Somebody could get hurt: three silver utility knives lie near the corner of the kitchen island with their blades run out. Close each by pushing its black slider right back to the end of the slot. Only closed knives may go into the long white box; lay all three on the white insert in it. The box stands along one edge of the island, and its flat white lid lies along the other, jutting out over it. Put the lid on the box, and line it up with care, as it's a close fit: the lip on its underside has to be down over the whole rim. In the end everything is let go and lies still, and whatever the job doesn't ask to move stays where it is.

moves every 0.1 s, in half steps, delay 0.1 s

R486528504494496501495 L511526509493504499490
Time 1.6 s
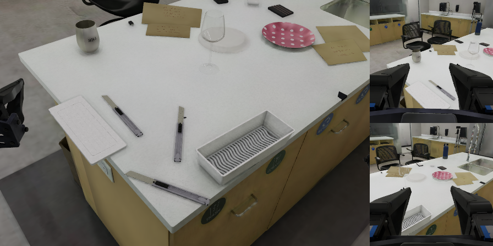C544 R582574342504495600600495496063 L437573352506496600600503494063

R474554510489490501495 L525554517484508500490
R464568513485486503500 L531568522482510501495
R463574514482486503495 L535570523480512499490
R460574514480486502495 L534572525480512499491
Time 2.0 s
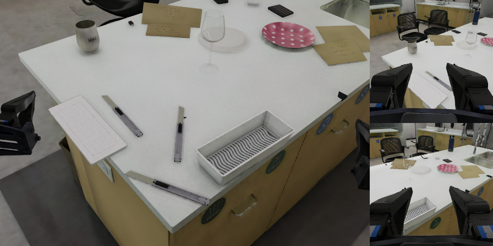C544 R578583343499502600600496501058 L440582355510505599599504490052

R460572514480486502500 L533570523480510499495
R462570513480488502495 L535568523480510502490
R463574511480488502495 L537570521479510501490
R463572511482488501500 L535566523482510501494
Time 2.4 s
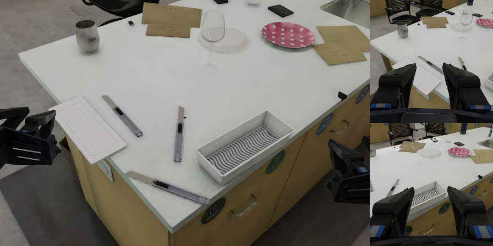C544 R571596346491515599600497509052 L445596359516519597599503483039

R463572511480488499495 L534564525482508501490
R460574512479488501495 L536560526483508499491
R461570510480488499500 L534552527484508500495
R462568513480488499495 L535552530486508502490
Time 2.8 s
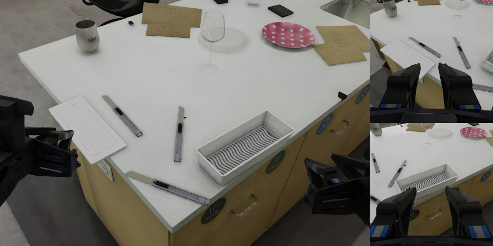C544 R565611347485528595599498517046 L451611362520534592598502478028

R462566516482490501495 L536552531487508500490
R461560517484490500500 L538552530489508501494
R458560518486490499495 L536550531490506500490
R461560517486490499495 L536550531490506500491
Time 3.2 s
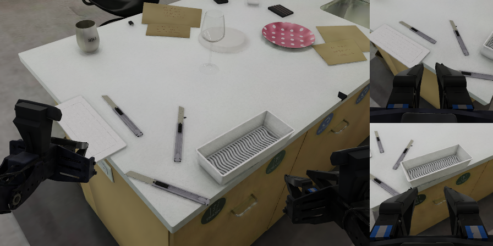C544 R559624349479541589597499523041 L456624366523545586596501474016

R464556517487490500500 L535546530493506499500
R476536514493494499500 L525526523496504499500
R484510510 L522518520498504499491
R491494508 L522514520501504498491
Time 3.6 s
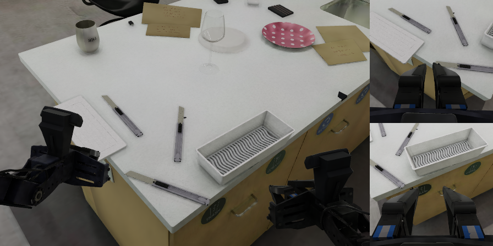C544 R554634350476549584596500527037 L460634369525551582596501471005

R492490507 L522514517501504498500
R495490506 L522508517
R495488506 L518502517502502497500
R496488505 L516498515
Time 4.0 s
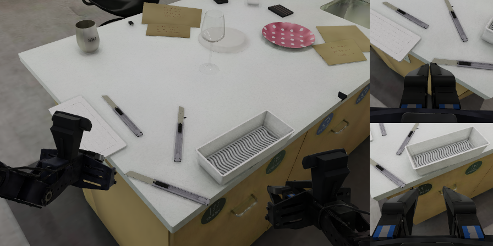C544 R554635351476549584596500527037 L462640371526554580595501469000

R496490505 L514496514502502497500
R496490505 L514496514
R498492503 L514496514501500498500
R499496502 L514492514
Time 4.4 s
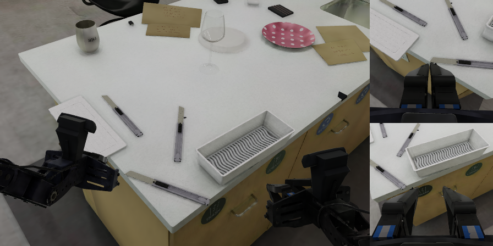C544 R554634351476548584596500527037 L463642372526555579595500468000

L514488511
L510486510
L507482511505502497500
L507480511505502497500
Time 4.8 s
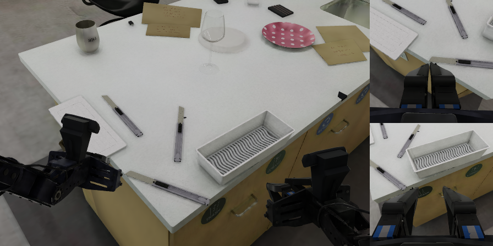C544 R553633351476548584596500527037 L464644372526556578595500468000

L505480509505500497500
L504480511505498497500
L504482508
L503484505
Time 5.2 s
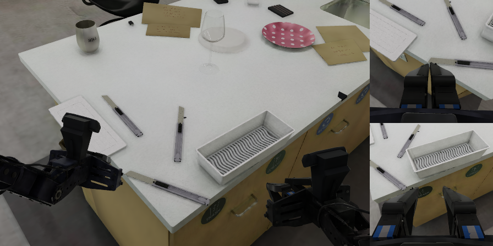C544 R553633351476548584596500527037 L465643373527556579595500468000

L503490502
L502494501
L502496501
hold
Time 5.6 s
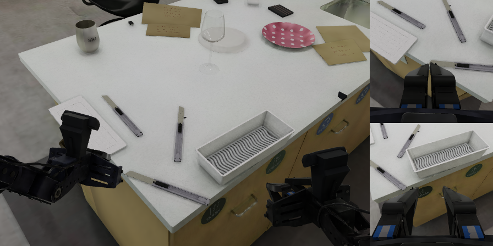C544 R553633351476548584596500528037 L465642373527554580595500468000

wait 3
L521514519493502499514
L539528538485502496508
L545538546481504498500
L547542547480504499500
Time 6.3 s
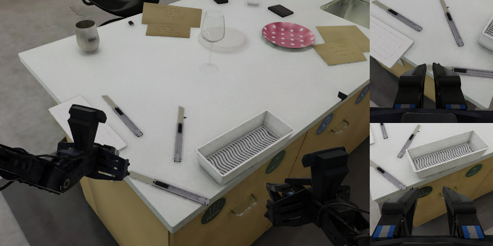C544 R553633351476548584596500528037 L469643378528557577595496468008

L547544550480502499506
L547542547480502499506
L548542546482502501510
L548542549482500501507
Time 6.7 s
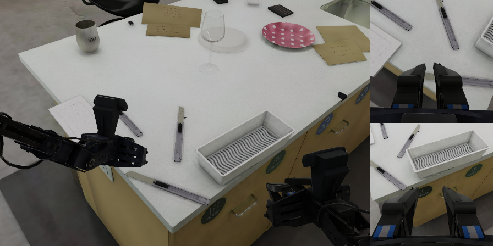C544 R553633351476548584596500528037 L477649387530564570594491468013

L547538547482500501500
L547538547483500502507
L547540553485500503507
L545538549486500502500
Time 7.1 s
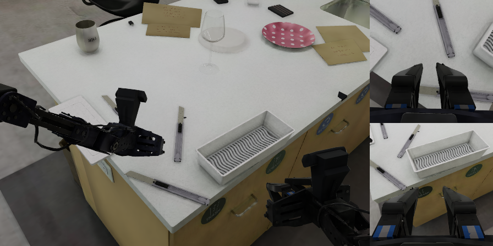C544 R553633351476548584596500528037 L486656396530571564594488470022

L547534550486498502507
L545534549488498503506
L544530548490498503500
L531520532493498502500
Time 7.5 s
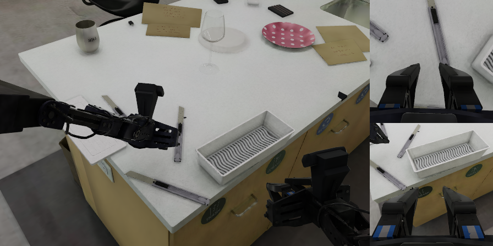C544 R553633351476548584596500528037 L494662405528576559595486472029

L524516527496498502507
L521514525496498502507
L519512525
L517510521498498503500
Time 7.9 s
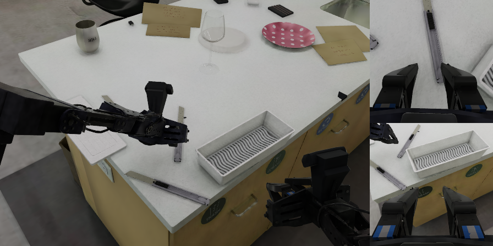C544 R553633351476548584596500528037 L498666410527578557596486475036

L515508517
L513504516
L513502513499500502500
L512502514
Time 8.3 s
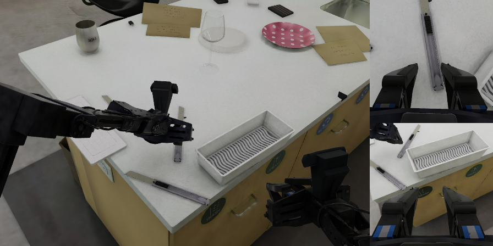C544 R553633351476548584596500528037 L500668413525579556596486476036

L513502513
L510502510
L507496508
L505496504
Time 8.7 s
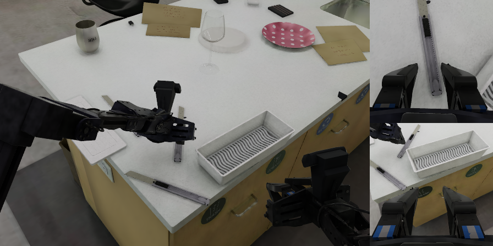C544 R553633351476548584596500528037 L502669414525579556596487476036

L503494502
L502496501
L500494503
L500494503
L500494503
L502496501
L502496501
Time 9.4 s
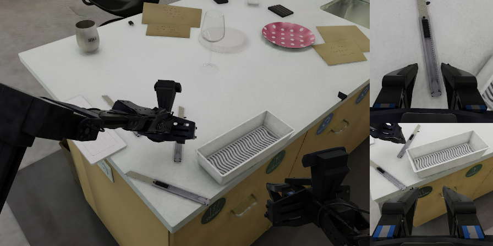C544 R553633351476548584596500528037 L502669415525579556596487476036

L502496501
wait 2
L503498515499510504493
L506498531500520510493
L504504539500524513488
L498508544500526510492
L493506548501528508488
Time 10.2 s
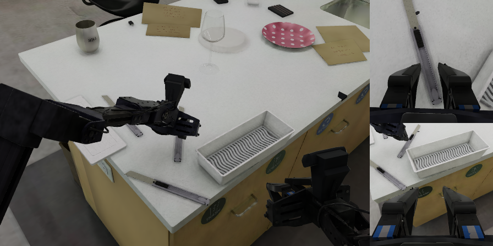C544 R553633351476548584596500528037 L505667419528580553592494462025

L491506549501528506491
L495504547503530502489
L498504547506532499493
L497504546508532496488
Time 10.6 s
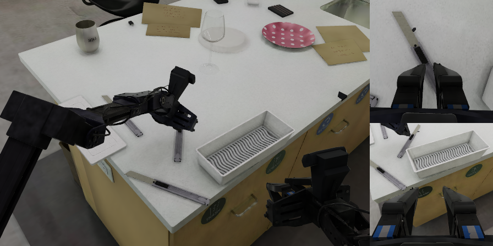C544 R553633351476548584596500528037 L506668427535581548582499442010

L496506543508534496492
L495518529504520495500
L493526518501506496500
L494534508
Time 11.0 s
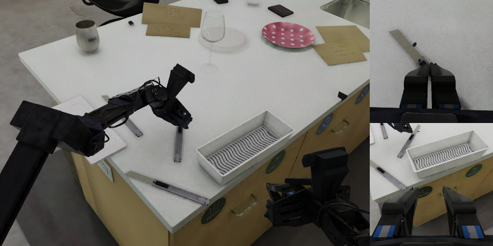C544 R553633351476548584596500528037 L507670433544578544570501428000

L493532505
L493530505
L492528504
L491530498
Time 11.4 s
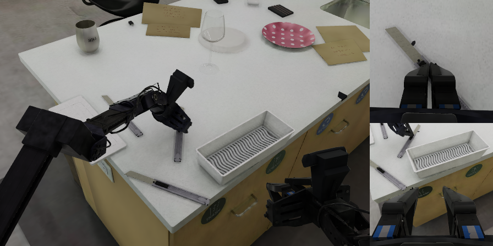C544 R553633351476548584596500528037 L507674434545577545570501428000

L490540490
L490538487
L488536486
L490536484493498502500
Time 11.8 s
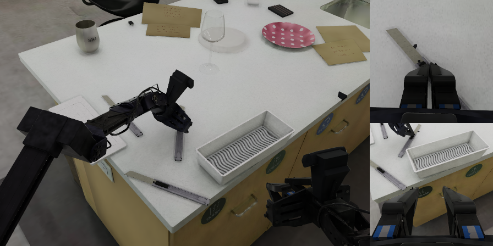C544 R553633351476548584596500528037 L508674435546575547570502429000

L490536484493500502500
L490536471493500502500
L491536460492502504500
L493536448489502504500
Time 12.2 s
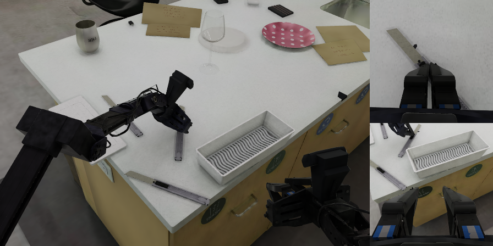C544 R553633351476548584596500528037 L508674434546575548570502429000

L491536444489504504500
L488536434489504504500
L490534426489504504500
L490538416488504506500
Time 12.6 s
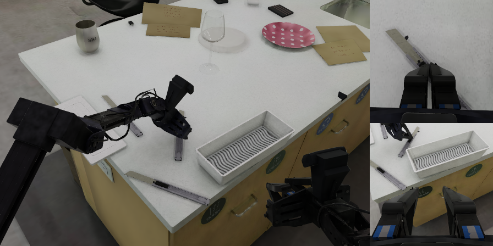C544 R553633351476548584596500528037 L508674428546575546569502427000

L487536413488504506500
L488536409488506506500
L489534407488506506500
R480514509492492491500 L487534408488504506500
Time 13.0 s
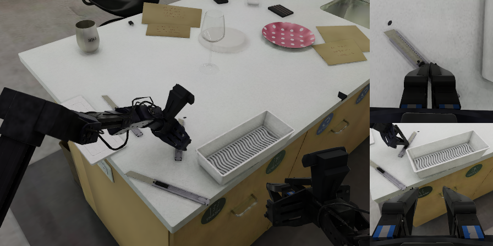C544 R553633351476548584596500528037 L507674417546577544566503425000

R462528519485484480500 L484534408488504506500
R444538525479478475500 L475536409485502506500
R439540528477476474500 L468536408485500506500
R438542530476474476500 L465536409488500506500
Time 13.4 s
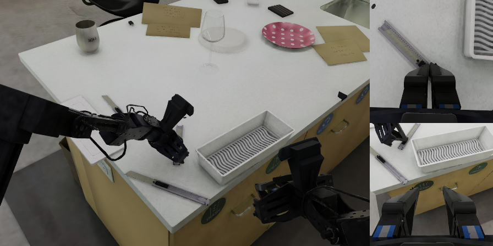C544 R547638354474558577593492537037 L506674406546579541564503423000

R438542530476474476500 L464536407488500506500
R438542530476474476500 L470526422486500504500
R436540529476474479500 L476516437488498503500
R434538532477474481500 L480506448490500503500
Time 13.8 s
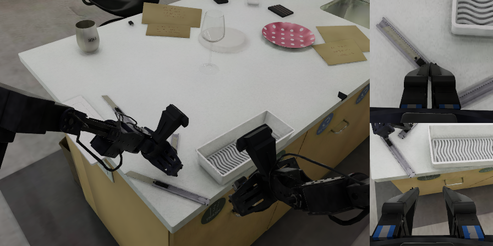C544 R538646360473573563583484553037 L502674396545580540564503423000

R434540532477472481500 L482498455490500503500
R432540530477468481500 L486480466493500502500
R431538532477468484500 L491464475
R435532530477472490500 L474466507497492500500
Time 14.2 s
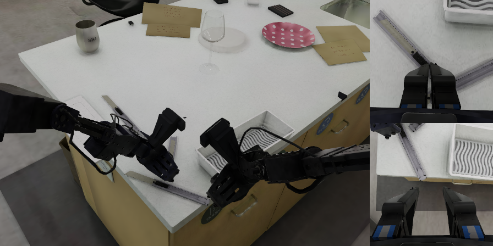C544 R527654365473585546570484570037 L499672391543582537564501423000

R439530525481474492500 L457480532497482500500
R450522521485478496500 L448490540497480500500
R451518520487478497500 L438490558499476502500
R450516521486478499500 L436494561499474502500
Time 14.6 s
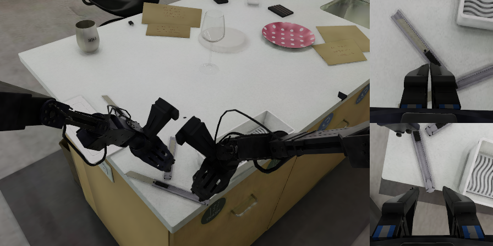C544 R519661369472591531557489582037 L494668395540583540571500429000

R449518523486478499500 L432502563499474502500
R460508514492486501500 L450512540499482502500
R460506514492484501500 L450512540499482502500
R454510519492480501500 L447512547499478502500
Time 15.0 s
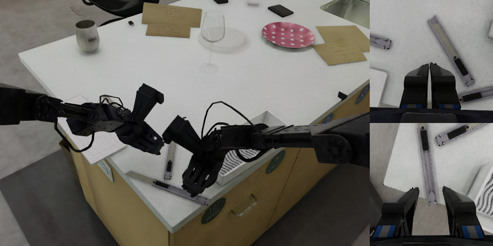C544 R513665372471594520547495588037 L486666405534582545580500440000

R450514521489476501500 L436512559502474501500
R460504514493482502500 L445510540502482501500
R475492509498492503500 L444510542502480501500
R483486505 L446510549503476500500
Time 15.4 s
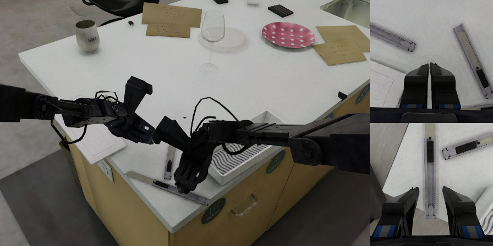C544 R508669374470595511537501593037 L478666414528582550587500450000

R485482503 L434510560503474500500
R488484503 L446510542502482501500
R486482504 L444508542504482501500
R488486503 L443508549506478499500
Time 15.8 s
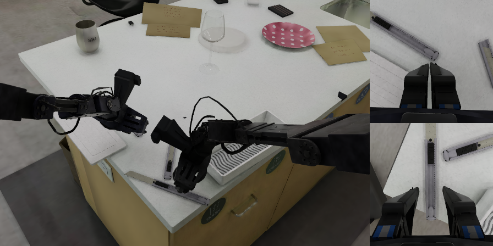C544 R507669374470595511537501593037 L470667422522580555593501462000

R492488504 L438508555506476499500
R495490503 L445506543504482501500
R498490503 L451506535504486501500
R499490504 L459506532504486501500
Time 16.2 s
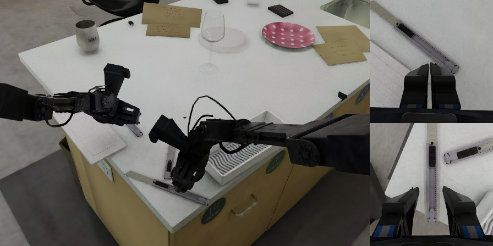C544 R506669374469595511536502593037 L463667430516578560596501474000

R500492503 L462508529503486500500
R500492503 L464508525503488500500
R500494503 L467508519503490500500
R500496503 L469508516503492500500
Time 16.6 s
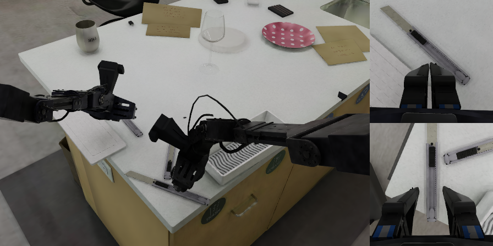C544 R506668375469594511536501593037 L459667435512577563598501480000

L474504517503492500500
L475504516503492500500
L475504516503494500500
L473506514503494500500
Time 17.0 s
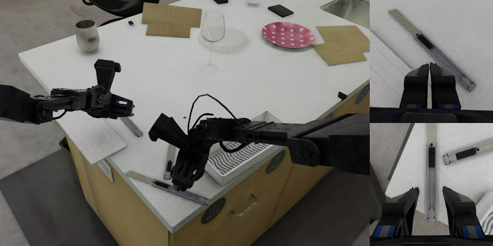C544 R506668375469594511536501593037 L456667437510576565599501484000

L477506510
L481506505
L485506503
L485506503
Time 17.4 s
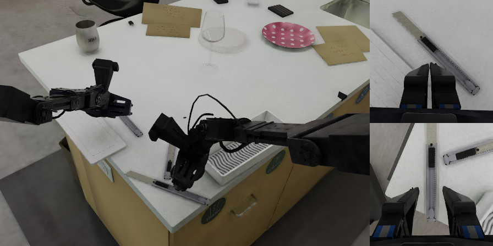C544 R506668375469594511536501593037 L455667439509575566599501485000

L487508500
L487504500
L494502501
L498504499
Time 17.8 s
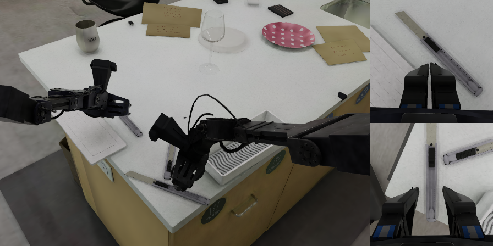C544 R506668375469594511536501593037 L453667439509575566599501486000

hold
hold
hold
R484502508500500500488 L505500529497500500500
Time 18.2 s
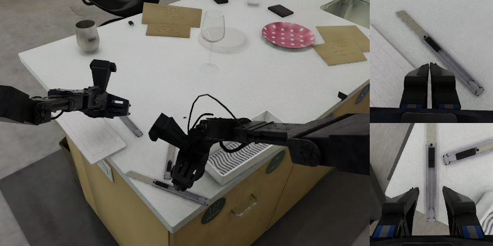C544 R506668375469594511536501593037 L453667439508575566599501486000

R468502515500502500488 L511500560
R468504511500500500493 L510500549
R463518504496500499487 L511502544
R457520506496500499487 L513502551
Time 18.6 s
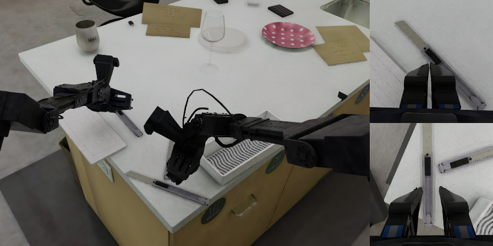C544 R502665378468594513537500593023 L454668446508576565599501487000

R451522510497502498485 L512512540
R448524510497502498491 L509522520
R462532503497500498492 L509524507
R476542499 L508524503
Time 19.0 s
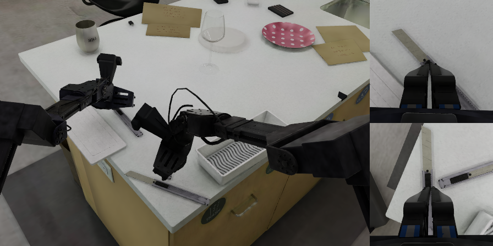C544 R495666381468594513539500592001 L455672452508576565599501487000

R491548495 L509518502
R497548495 L510524497
R495546493 L510530490
R498544493 L514536486
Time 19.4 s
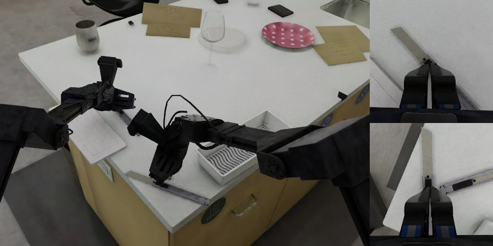C544 R493671382469594513539500592000 L455674453508574567599501487000

R501538493 L512536482
R506538489 L509534479494502501500
R504532488 L509534479494502501500
R506530487 L509534479492502501500
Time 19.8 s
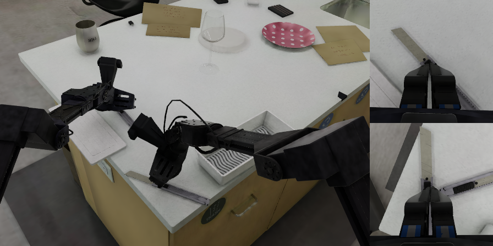C544 R493674382468594514539500592000 L455673454508572569599501487000

R528526481 L518534471489504501500
R550526476497504498500 L526536462489506501500
R565522470495504496500 L533536455488508503500
R573524469494504495500 L539536451488508503500
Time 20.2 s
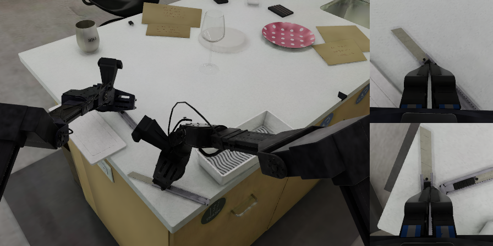C544 R496675381467593515539499592000 L456674453509572569599501487000

R576524466492502497500 L545536444488510503500
R577524464494502495500 L550536437485512503500
R577522464495502496500 L559534429485512503500
R577524464495502496500 L561534423485512503500
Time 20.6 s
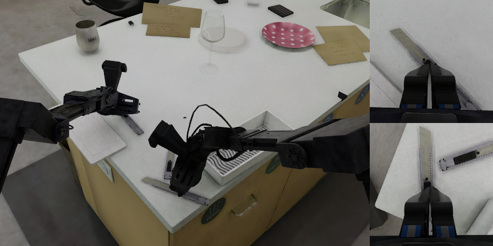C544 R505675377467593515539499592000 L459674448510574567599501484000

R577524464492504497500 L565536419485514503500
R578524463492504497500 L569536417483516505500
R565516470492504497500 L569534417485514503500
R551506477494504495500 L571534414483516505500
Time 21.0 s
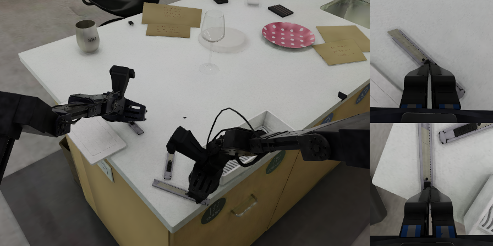C544 R515675373467593515540499592000 L466674440513576564598501479000

R540500478494504495500 L563526425485514503500
R535494479494504498500 L550516440488510503500
R525478484 L541510448490510503500
R517464491 L533500455493508502500
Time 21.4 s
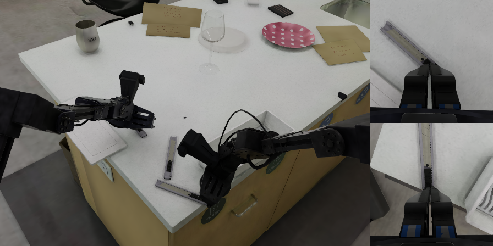C544 R521674370469594514541500591000 L473674432515578560597501474000

R501440498500500500526 L527488463493506502500
R491426498500500500526 L524478470493506502500
R490436500500498500518 L518472481
R478452503500496500531 L510468490496494499514
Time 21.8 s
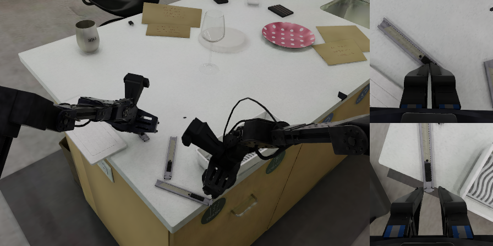C544 R523665369469594513542501591024 L475673428516581557596501472000

R467462507498494499529 L503464500492484497509
R464498507500494500517 L500468503491478498514
R471530505 L503468512496480499508
R479552504 L507472511500484500506
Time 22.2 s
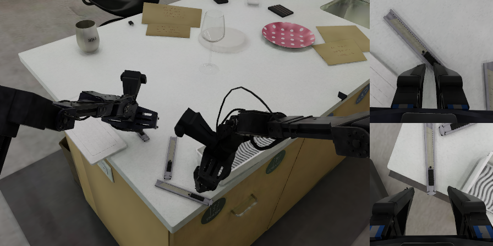C544 R518661370469594512540501592053 L473672427510584553599498484014

R483554502 L507480508500488500500
R484544500 L509486505499492502500
R488528498 L502490507496482502510
R491516498 L499496507495470503510
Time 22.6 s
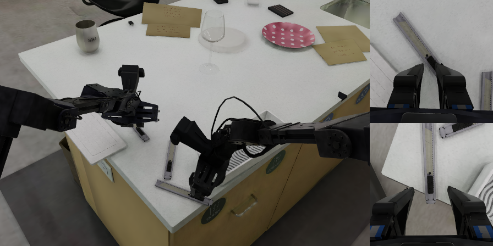C544 R517667371469594513540501592053 L473669428505585553600497495019

R494512498 L497498508496464505515
R494510498 L497500508499464507510
R495510496 L497498508504464508515
R495510496 L494498508505464509510
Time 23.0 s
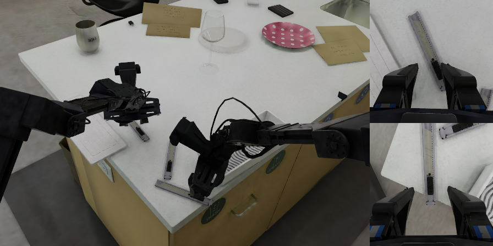C544 R516668371469594513540501592053 L470669430491585551598498520037

R495508496 L495498509508464509514
R497506498 L495496509510464510509
R498504496 L499496504507478508505
L504496501503494505500
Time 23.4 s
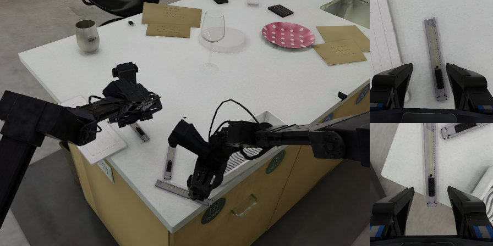C544 R516669371469594512539501592053 L468669432476582551591500542053

L506494499
L506494499
L506496499
L506496499
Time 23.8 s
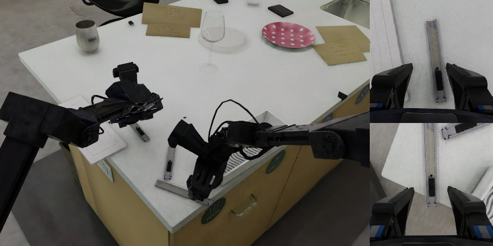C544 R516669371469594512539501592053 L468669432474581552590501544053

L507496498
L506496499
L506496499
hold
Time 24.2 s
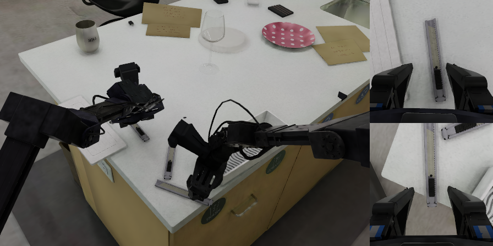C544 R516669371469594512539501592053 L469669432474581552590502543053

hold
hold
L499496502
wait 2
R473506509
R445508520
R448506520
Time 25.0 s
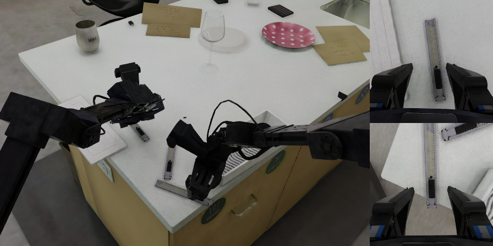C544 R514670372469594512540501592053 L469669431473581552590502543053

R459510516
R469518516
R483520518
R490522513
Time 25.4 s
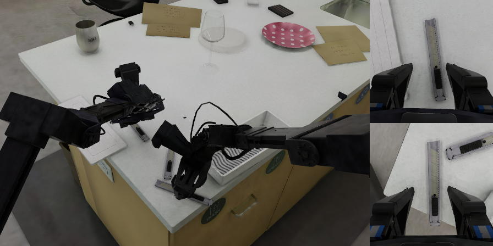C544 R507672373469594511539502592053 L469669431473581552590502543053

R495520509
R498522506
R498520506
R499522504
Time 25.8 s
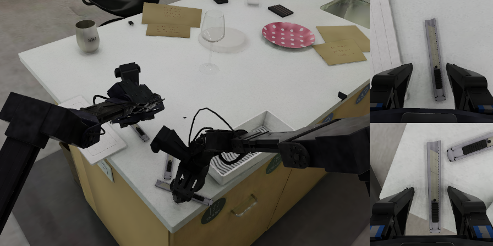C544 R506676373469594511539502592053 L469669431473581552590502543053

R499518504
R502518501
R502518497500500500460
R504516498498500499460
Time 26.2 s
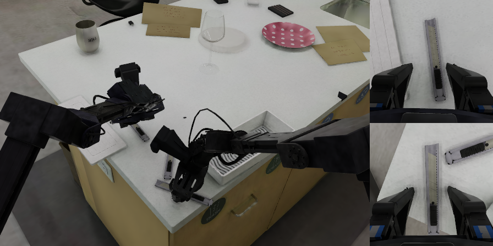C544 R506677375468594513539500592047 L469669431473581552590502543053

R502516491497500498460
R500500500500500500479 L500500500
R500500500500500500480 L500500500
R500502500500500500480
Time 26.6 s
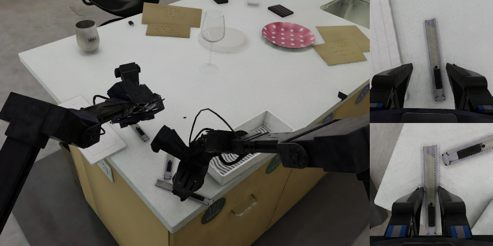C544 R506677375468594514539499592021 L469669432474581552590502543053

R500502497500500500480
R503508492497500498490
R506516487494500498490
R504516488
R504516488
R507488491
R512458494
R529438490497506498490
R538418494501510498490
R539416503504512501490
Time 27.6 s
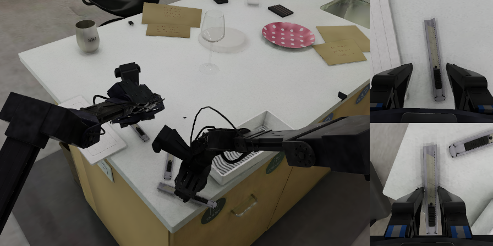C544 R508673371470595510539502592021 L469669432474581552590501543053

R540414517506524499490
R537412527504536498490
R529426528506530499490
R534434535506532499490
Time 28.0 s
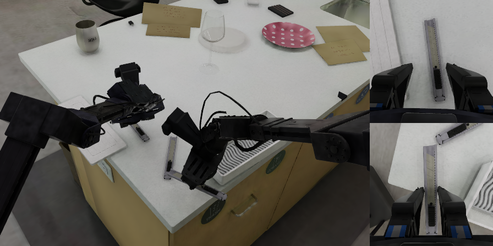C544 R514661372473595514552502586021 L469669432474581552590502543053

R542434541505540497490
R544444545505546497490 L511504499506488505500
R537450547508546496490 L522508497514478511500
R532462546508546496490 L534518496517478514500
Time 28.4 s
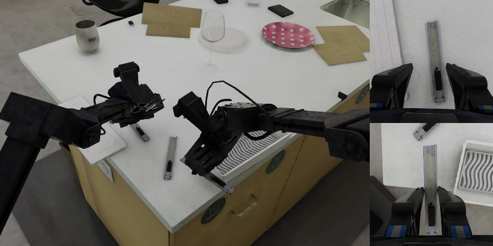C544 R520655376481596519571500570021 L468668432470579553587501549053

R532466546508546496490 L536532493514484514500
R535472546508546496490 L522538495508492509500
R537476547508546496490 L507540498503496505500
R541484548508546496490 L494544501
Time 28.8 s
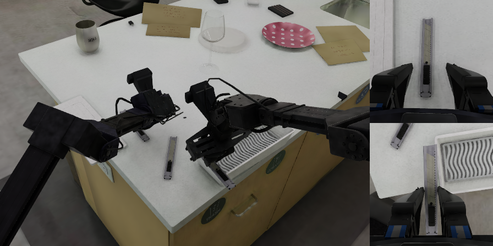C544 R524653380490596525588497547021 L474669431461572557583501556053

R542492546507546495490 L496544499
R544496545505548494490 L494544498
R542496544503548492490 L498544496
R543496542503546492490 L497544495
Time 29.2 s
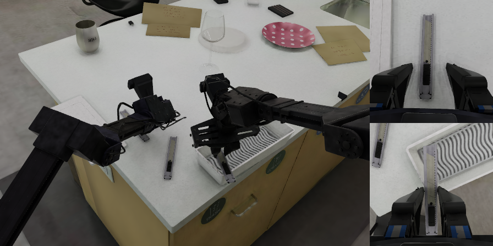C544 R530652386501596527598493520021 L474673431460572557582501557053

R543496542504546495490 L497544495
R544494545504546495490 L498536496
R545496543505548494490 L498530496
R546496542505548494490 L497530495496500502460
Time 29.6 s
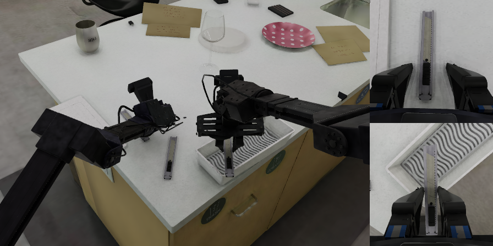C544 R536653391512596525599490492021 L474676431460571557582501557053

R545494543505548494490 L498530493496500502460
R545494543505546494490 L496530492496500502460
R546492542505548494490 L496530492496500502479
R546494542505548494490 L493528492496498502480
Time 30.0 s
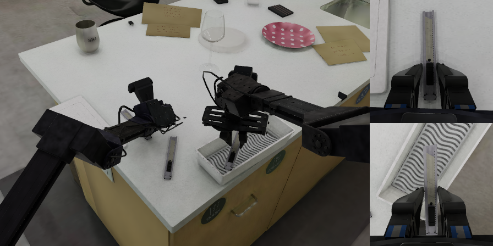C544 R542654396522595521592487464021 L474676432460571558582500557021

R546492542505548494490 L493528489496498502480
R546492542503548492490 L494528488
R547492540503548492490 L496526489
R549490541505548494490 L495502478494504501490
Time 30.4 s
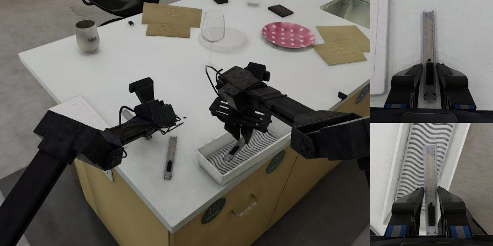C544 R547655401530594513578483439021 L474676432459570558582501557021

R549490539505548494490 L496478466494508501490
R539488528505534494490 L501466447496516499490
R526488518505518497490 L510458436498520499490
R514484514507506498490 L519460431501526498490
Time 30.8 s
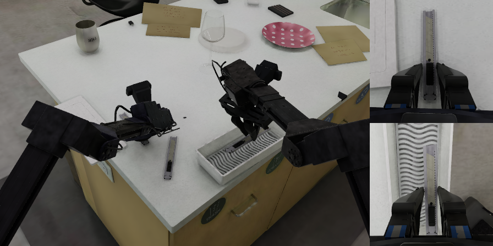C544 R553656405535594505562481423021 L473675425462573557585503552021

R511486512504504498490 L527462427504530498490
R511484512504504498490 L526470442506526499490
R510484510504502498490 L525474443506524499490
R508490509 L522478443503524500490
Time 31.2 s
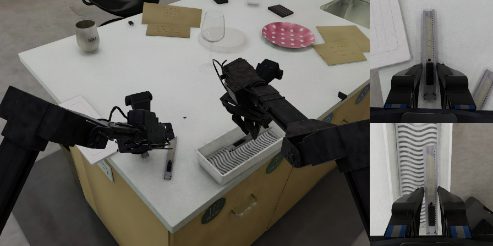C544 R553656406535593505561481423021 L475674413471573562592503539021

R505492507 L518478445503522500490
R505492504 L516478467503516500490
R505494504 L512480472503514500490
R505496504 L512480472503512500490
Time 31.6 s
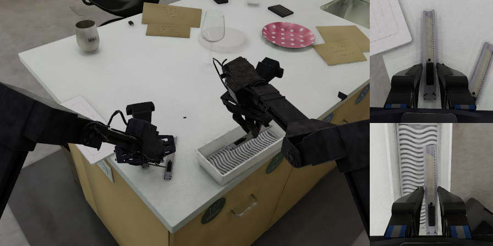C544 R553655406536593506560482422021 L478674405478573565596503529021

R500496503 L512480472503510500490
L513482474503510500490
L511482480503508500490
L509484482503508500490
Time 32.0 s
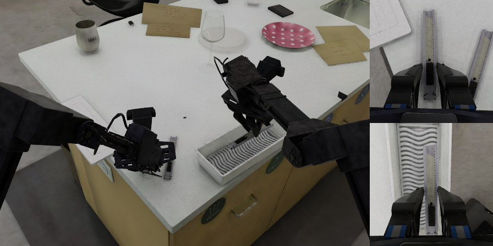C544 R554654407536593506560482422021 L479673400482573566597503524021

L510482485504508498490
L511482483504508498490
L508484483503506500490
L507482491
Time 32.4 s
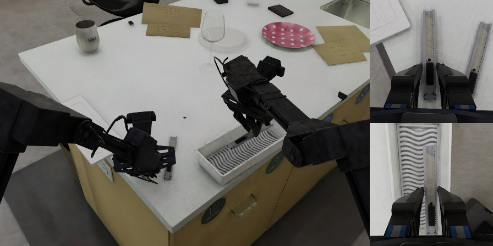C544 R554654407536593506560482422021 L480673397485573567598502520021

L507484495
L504484498
L504484498
L504484498
L504484498
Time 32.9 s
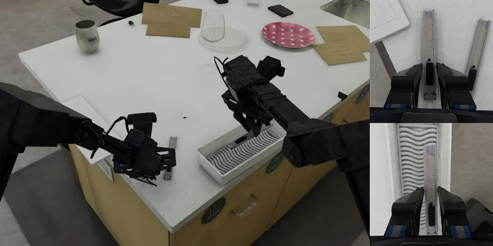C544 R554654407536593506560482422021 L480673397485573567598503519021

L504488498
L500492500
L500496500
hold
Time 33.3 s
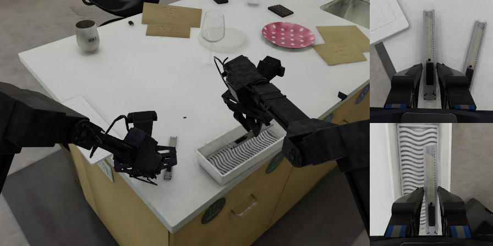C544 R554654407536593506560482422021 L480671396486572568598502519021

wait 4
R502530494 L500508500
R507554491503502500490 L499516502
R506554487 L499518502
R507548488 L498524499
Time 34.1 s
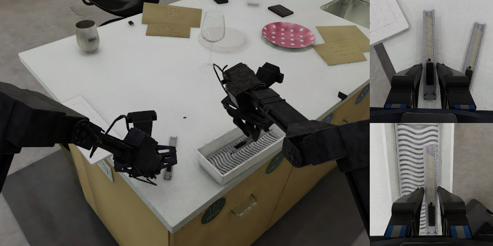C544 R554660406536593507560483422021 L481671397486571569598501519021

R506540489 L498528499
R506538492 L498528499497500500490
R507538488 L497526500
R509534489 L499524502
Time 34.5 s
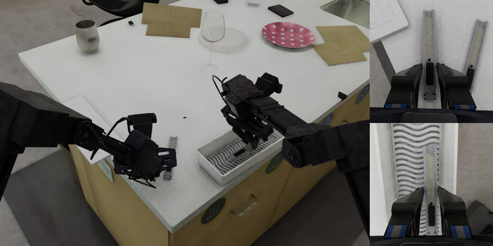C544 R555666405536593508560484422021 L480673396486572568598501519021

R506524489 L499520502
R506520492 L502518501
R506520492 L502514501
R505524491 L502514501
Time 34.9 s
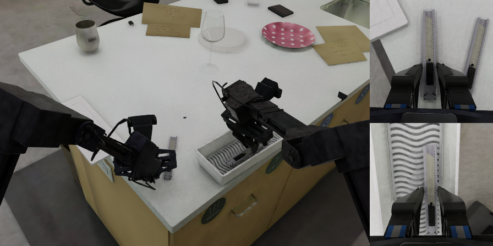C544 R555669405536593508560484422021 L481674396486572568598501519021

R506524489 L500514503
R506526489 L500514503
R505520491 L499510502497500500514
R506512492 L500506500499500502511
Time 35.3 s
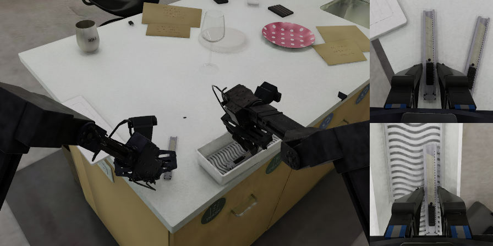C544 R555672405536593508560484422021 L481675396486572568598501519021

R505508491 L499504502500500500509
R505508494 L497504500
R503508492
R505506494
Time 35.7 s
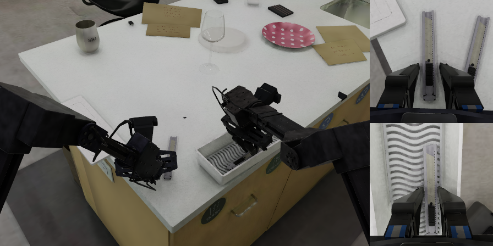C544 R555673405536593508560484422021 L481676396487572568598501518031

R502506494
R502504497
R502502497
hold
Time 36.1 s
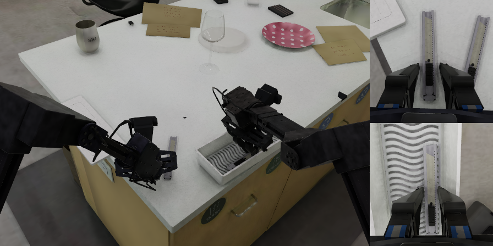C544 R556673404536593507560483421021 L481676397487572568598501518031

hold
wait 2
R501500498498502499514 L498472499
R501500498498502499509 L496442499
R501502498500502500507 L488438503490506497500
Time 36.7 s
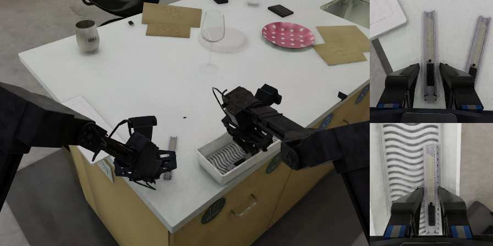C544 R556673404537593507559483421025 L480674396486572567598502518031

R499504502 L482450503482508493500
R497488508 L471472505479510488500
R494472513 L468480505480510484500
R492446514 L472482506487512482500
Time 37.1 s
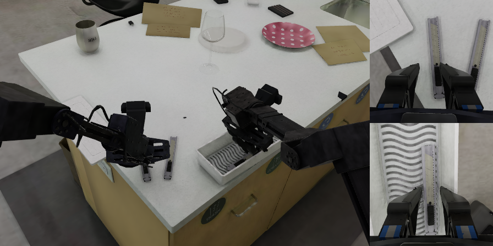C544 R556672404537593506558482421028 L476669397492580559599502511031

R490424513 L477480507492512481500
R487422513 L485482503494510485500
R463414514505488504500 L483480505500510484495
R439412513508478506500 L481482505501512483495
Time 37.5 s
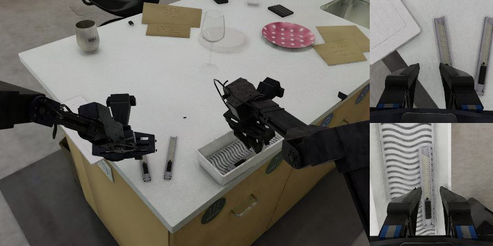C544 R556667403537593503558479421028 L471668398503584554600494504030

R443428511509480505500 L485482506503508487500
R425444504511474506507 L484482508506504487500
R414458498508466506507 L488480506509508489500
R419462499508468506500 L488480506510510490500
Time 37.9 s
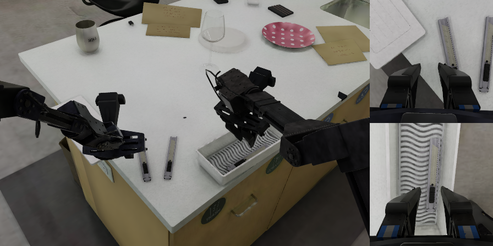C544 R549660403535593509567481429033 L468668398511584554599488498027

R410460497509468507505 L482480506512510492500
R407460495509466507505 L481482508515510494500
R416462497509468507500 L484482508514510496500
R411462496511468509505 L482482506517506498495
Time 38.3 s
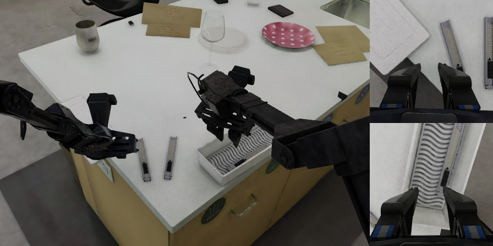C544 R536658401530594516580485442039 L464668399518580557598485490027

R407460495512464507500 L481482508520504498495
R414460496512468507500 L481482508518500497500
R410458495514468508505 L477482510520500501500
R405458494514466508500 L477484510521502506500
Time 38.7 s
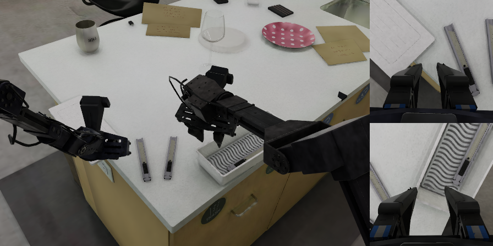C544 R524657399524594524589489456044 L461667400520575563598488484022

R414460496511468509500 L481486508518502507500
R408462493513466510505 L474488507521498506500
R404466492514464508505 L465492508524498509500
R413466494514470508500 L467496507519496508500
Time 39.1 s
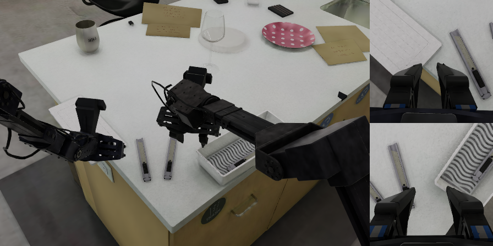C544 R512656398515594532596494473050 L457665402517568571598495481022

R424488493511474509500 L448508507521494493505
R434512496512478507500 L434512509525492481505
R453512498509484507500 L438510507521494483500
R467538497505488504500 L451508504518496484506
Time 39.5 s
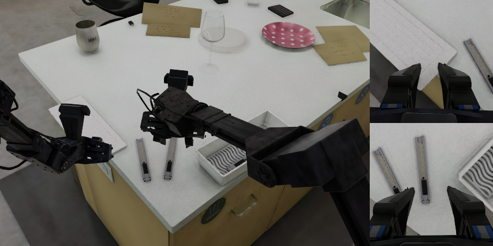C544 R502657397507592539599499485052 L448665404517557580598493484026

R478562495503492502500 L465510503515500481506
R482580496502492501500 L462512503517500478500
R482554496503494502500 L466510501511498486500
R484524498 L461508507516500480505
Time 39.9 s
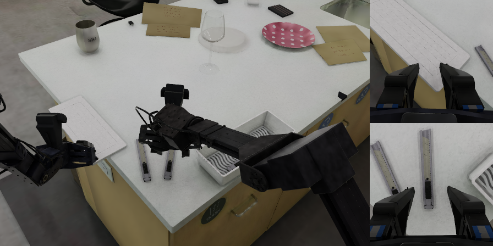C544 R500669397505592540599500489052 L438668405521547586597482485032

R486502499 L459506513520502472505
R486498499 L463504511517500478500
R487498497 L458500510516500480505
R487498497 L470502509517504478500
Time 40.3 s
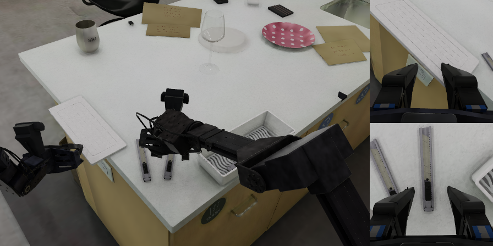C544 R500669397504591541599500489052 L433669406527537589594471484037

R485498496 L471500510517504478500
R488500496 L473500509514500486500
R491498498 L479498507512502489500
R496498502 L488498506512504489500
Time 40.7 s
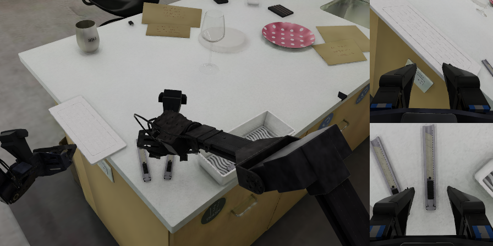C544 R499669396504591541600500490052 L428671407532527591590462480040

L483498505512502489500
R500496503 L482496506512502489500
R500496503 L481496508510502490500
R500496503 L482496506510502490500
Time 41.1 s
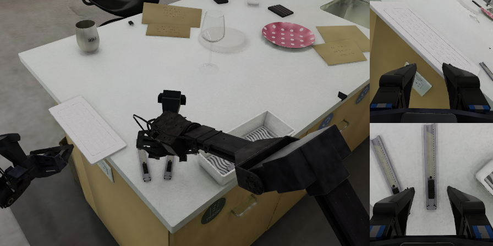C544 R498670396504591541600500491052 L426671408536521591587456476040

R500496503 L486496504509502492500
L492494504507500495500
L496494505
L500494503
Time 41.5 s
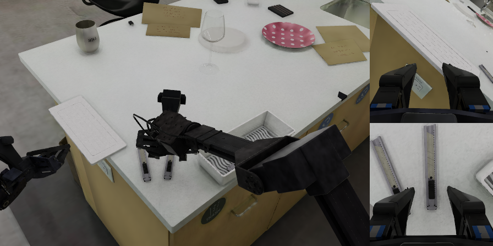C544 R498669396503591541600500491052 L424672408537517591585453474040

L499494502
L500494503
L499496502
hold
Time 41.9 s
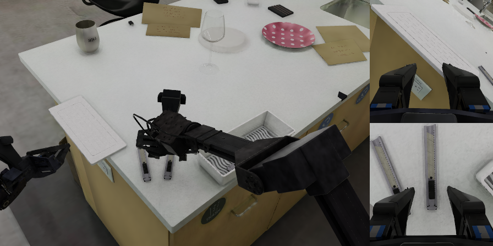C544 R498669396503591541600500491052 L424671408537516591584453474040

hold
hold
hold
R506506531
R511512557
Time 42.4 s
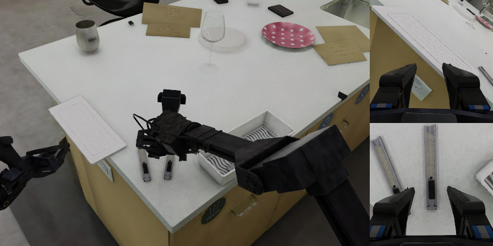C544 R498669397503591541600501491052 L424671408537515592584453474040

R516514551
R521520537
R512524527
R502530514
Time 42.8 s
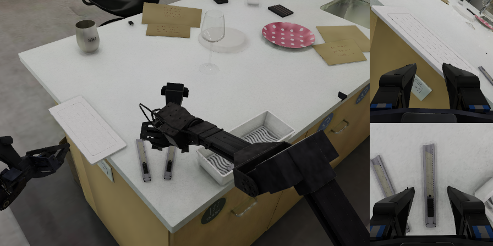C544 R500671405503591542600501490052 L424671408537515592585454474040

R499532504
R503530500
R504530498
R504528498
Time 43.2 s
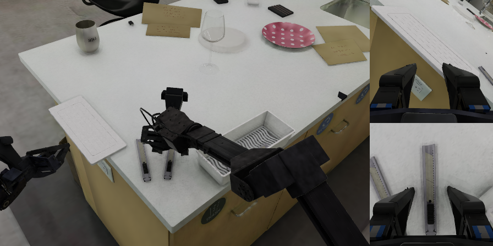C544 R500675406503591541600501491052 L424671408537515592585454474040

R505532497
R508528493
R508524493
R510526490495500496460
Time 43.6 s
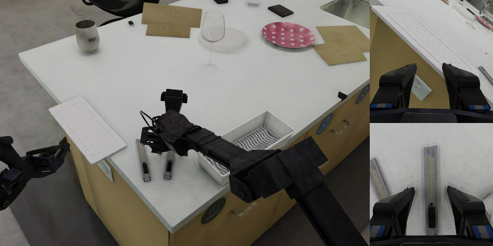C544 R499676407502590543600502491052 L424671408537515592585454474040

R510526490495502496460
R509526489494502498461
R503524487496500499480
R502522488496500499480
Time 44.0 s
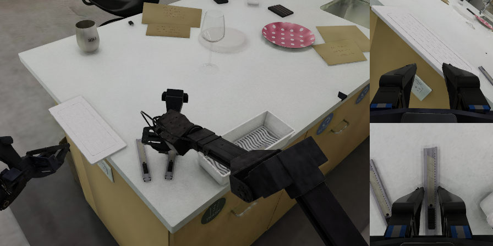C544 R500676407503590543600501491021 L424671408537515592585454474040

R504524488496500499480
R503522490
R503520490
R500492490
R497462490
R509422492496508499490
R521382499500514503490
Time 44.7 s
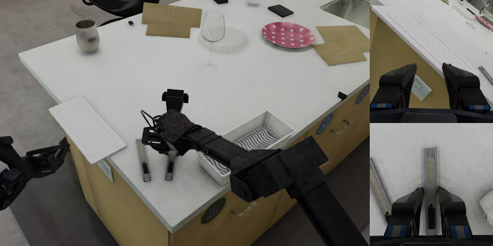C544 R501676406504591540600500490021 L424671408537515592585454474040

R538352513506520505490
R555342524511524509490
R575380524511534509490
R588418524511542509490
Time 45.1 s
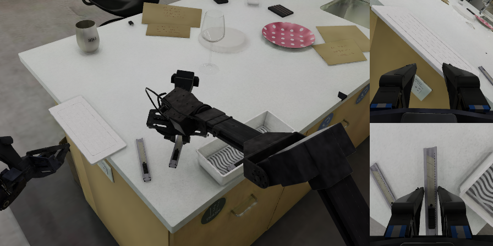C544 R507660405507592539598502478021 L424671408537515592585454474040

R591452521509542507490
R588464521509538507490
R565466518511528506490
R568468518511528506490
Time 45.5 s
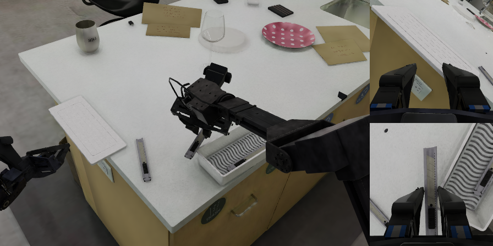C544 R522657407514591538589506454021 L424671408537515592585454474040

R573466520511532506490
R562466519509526505490
R568466521509528505490
R566468519511528506490
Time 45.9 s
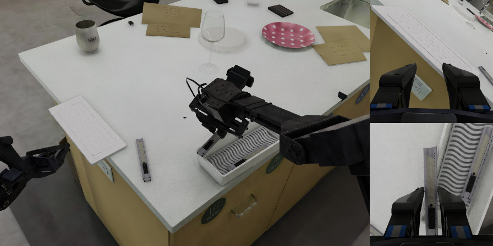C544 R532658408518591537579509439021 L424671408537515592585454474040

R563468517511526506490
R544466515509516502490
R537466514509514502490
R534466515509514502490
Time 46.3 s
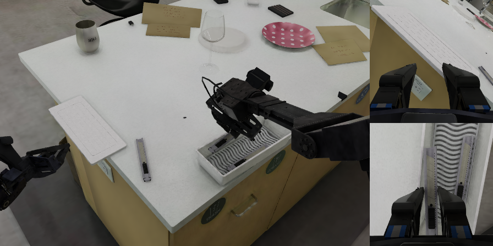C544 R541658409521591536569512429021 L424671408537515592585454474040

R533466513508512503490
R533466513508512503490
R530466514509510502490
R524466514507510501490
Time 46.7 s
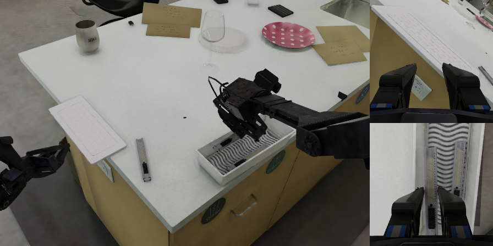C544 R546659410522591535564514424021 L424671408537515592585454474040

R523466513507508501490
R523466513507508501490
R520468513507508501490
R518468512507506501490
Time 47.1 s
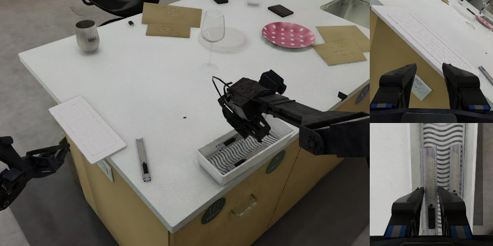C544 R548659410523591535560515421021 L424671408537515592585454474040

R513466513506502499490
R508466512506500499490
R507466511506500499490
R507466511506500499490
R507468511
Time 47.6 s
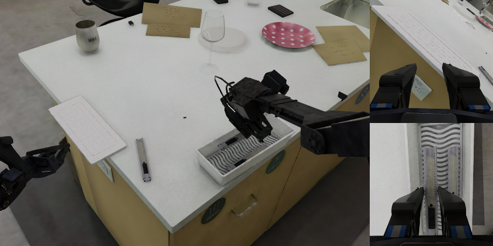C544 R549659410524591535559515420021 L424671408537515592585454474040

R507470511
R504478508
R502488504
R500492503
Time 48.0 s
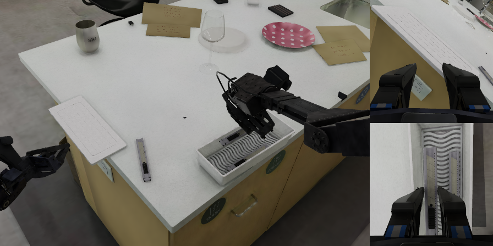C544 R550656411524590536558516420021 L424671408537515592585454474040

R498496503
hold
hold
hold
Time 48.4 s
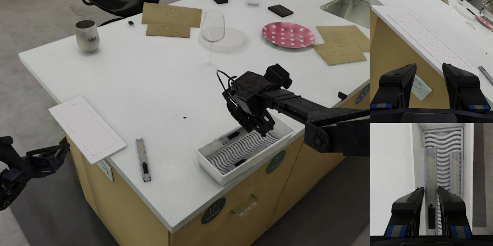C544 R550655412524590537559517421021 L424671408537515592585454474040

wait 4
R498532503
R496556505
R496562502
R498568499
R497566500
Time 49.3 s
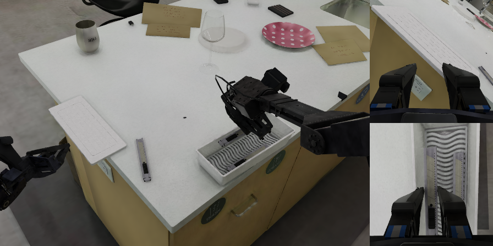C544 R550659413524589538559518421021 L424671408537515592585454474040

R497564498
R498558496
R497550498
R497546495
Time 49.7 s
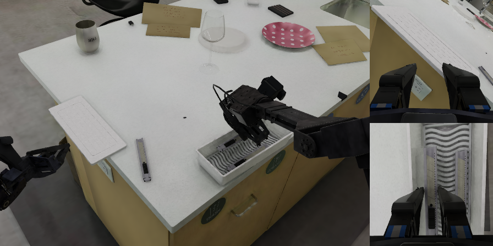C544 R549665414524589538559518421021 L424671408537515592585454474040

R497542495
R497542495
R496544492
R496540492
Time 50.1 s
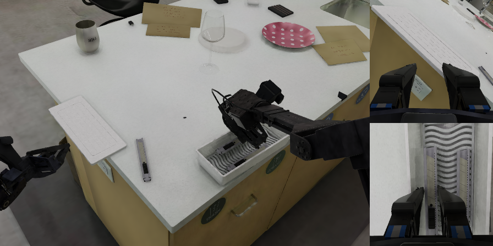C544 R549668415524589538559518421021 L424671408537515592585454474040

R496534492
R496530492
R496526492
R497526490
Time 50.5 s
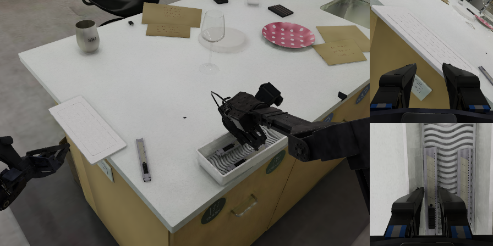C544 R549670415524589538559518421021 L424671408537515592585454474040

R497526490
R497526490
R496518492
R495510496
R497506498
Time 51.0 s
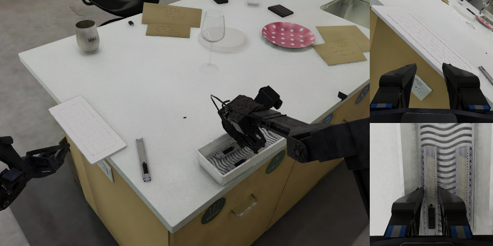C544 R549673414524590537558517421021 L424671408537515592585454474040

R497504498
R497502498
hold
R497502498
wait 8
R501502498500500500514
R501502498500500500509
R500502500500500500506
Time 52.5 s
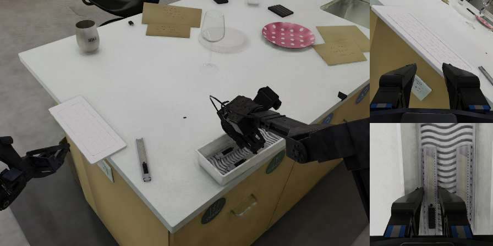C544 R549673414524590537559517421025 L424671408537515592585454474040

R502502497
R502504497
R502502497
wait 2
R503486500
R503470502
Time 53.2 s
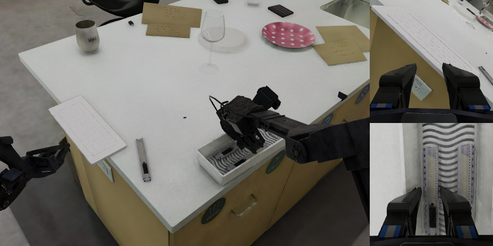C544 R548673415524589538559517421029 L424671408537515592585454474040

R507434495
R508396493
R482386496506486499500
R458400495507474498500
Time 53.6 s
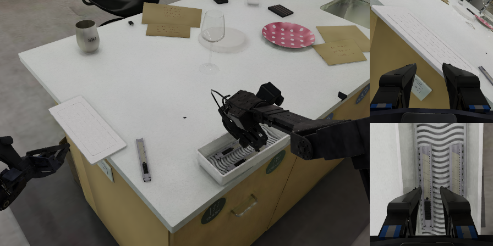C544 R549666411525591534559514420029 L424671408537515592585454474040

R432430489505464497506
R415448488507460495506
R433460495507468498500
R436460497508468496505
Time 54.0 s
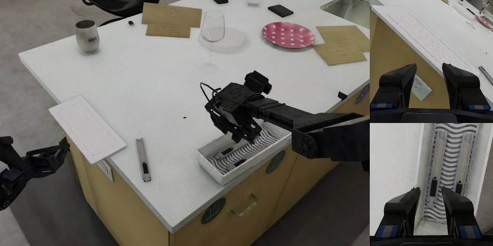C544 R539660407520590538574512433034 L424671408537515592585454474040

R434458499508464496505
R445456502510472497500
R433458498510470497500
R427456496511464496500
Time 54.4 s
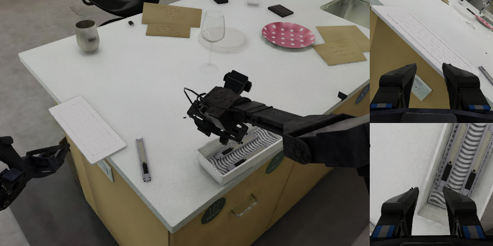C544 R528659405515590542585510448038 L424671408537515592585454474040

R439458500510470497500
R434456499510468497507
R430456498511466496507
R438456501511470499500
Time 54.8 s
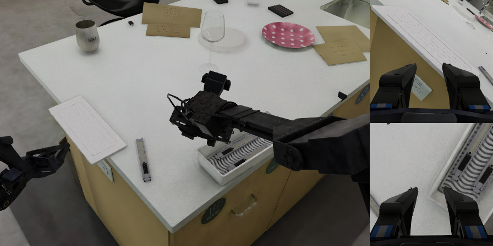C544 R518658402510589545593507465043 L424671408537515592585454474040

R429454500513468500505
R423452497514466498505
R435452502513472500500
R426458500514468498500
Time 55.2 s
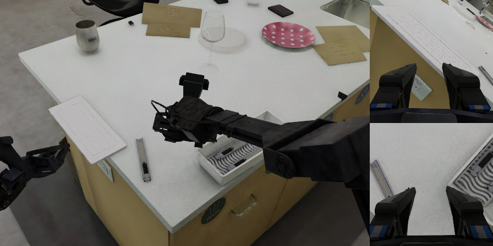C544 R507657399504588548598505483049 L424671408537515592585454474040

R420462501515464497500
R435464505514470498500
R439494500510474500505
R443520501510476500505
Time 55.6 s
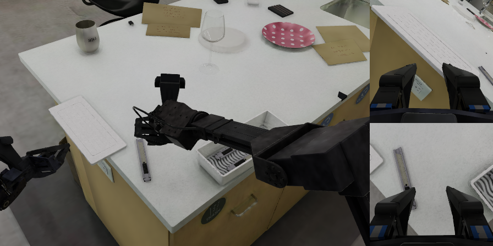C544 R496655396497585552600503502050 L424671408537515592585454474040

R445530502508476499500
R449530503508480499500
R459524503507484501500
R467518507507486501500
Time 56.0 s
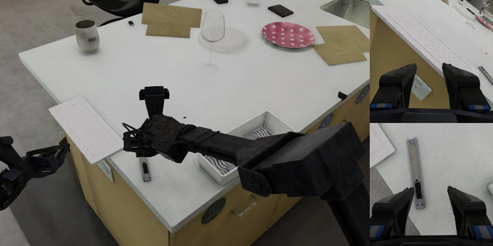C544 R489662394492584553599501513053 L424671408537515592585454474040

R475514509506490502500
R477506510506490502500
R480502509506492502500
R478498511506492502500
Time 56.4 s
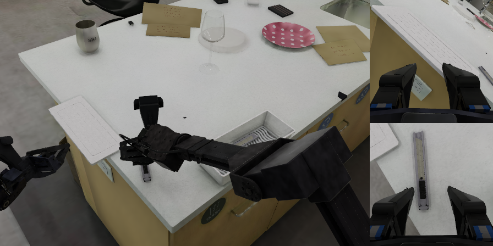C544 R486668394490584553598501518053 L424671408537515592585454474040

R478496511506494502500
R480496509506494502500
R481498508506494502500
R483494509506494502500
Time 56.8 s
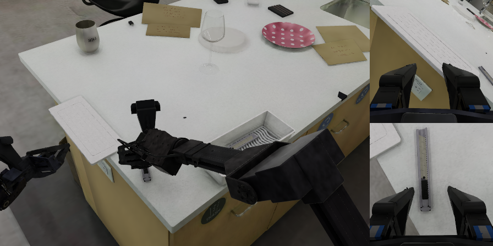C544 R485670394489584553598500520053 L424671408537515592585454474040

R484488510506496502500
R486484512505496504500
R488484511505498504500
R488482511
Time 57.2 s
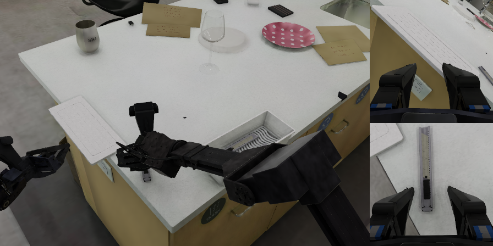C544 R484671393488584553598500522053 L424671408537515592585454474040

R490482513
R491484511
R495490506
R498496503
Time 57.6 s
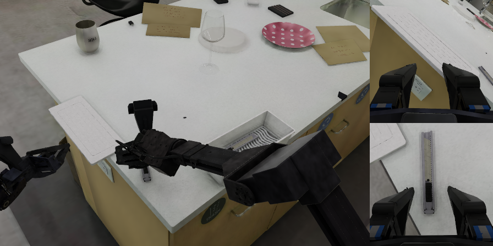C544 R483670394487583554598501522053 L424671408537515592585454474040

hold
R499496502
hold
R492504529
R488510557
R495514552498500499500
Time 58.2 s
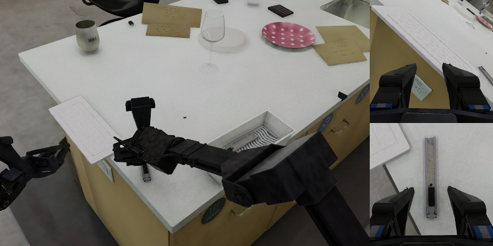C544 R480669397486582555597501524053 L424671408537515592585454474040

R507526536
R510538523
R508540512
R508536503
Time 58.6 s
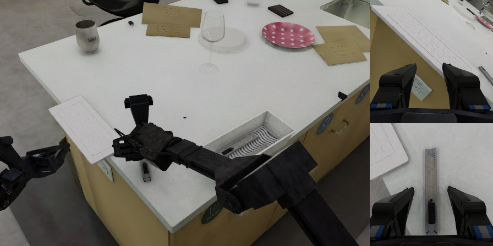C544 R480674403486583555597500524053 L424671408537515592585454474040

R510532500
R510530500
R510526500
R512524497
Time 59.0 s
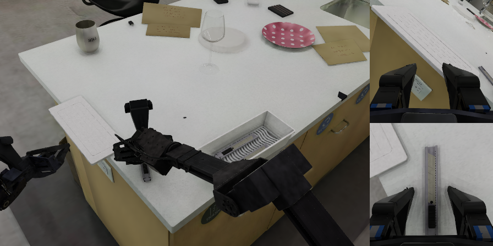C544 R479676403485582556597500525053 L424671408537515592585454474040

R514524496496504499460
R514524496496504499460
R512524494496502499460
R507524491496502499478
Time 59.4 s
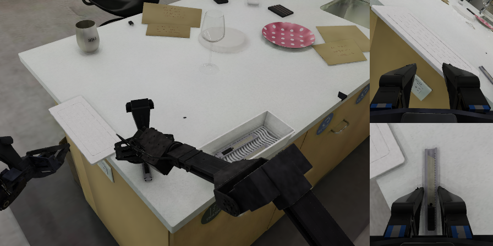C544 R480676405486581556597500524021 L424671408537515592585454474040

R507524488496502499480
R507522491496502499480
R509524489496502499480
R509522489
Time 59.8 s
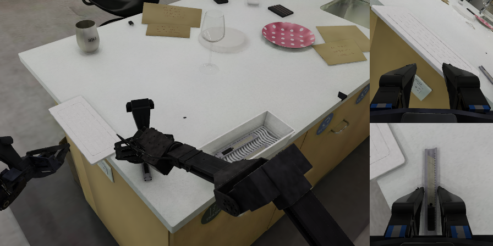C544 R480676405485581557597501524021 L424671408537515592585454474040

R507522491
R506494489494502498490
R506464489494502498490
R535432495497516498490
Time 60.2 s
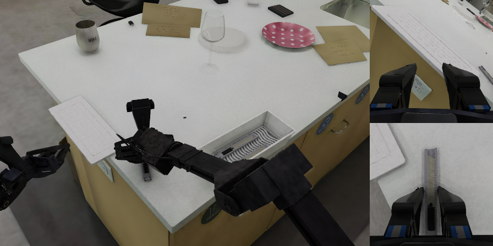C544 R480676404486582556597501523021 L424671408537515592585454474040

R563404504500532500490
R586380517504542501490
R600372526507544501490
R604392529507542501490
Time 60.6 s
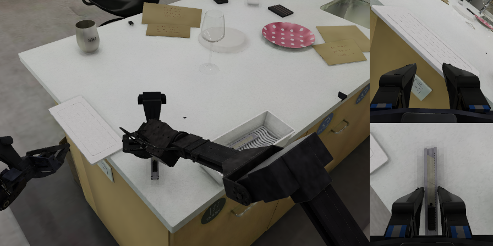C544 R490668401498584554600500505021 L424671408537515592585454474040

R600414526507540501490
R579434519506532499490
R576444520506532499490
R580452518507536501490
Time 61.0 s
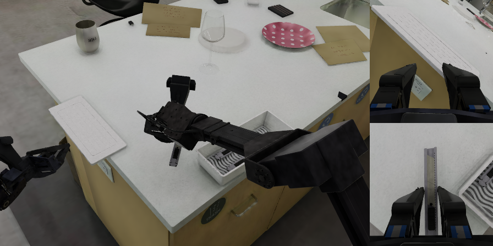C544 R506659404511584553598499481021 L424671408537515592585454474040

R570458518507530501490
R578458521506530499490
R582458519506534499490
R573462517504530501490
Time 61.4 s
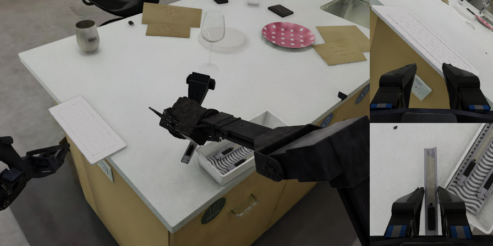C544 R517658405521584550593499463021 L424671408537515592585454474041

R578462518507530501490
R585462519507536501490
R574462516506530499490
R579462517506532499490
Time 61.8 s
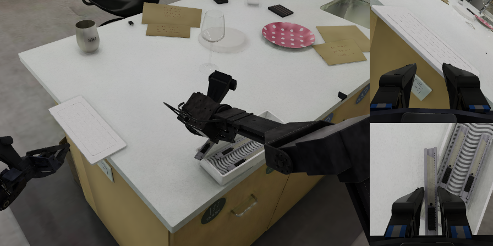C544 R530658406531584545584498445021 L424671408537515592585454474041

R575460519506530499490
R570462518506530499490
R548462520507520501490
R539464518507516501490
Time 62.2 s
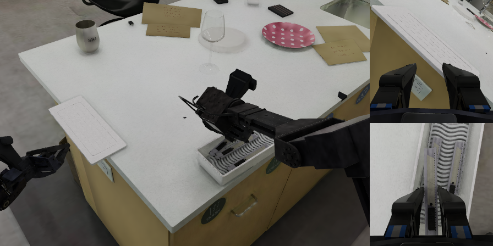C544 R541657406539584538573497432021 L424671408537515592585454474041

R536468516507516501490
R537470514507516501490
R534472515506514499490
R534474515506512499490
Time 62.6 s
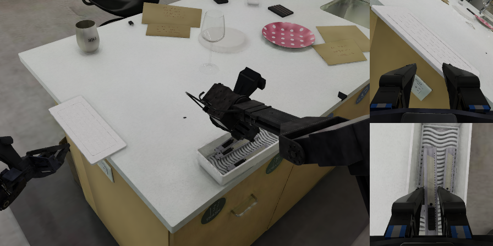C544 R545656407542583536567498426021 L424671408537515592585454474041

R530476514506510499490
R528478512503510500490
R526478513503510500490
R528480512504510498490
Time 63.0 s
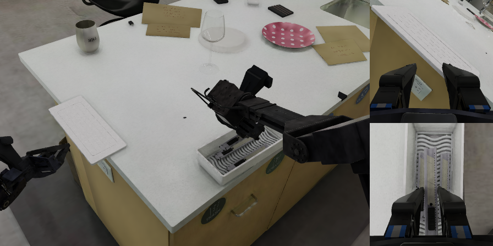C544 R549655408543583534563499422021 L424671408537515592585454474041

R521486509504506498490
R517488508
R512488507
R512488507
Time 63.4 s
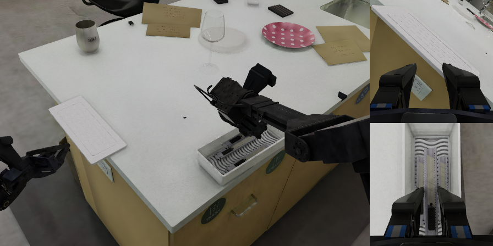C544 R551655408544583533561499421021 L424671408537515592585454474041

R512488507
R512488507
R511490506
R508492503
R505492504
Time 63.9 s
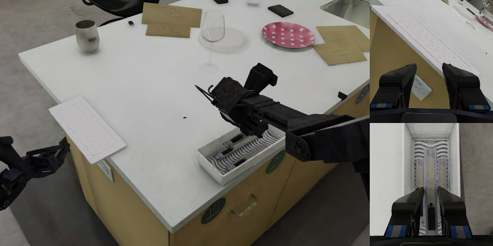C544 R552654408545583533561499421021 L424671408537515592585454474041

R500494503
R498494503
R498494503
R499494502
R499496502
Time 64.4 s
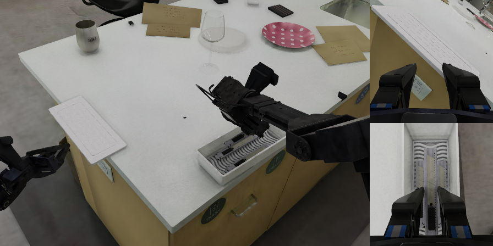C544 R552654409545583534560499420021 L424671408537515592585454474041

R499496502
R499496502
R500496503
R499496502
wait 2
R498528499 L499502504496498486500
R500558500 L503504505491496470500
R501556498 L502504507491498475500
R503580492496502499490 L501502508493496474500
R503594490 L500504510491496467500
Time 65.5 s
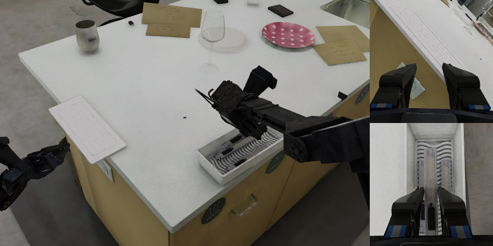C544 R552658410545582536560502420021 L424672408537515592577441478041

R505578491494502498490 L500504510494498475500
R503562492 L501502511494496475500
R502556494 L501504511491496467500
R503548492 L504506511488496460500
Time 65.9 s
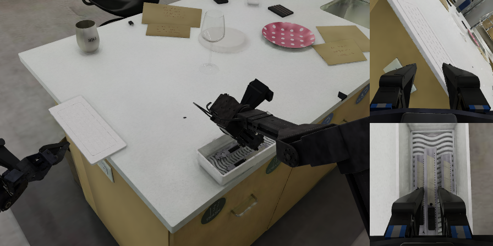C544 R552667410545582535560501420021 L424673410537514592565426485041

R503536492 L504506511488496460500
R505526494 L506504512488496460500
R503524492 L504502514490496458500
R503522492 L504504514490498458500
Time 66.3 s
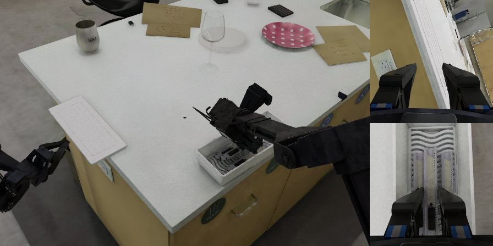C544 R552669410545582534560501420021 L424675411537512592544410494041

R502518494 L503504512490496458500
R501512496 L503504512488498460500
R501506498 L504502514490498458500
L508502522491498467500
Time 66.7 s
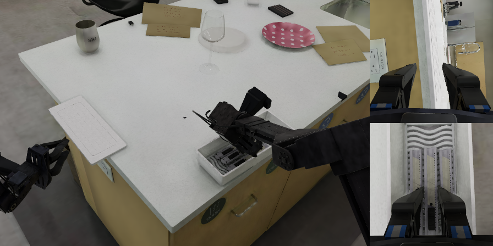C544 R552672409546582533559499420021 L425676412537510592518402503041

L510504529494498475500
L516502541497500488495
L520498549501500496495
L522498556500500500495
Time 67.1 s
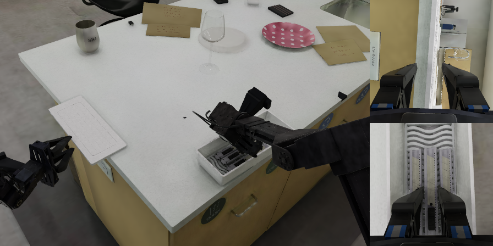C544 R552672409546582533559499420021 L427677417538508592503400508038

L520498555
L516496538
L507496521
L498494512
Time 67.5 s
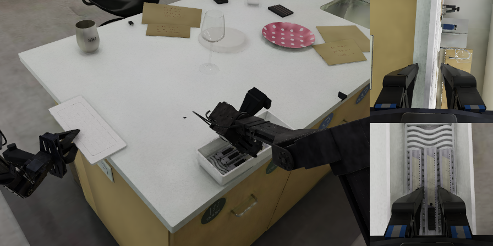C544 R552672409546582533559499420021 L430677424538509592503400508035

L497496508503500500465
L498494506503500500465
L495492506503500500479
L496504502499500502490
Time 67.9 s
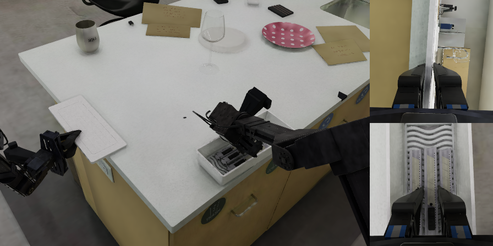C544 R552672409546582533559499420021 L431676425538507592502400506010

L497506500499500502491
L497506500499498502491
L498506499
L498506499
L498508499
L498508499
L498490499
L500480497
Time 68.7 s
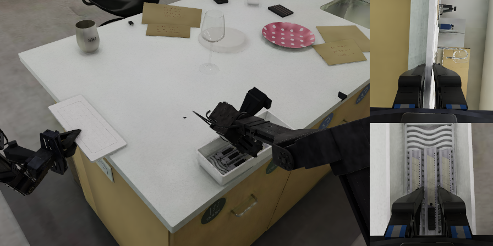C544 R552672409546582533559499419021 L430676426538506592503400506009

L500472497
L498472499
L500470500
L499466502
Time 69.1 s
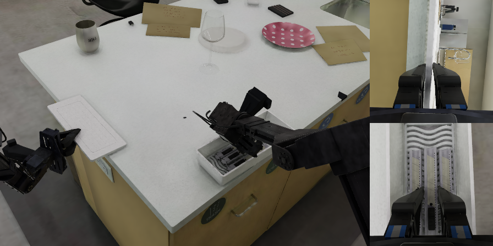C544 R552672409546582533559499419021 L430674425538509592504400508009

L500464503
L498462503
L500458503
L500460503
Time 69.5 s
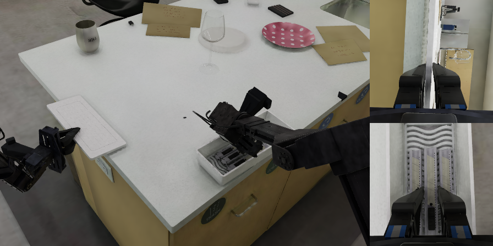C544 R552672409546582533559499419021 L430673425537510592505400508008

L498464503
L500470503
L499470504
L499470504
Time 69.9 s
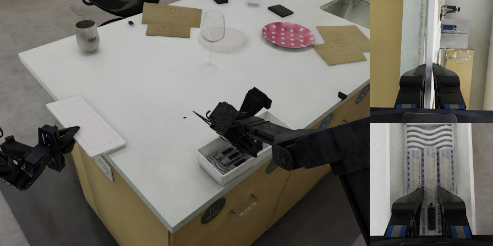C544 R552672409546582533559499419021 L430671425537510592505401509007

L499470504
L499476504
L499480504
L498484506
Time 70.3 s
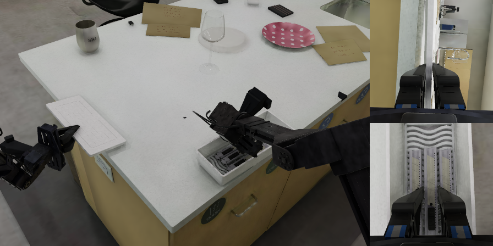C544 R552672409546582533559499419021 L430670425538509592504400508007

L498490503
L498494503
L499496502
hold
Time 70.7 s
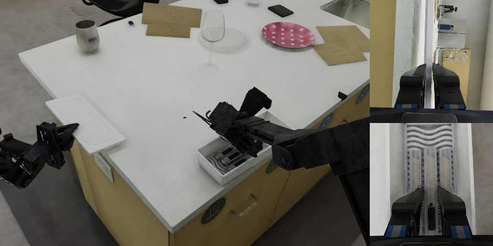C544 R552672409546582533559499419021 L430668425538508592503400507007

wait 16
R500500500500500500514
R498500499500500500509
R500500500500500500506
hold
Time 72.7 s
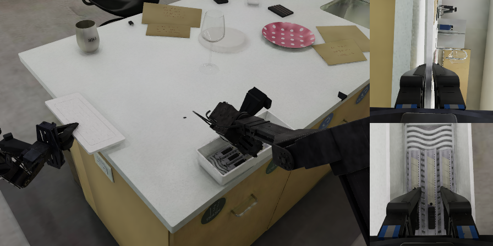C544 R552672409546582533559499420030 L430668425538508592503400507007

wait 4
R499488502
R499476504
R499450504
R498426506
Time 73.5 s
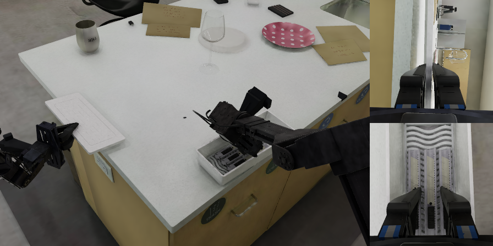C544 R552672409546583532559498420029 L430668425538508592503400507007

R496400505
R496392499
R487386490
R477384481
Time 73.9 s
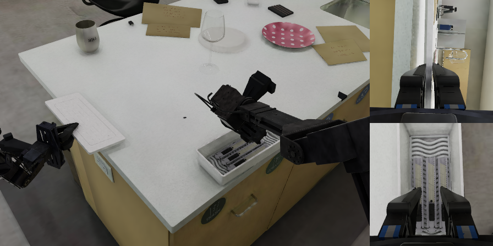C544 R552658409546583532559499419029 L430668425538508592503400507007

R476418486
R479454491
R488480496
R494484498
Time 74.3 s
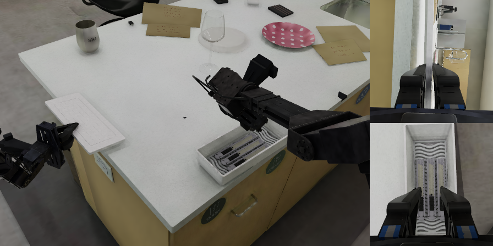C544 R550648407546583532559499419029 L430668425538508592503400507007

R494482498
R494482498
R493486499
R493492499
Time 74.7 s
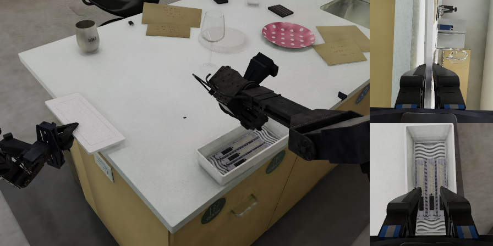C544 R550646407546583533559499419029 L430668425538508592503400507007

hold
hold
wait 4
R495500493502490501500 L522486485498510499494
R492498488505480504500 L541468471500518500494
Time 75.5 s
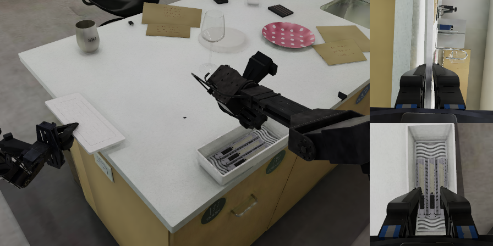C544 R549646407545583533560499420029 L430668425538508592503400507007

R488494486506474505500 L555456460501524498494
R490496490503480502500 L545468466500518497494
R490498487505480504500 L548470462500518497494
R490500484505476504500 L555470457497520498494
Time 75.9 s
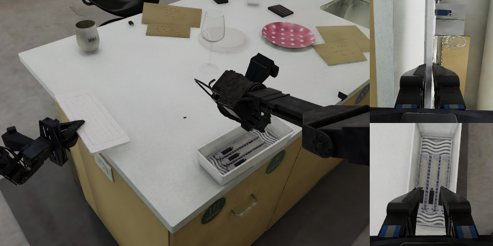C544 R548645404539583541569503428029 L437661420548506587504400505007

R487498484506474505500 L564462451500524497494
R490498490505480504500 L550474463498520499494
R490500487506480505500 L550478460498520496494
R490502484507478508500 L555480454497522498494
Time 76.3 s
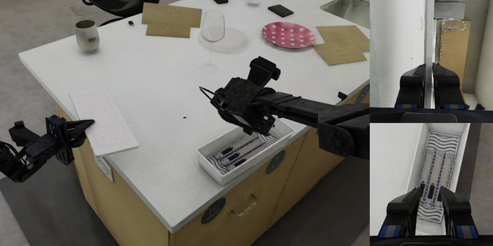C544 R546644401530582548578508438029 L447655414559506581504400504007

R487500482507474508500 L565476447498526496494
R494502488503482505500 L552486460498520499494
R496504489505482507504 L554490458498522499494
R497506485507480508500 L556490452497524498494
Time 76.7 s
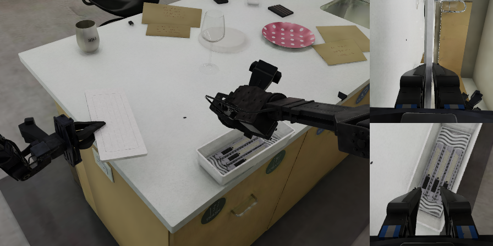C544 R543643398519581555585514450029 L456650408569505572504400503007

R494502482508476509500 L566488445498528496494
R502504488505484507500 L553494455498522496494
R500504490504486508500 L553494455497522498494
R500508484505482509500 L557492451497524498494
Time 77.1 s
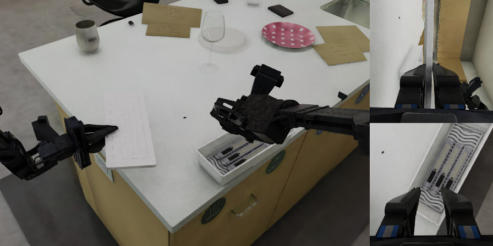C544 R541642395508579560590520462032 L466648401579503561503400501007

R494506482508478512500 L568488444497528498494
R497506488505484509500 L556494455497522498494
R498508486505486509500 L555496454497522498494
R498506483506484512500 L557494451497524498494
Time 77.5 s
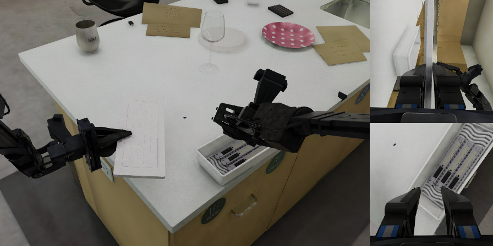C544 R539641393496576564593527474032 L475645394587503549503400501007

R495508481507480513500 L565490444498526499494
R500508487505486509500 L552494454497520498494
R497510485504486511505 L555494454497522498494
R494510482504484514505 L555494450497524498494
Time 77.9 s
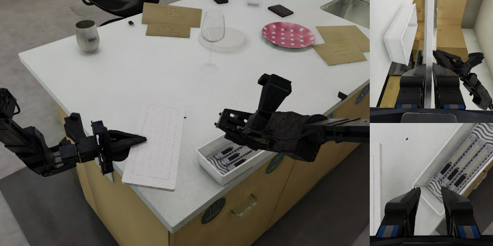C544 R537640390483572567593534486033 L485643387593502537502400499007

R493510479506482515500 L565490444497528498494
R500510484504488511500 L552494454497522498494
R496510479506484515500 L530498472498512499494
R487508472510476523500 L507504491
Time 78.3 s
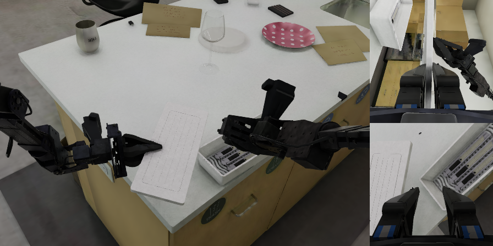C544 R535640386471568568591541498036 L495641379597501524501400499007

R483504466512472530500 L497504498
R486504463512472530500 L500504497
R484506462511472532500 L498504499
R483504461511472532500 L498504499
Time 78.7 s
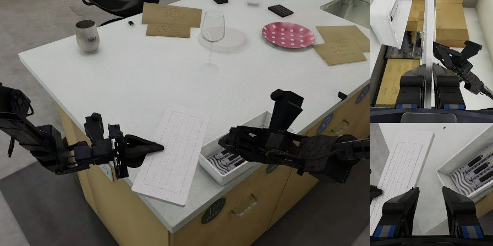C544 R531638381449555566582555518036 L495641379597501523501400499007

R483512461509474533506 L498504499
R486518460507476533506 L498504499
R494524472500486523500 L500504497
R496524476498488522500 L500504497
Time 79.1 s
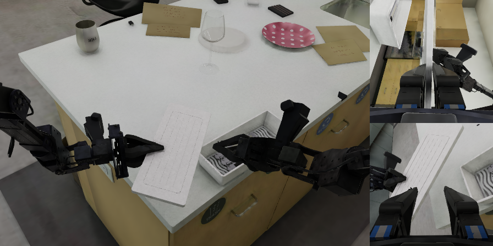C544 R527635375429537560565566536042 L495640379597500523501400499007

R495524478500488523500 L497504498
R496524476501488521500 L498504499
R502524484499494514500
R501524486497494513500 L498504499
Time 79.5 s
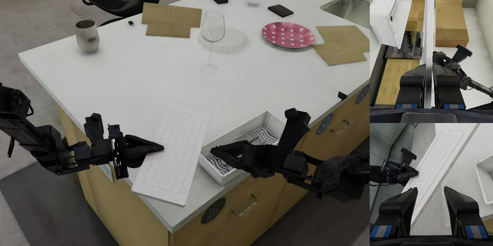C544 R524634371420526554554572544042 L495641379597500523501400499007

R501524486498494516500
R501524483496494518500
R501520486499494517500
R502522488499494514500
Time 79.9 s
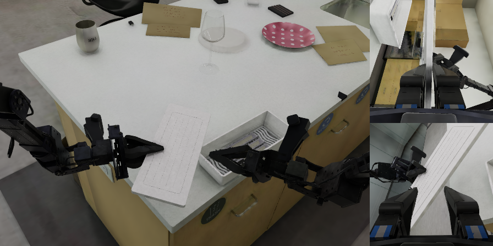C544 R523634368415518550544576548042 L495641379597500523501400500007

R506524492497498510500
R510522500496502505500
R510522503
R509522505
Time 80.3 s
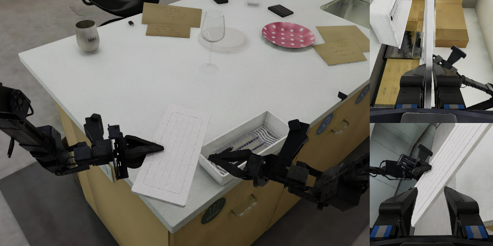C544 R522634367413513548539577550042 L495641379597500523501400500007

R509524505494504501500
R508514503
R506508502
R503504502
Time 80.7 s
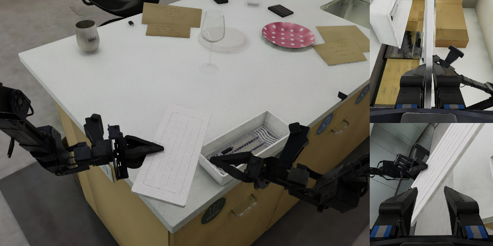C544 R523636367414514548540578548042 L495641379597500523501400500007

hold
hold
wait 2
R496504502488500511500
R493510505477502520500
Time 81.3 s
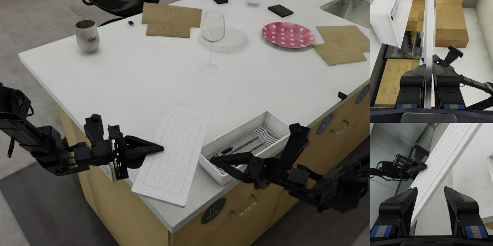C544 R523637367414514549539579547042 L495641379597501523501400500007

R489514507470504525500
R488514506469504526500
R488512506469502529500
R485512503469500529500
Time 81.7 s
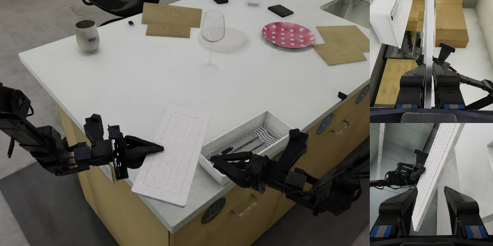C544 R523639369414510549528591530042 L495641379597501523501400500007

R480512502469500529496
R480512502469500529500
R478510503470498528495
R479506504470498528500
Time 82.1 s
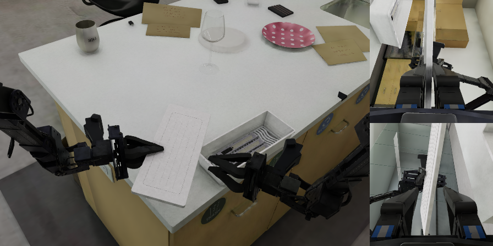C544 R521642370413504550511599511038 L495641379597501523501400500007

R471506508479498519495
R463506511490498510500
R455502515498498503495
R452500518
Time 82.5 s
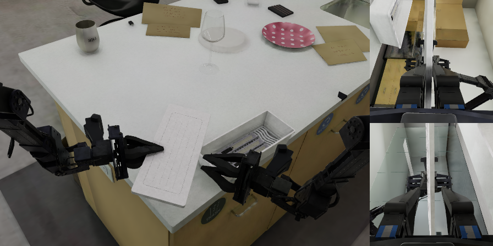C544 R517643372413500550500600500033 L495641379597501523501400500007

R466498511
R480498502
R490498500499498502469
R493498499499498502469
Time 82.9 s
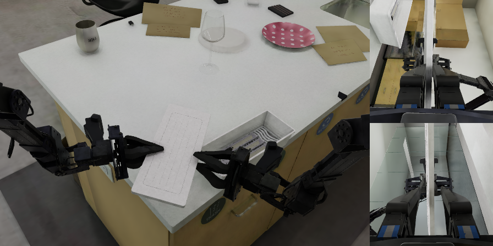C544 R513643374413500550500600500024 L495641379597501523501400500007

R494496498500498500483
R492498497498498499491
R492498497498498499491
R495498496500498500491
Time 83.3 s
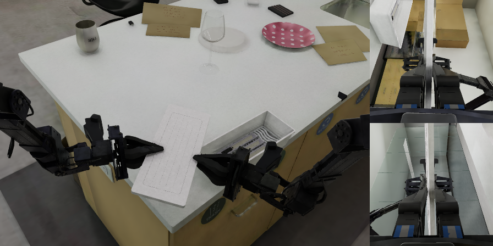C544 R513643374413500550500600500009 L495641379597501523501400500007

R494496498
R497496498
R497496498
R497496498
R497496498 L502498501500500500534
R497496498 L500498500500500500534
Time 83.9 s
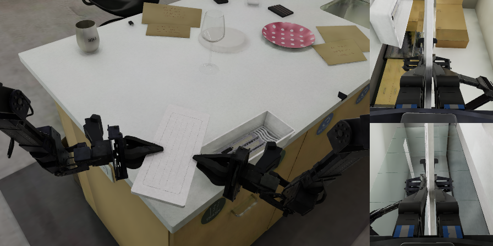C544 R513643374413500549500600499009 L495641379597501523501400500011

R498496499 L500498500500500500525
L500498500500500500506
R503494505
R508496506
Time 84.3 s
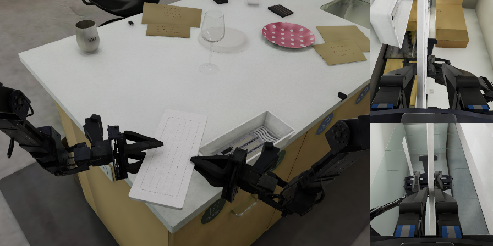C544 R511644373412500548500600499008 L495641379597501523501400500039

R506496505
R506496505
R506498505
R505498504
hold
R531500499500510500492 L474498494
R561502495500520500492 L446498488
R575504493500524497492 L432498486
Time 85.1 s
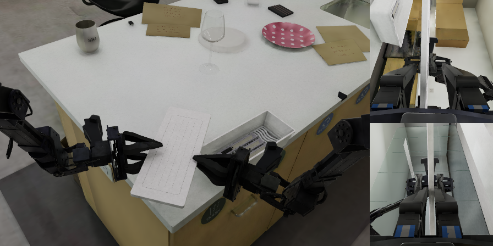C544 R514643374414500551500600500008 L493641378597501522501400500039

R580506492500524497492 L445496495509494505500
R580506489500524497492 L470496496515492510500
R574506487498524499492 L488498496517492511500
R577510490498524499492 L500498500517488514500
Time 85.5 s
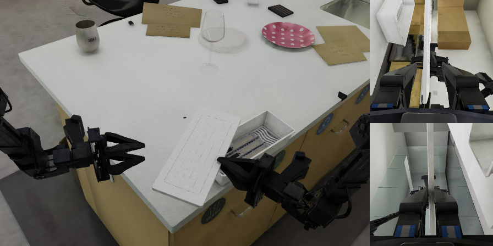C544 R528643373423500564501600501008 L485641377597502526504400495039

R579510491498524499492 L508498506519484518500
R576514494497524498492 L511498506519486518500
R577516497497524498492 L520500503519488518505
R577518497498524499492 L522500505521488519505
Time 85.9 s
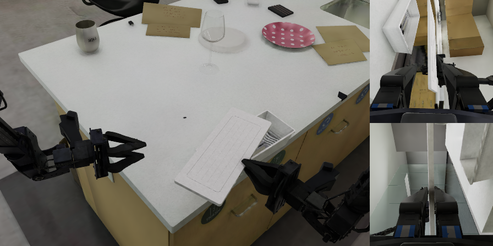C544 R542644373433501574502600501008 L485640378593508535514402484040

R574520497498524499492 L522500505518490519500
R577528500496526499492 L523500506518490519500
R577536500493526499492 L522502507519490521500
R570540499493524499492 L522502505519492521500
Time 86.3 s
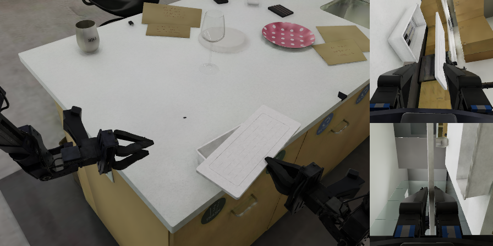C544 R556644375446499584503600503008 L488639380589514543527407474043

R571540500493524499492 L523500506519492521500
R576542501493524499492 L522500507520492523500
R573540502494524498492 L522502505518494522500
R544534496496514499492 L525500507521492525505
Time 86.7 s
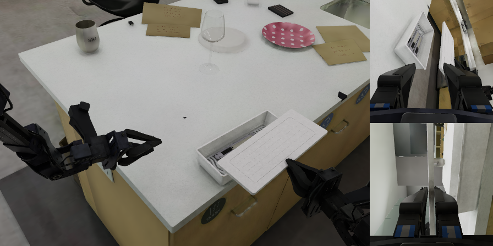C544 R569647377459500591504600501008 L492639381585520549540416464043

R515526494496506499492 L528500510525492530505
R498522493 L535498510527492534505
R493522492494498501492 L535498510527494534500
R493522492494498501492 L534498512524494534500
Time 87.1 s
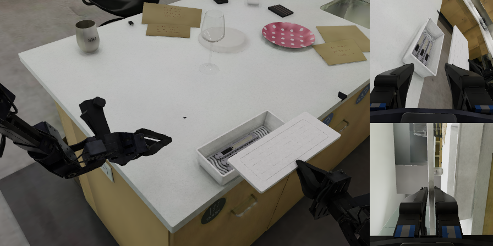C544 R574648377464500593504600501008 L496638383578526557557432454049

R493522492494498501492 L536498513523494536500
R497518495 L538496513521496537500
R495510496 L543494516523496536500
R496506499 L545488523521498537507
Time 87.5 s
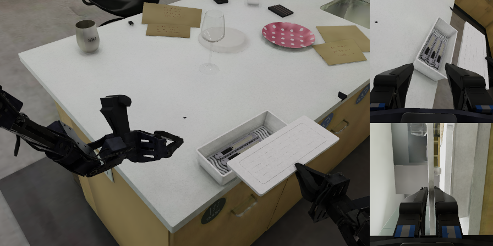C544 R574650376464502593504600499008 L502638385569535563572454447050

L548488523521498537507
L550484524517500536507
L547486522511500532500
L541486520509500525500
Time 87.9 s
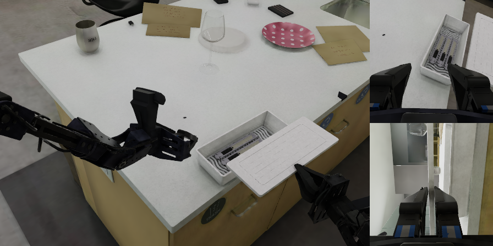C544 R574651376464502593504600499008 L509637388559543568580480443058

L535486517506502518500
L529488515504502514500
L527490514503502512500
L527492511503504510500
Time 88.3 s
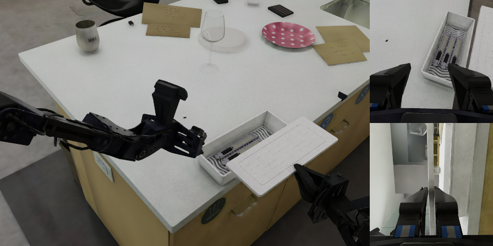C544 R573651376464502593504600499008 L513636390554548569581492442059

L528494510503504510500
L526496513503504510500
L523498510501502508500
L518504507
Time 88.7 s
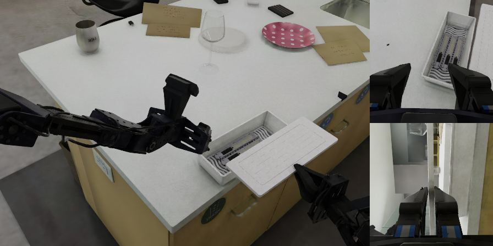C544 R573651376464502593504600499008 L516634391552550569581498441059

L516506502
L513506503
L513508503
L510508503
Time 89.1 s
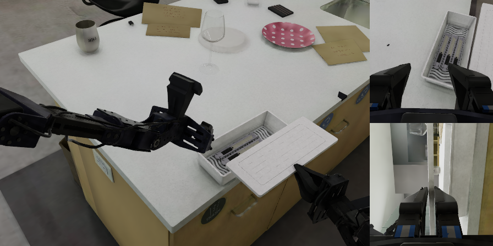C544 R573651376464502593504600499008 L517634392551551569581499441059

L512506504
L508504503
L507502501
hold
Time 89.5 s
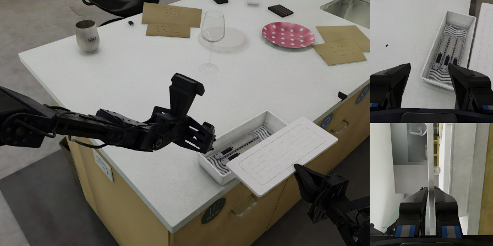C544 R573651376464502593504600499008 L518635392551551569581499441059

hold
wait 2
R480498522496500499493
R461496546492500497493
R457490548494498495493
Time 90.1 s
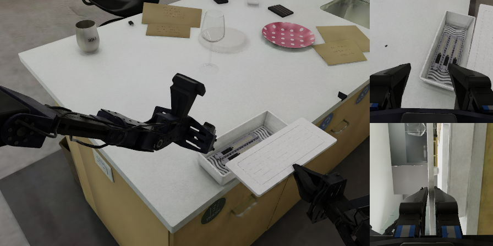C544 R572652378464505593505600496008 L518635392551551569580499441059

R453486552497498495493
R462488554497500498493
R465490554497500498493
R474484538
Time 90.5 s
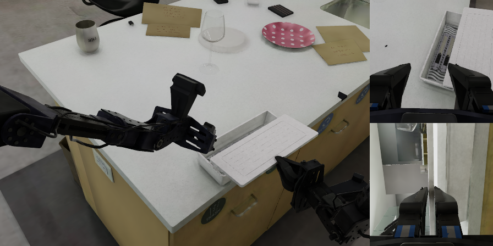C544 R564654386463512592508599491008 L518635392551551569580499441059

R481484533501500498493
R485486534
R482488532503502500493
R483488528
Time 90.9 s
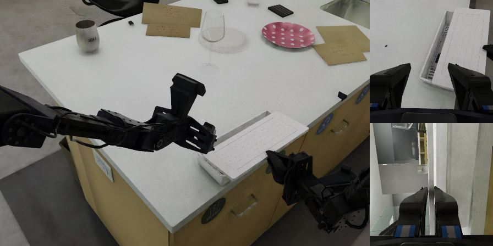C544 R560654390463514592510599489008 L518635392551551569580499441059

R487492523500500500493
R489496520
R491496518
R488496518
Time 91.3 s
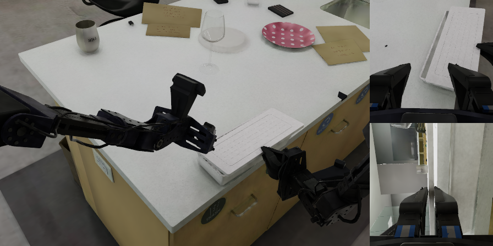C544 R557654393463514592511599489008 L518635392551551569580499441059

R488498516
R493498512
R498496509
R499494507
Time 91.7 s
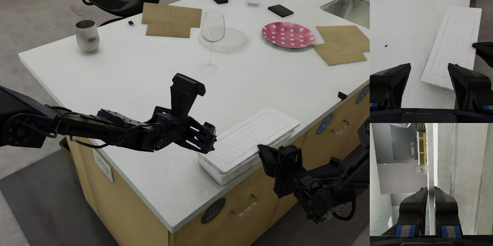C544 R556655395462514592511599489008 L518635392551551569580499441059

R501494506
R501494506
R501494506
R499496504
R500496503
hold
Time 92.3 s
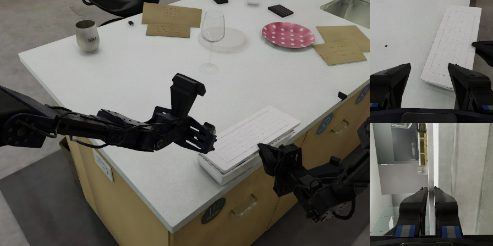C544 R556654396463514592510599489008 L518635392551551569580499441059

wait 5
R498504506498500499493
R497506510
R497508508
R496514505
R498516506
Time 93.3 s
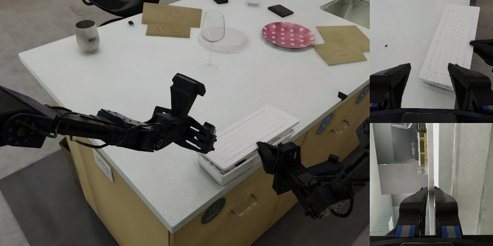C544 R556655397463514592510599489008 L518635392551551569580499441059

R499514504497502500493
R499516502
R498520499
R500518497
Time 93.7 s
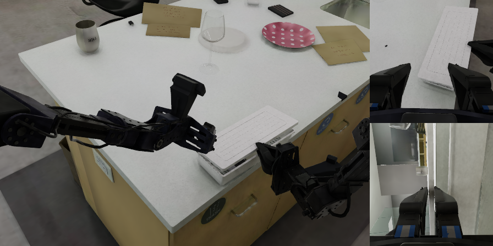C544 R555657398463514592510599489008 L518635392551551569580499441059

R501510498
R498506499
hold
hold
hold
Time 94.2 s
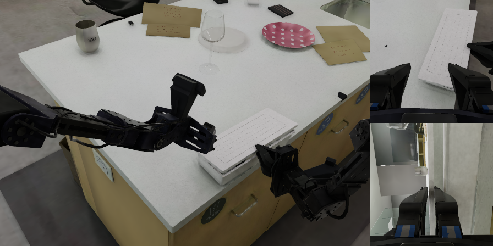C544 R555658398463515592510599488008 L518635392551551569580499441059

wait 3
R500498500500500500514
hold
R502496501
R501498498500500500495
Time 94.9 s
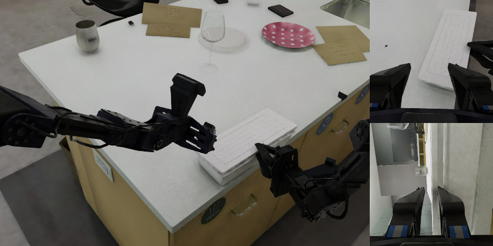C544 R555658398463514592510599488019 L518635392551551569580499441059

R505500491498500499495
R511498486
R516498480
R520496478
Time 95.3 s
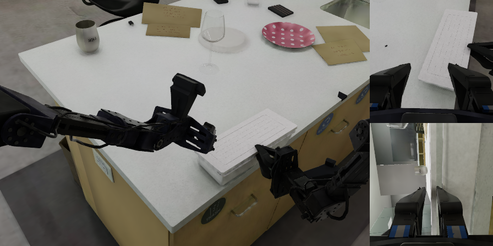C544 R555659397463515592510599488015 L518635392551551569580499441059

R526492480
R526492480
R535488469500502500523
R537482463502502501523
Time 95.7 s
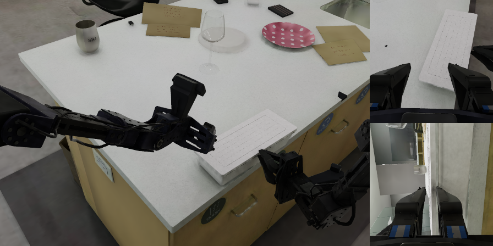C544 R558659393463515591510599488020 L518635392551551569580499441059

R538480461502502501513
R527482476
R523484480500500500525
R519484479500500500525
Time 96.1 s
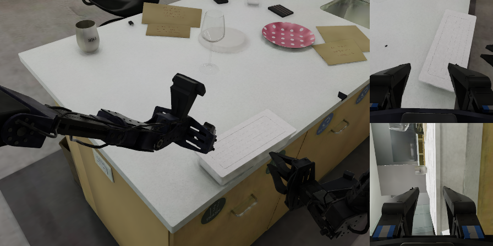C544 R562658388463515592510599488042 L518635392551551569580499441059

R519486479501502498514
R522486482
R519486482
R519486482
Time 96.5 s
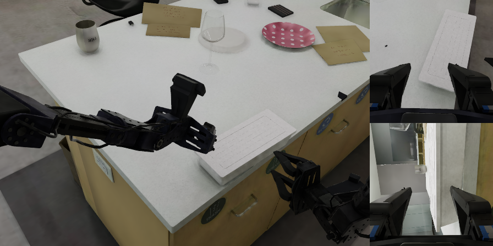C544 R564657385463515592510599488062 L518635392551551569580499441059

R518488484
R517488485
R515490491
R508490493
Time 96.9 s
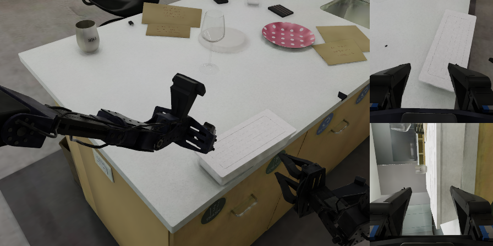C544 R566657383463515592510599488062 L518635392551551569580499441059

R507492495
R507490495
R507492495
R507492498
R507494498
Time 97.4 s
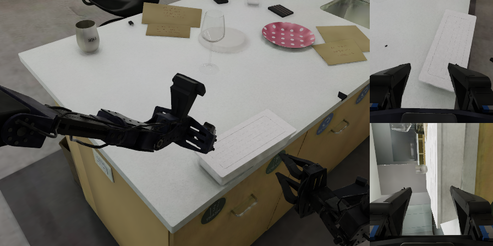C544 R567656383463515592510599488062 L518635392551551569580499441059

R504496498
hold
hold
hold
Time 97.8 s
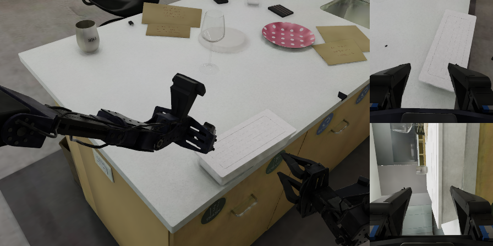C544 R567655382464515592510599488062 L518635392551551569580499441059

hold
hold
hold
hold
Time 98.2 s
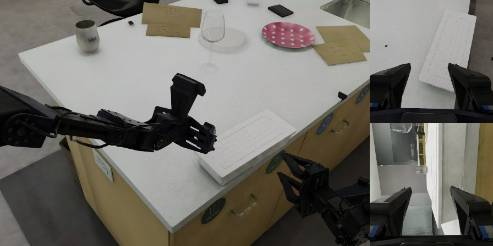C544 R567655382464515592510599488062 L518635392551551569580499441059

hold
hold
hold
hold
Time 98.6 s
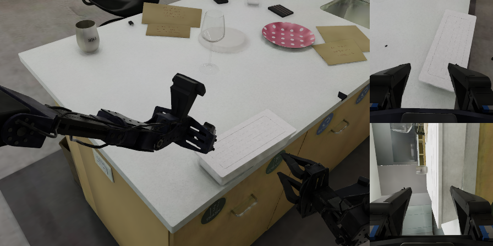C544 R567655382464515592510599488062 L518635392551551569580499441059

hold
hold
hold
hold
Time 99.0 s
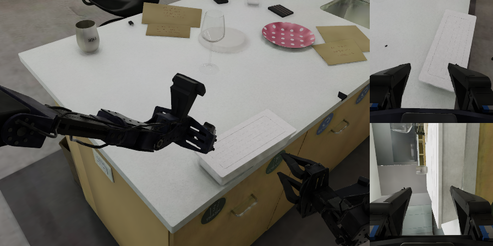C544 R567655382464515592510599488062 L518635392551551569580499441059

done
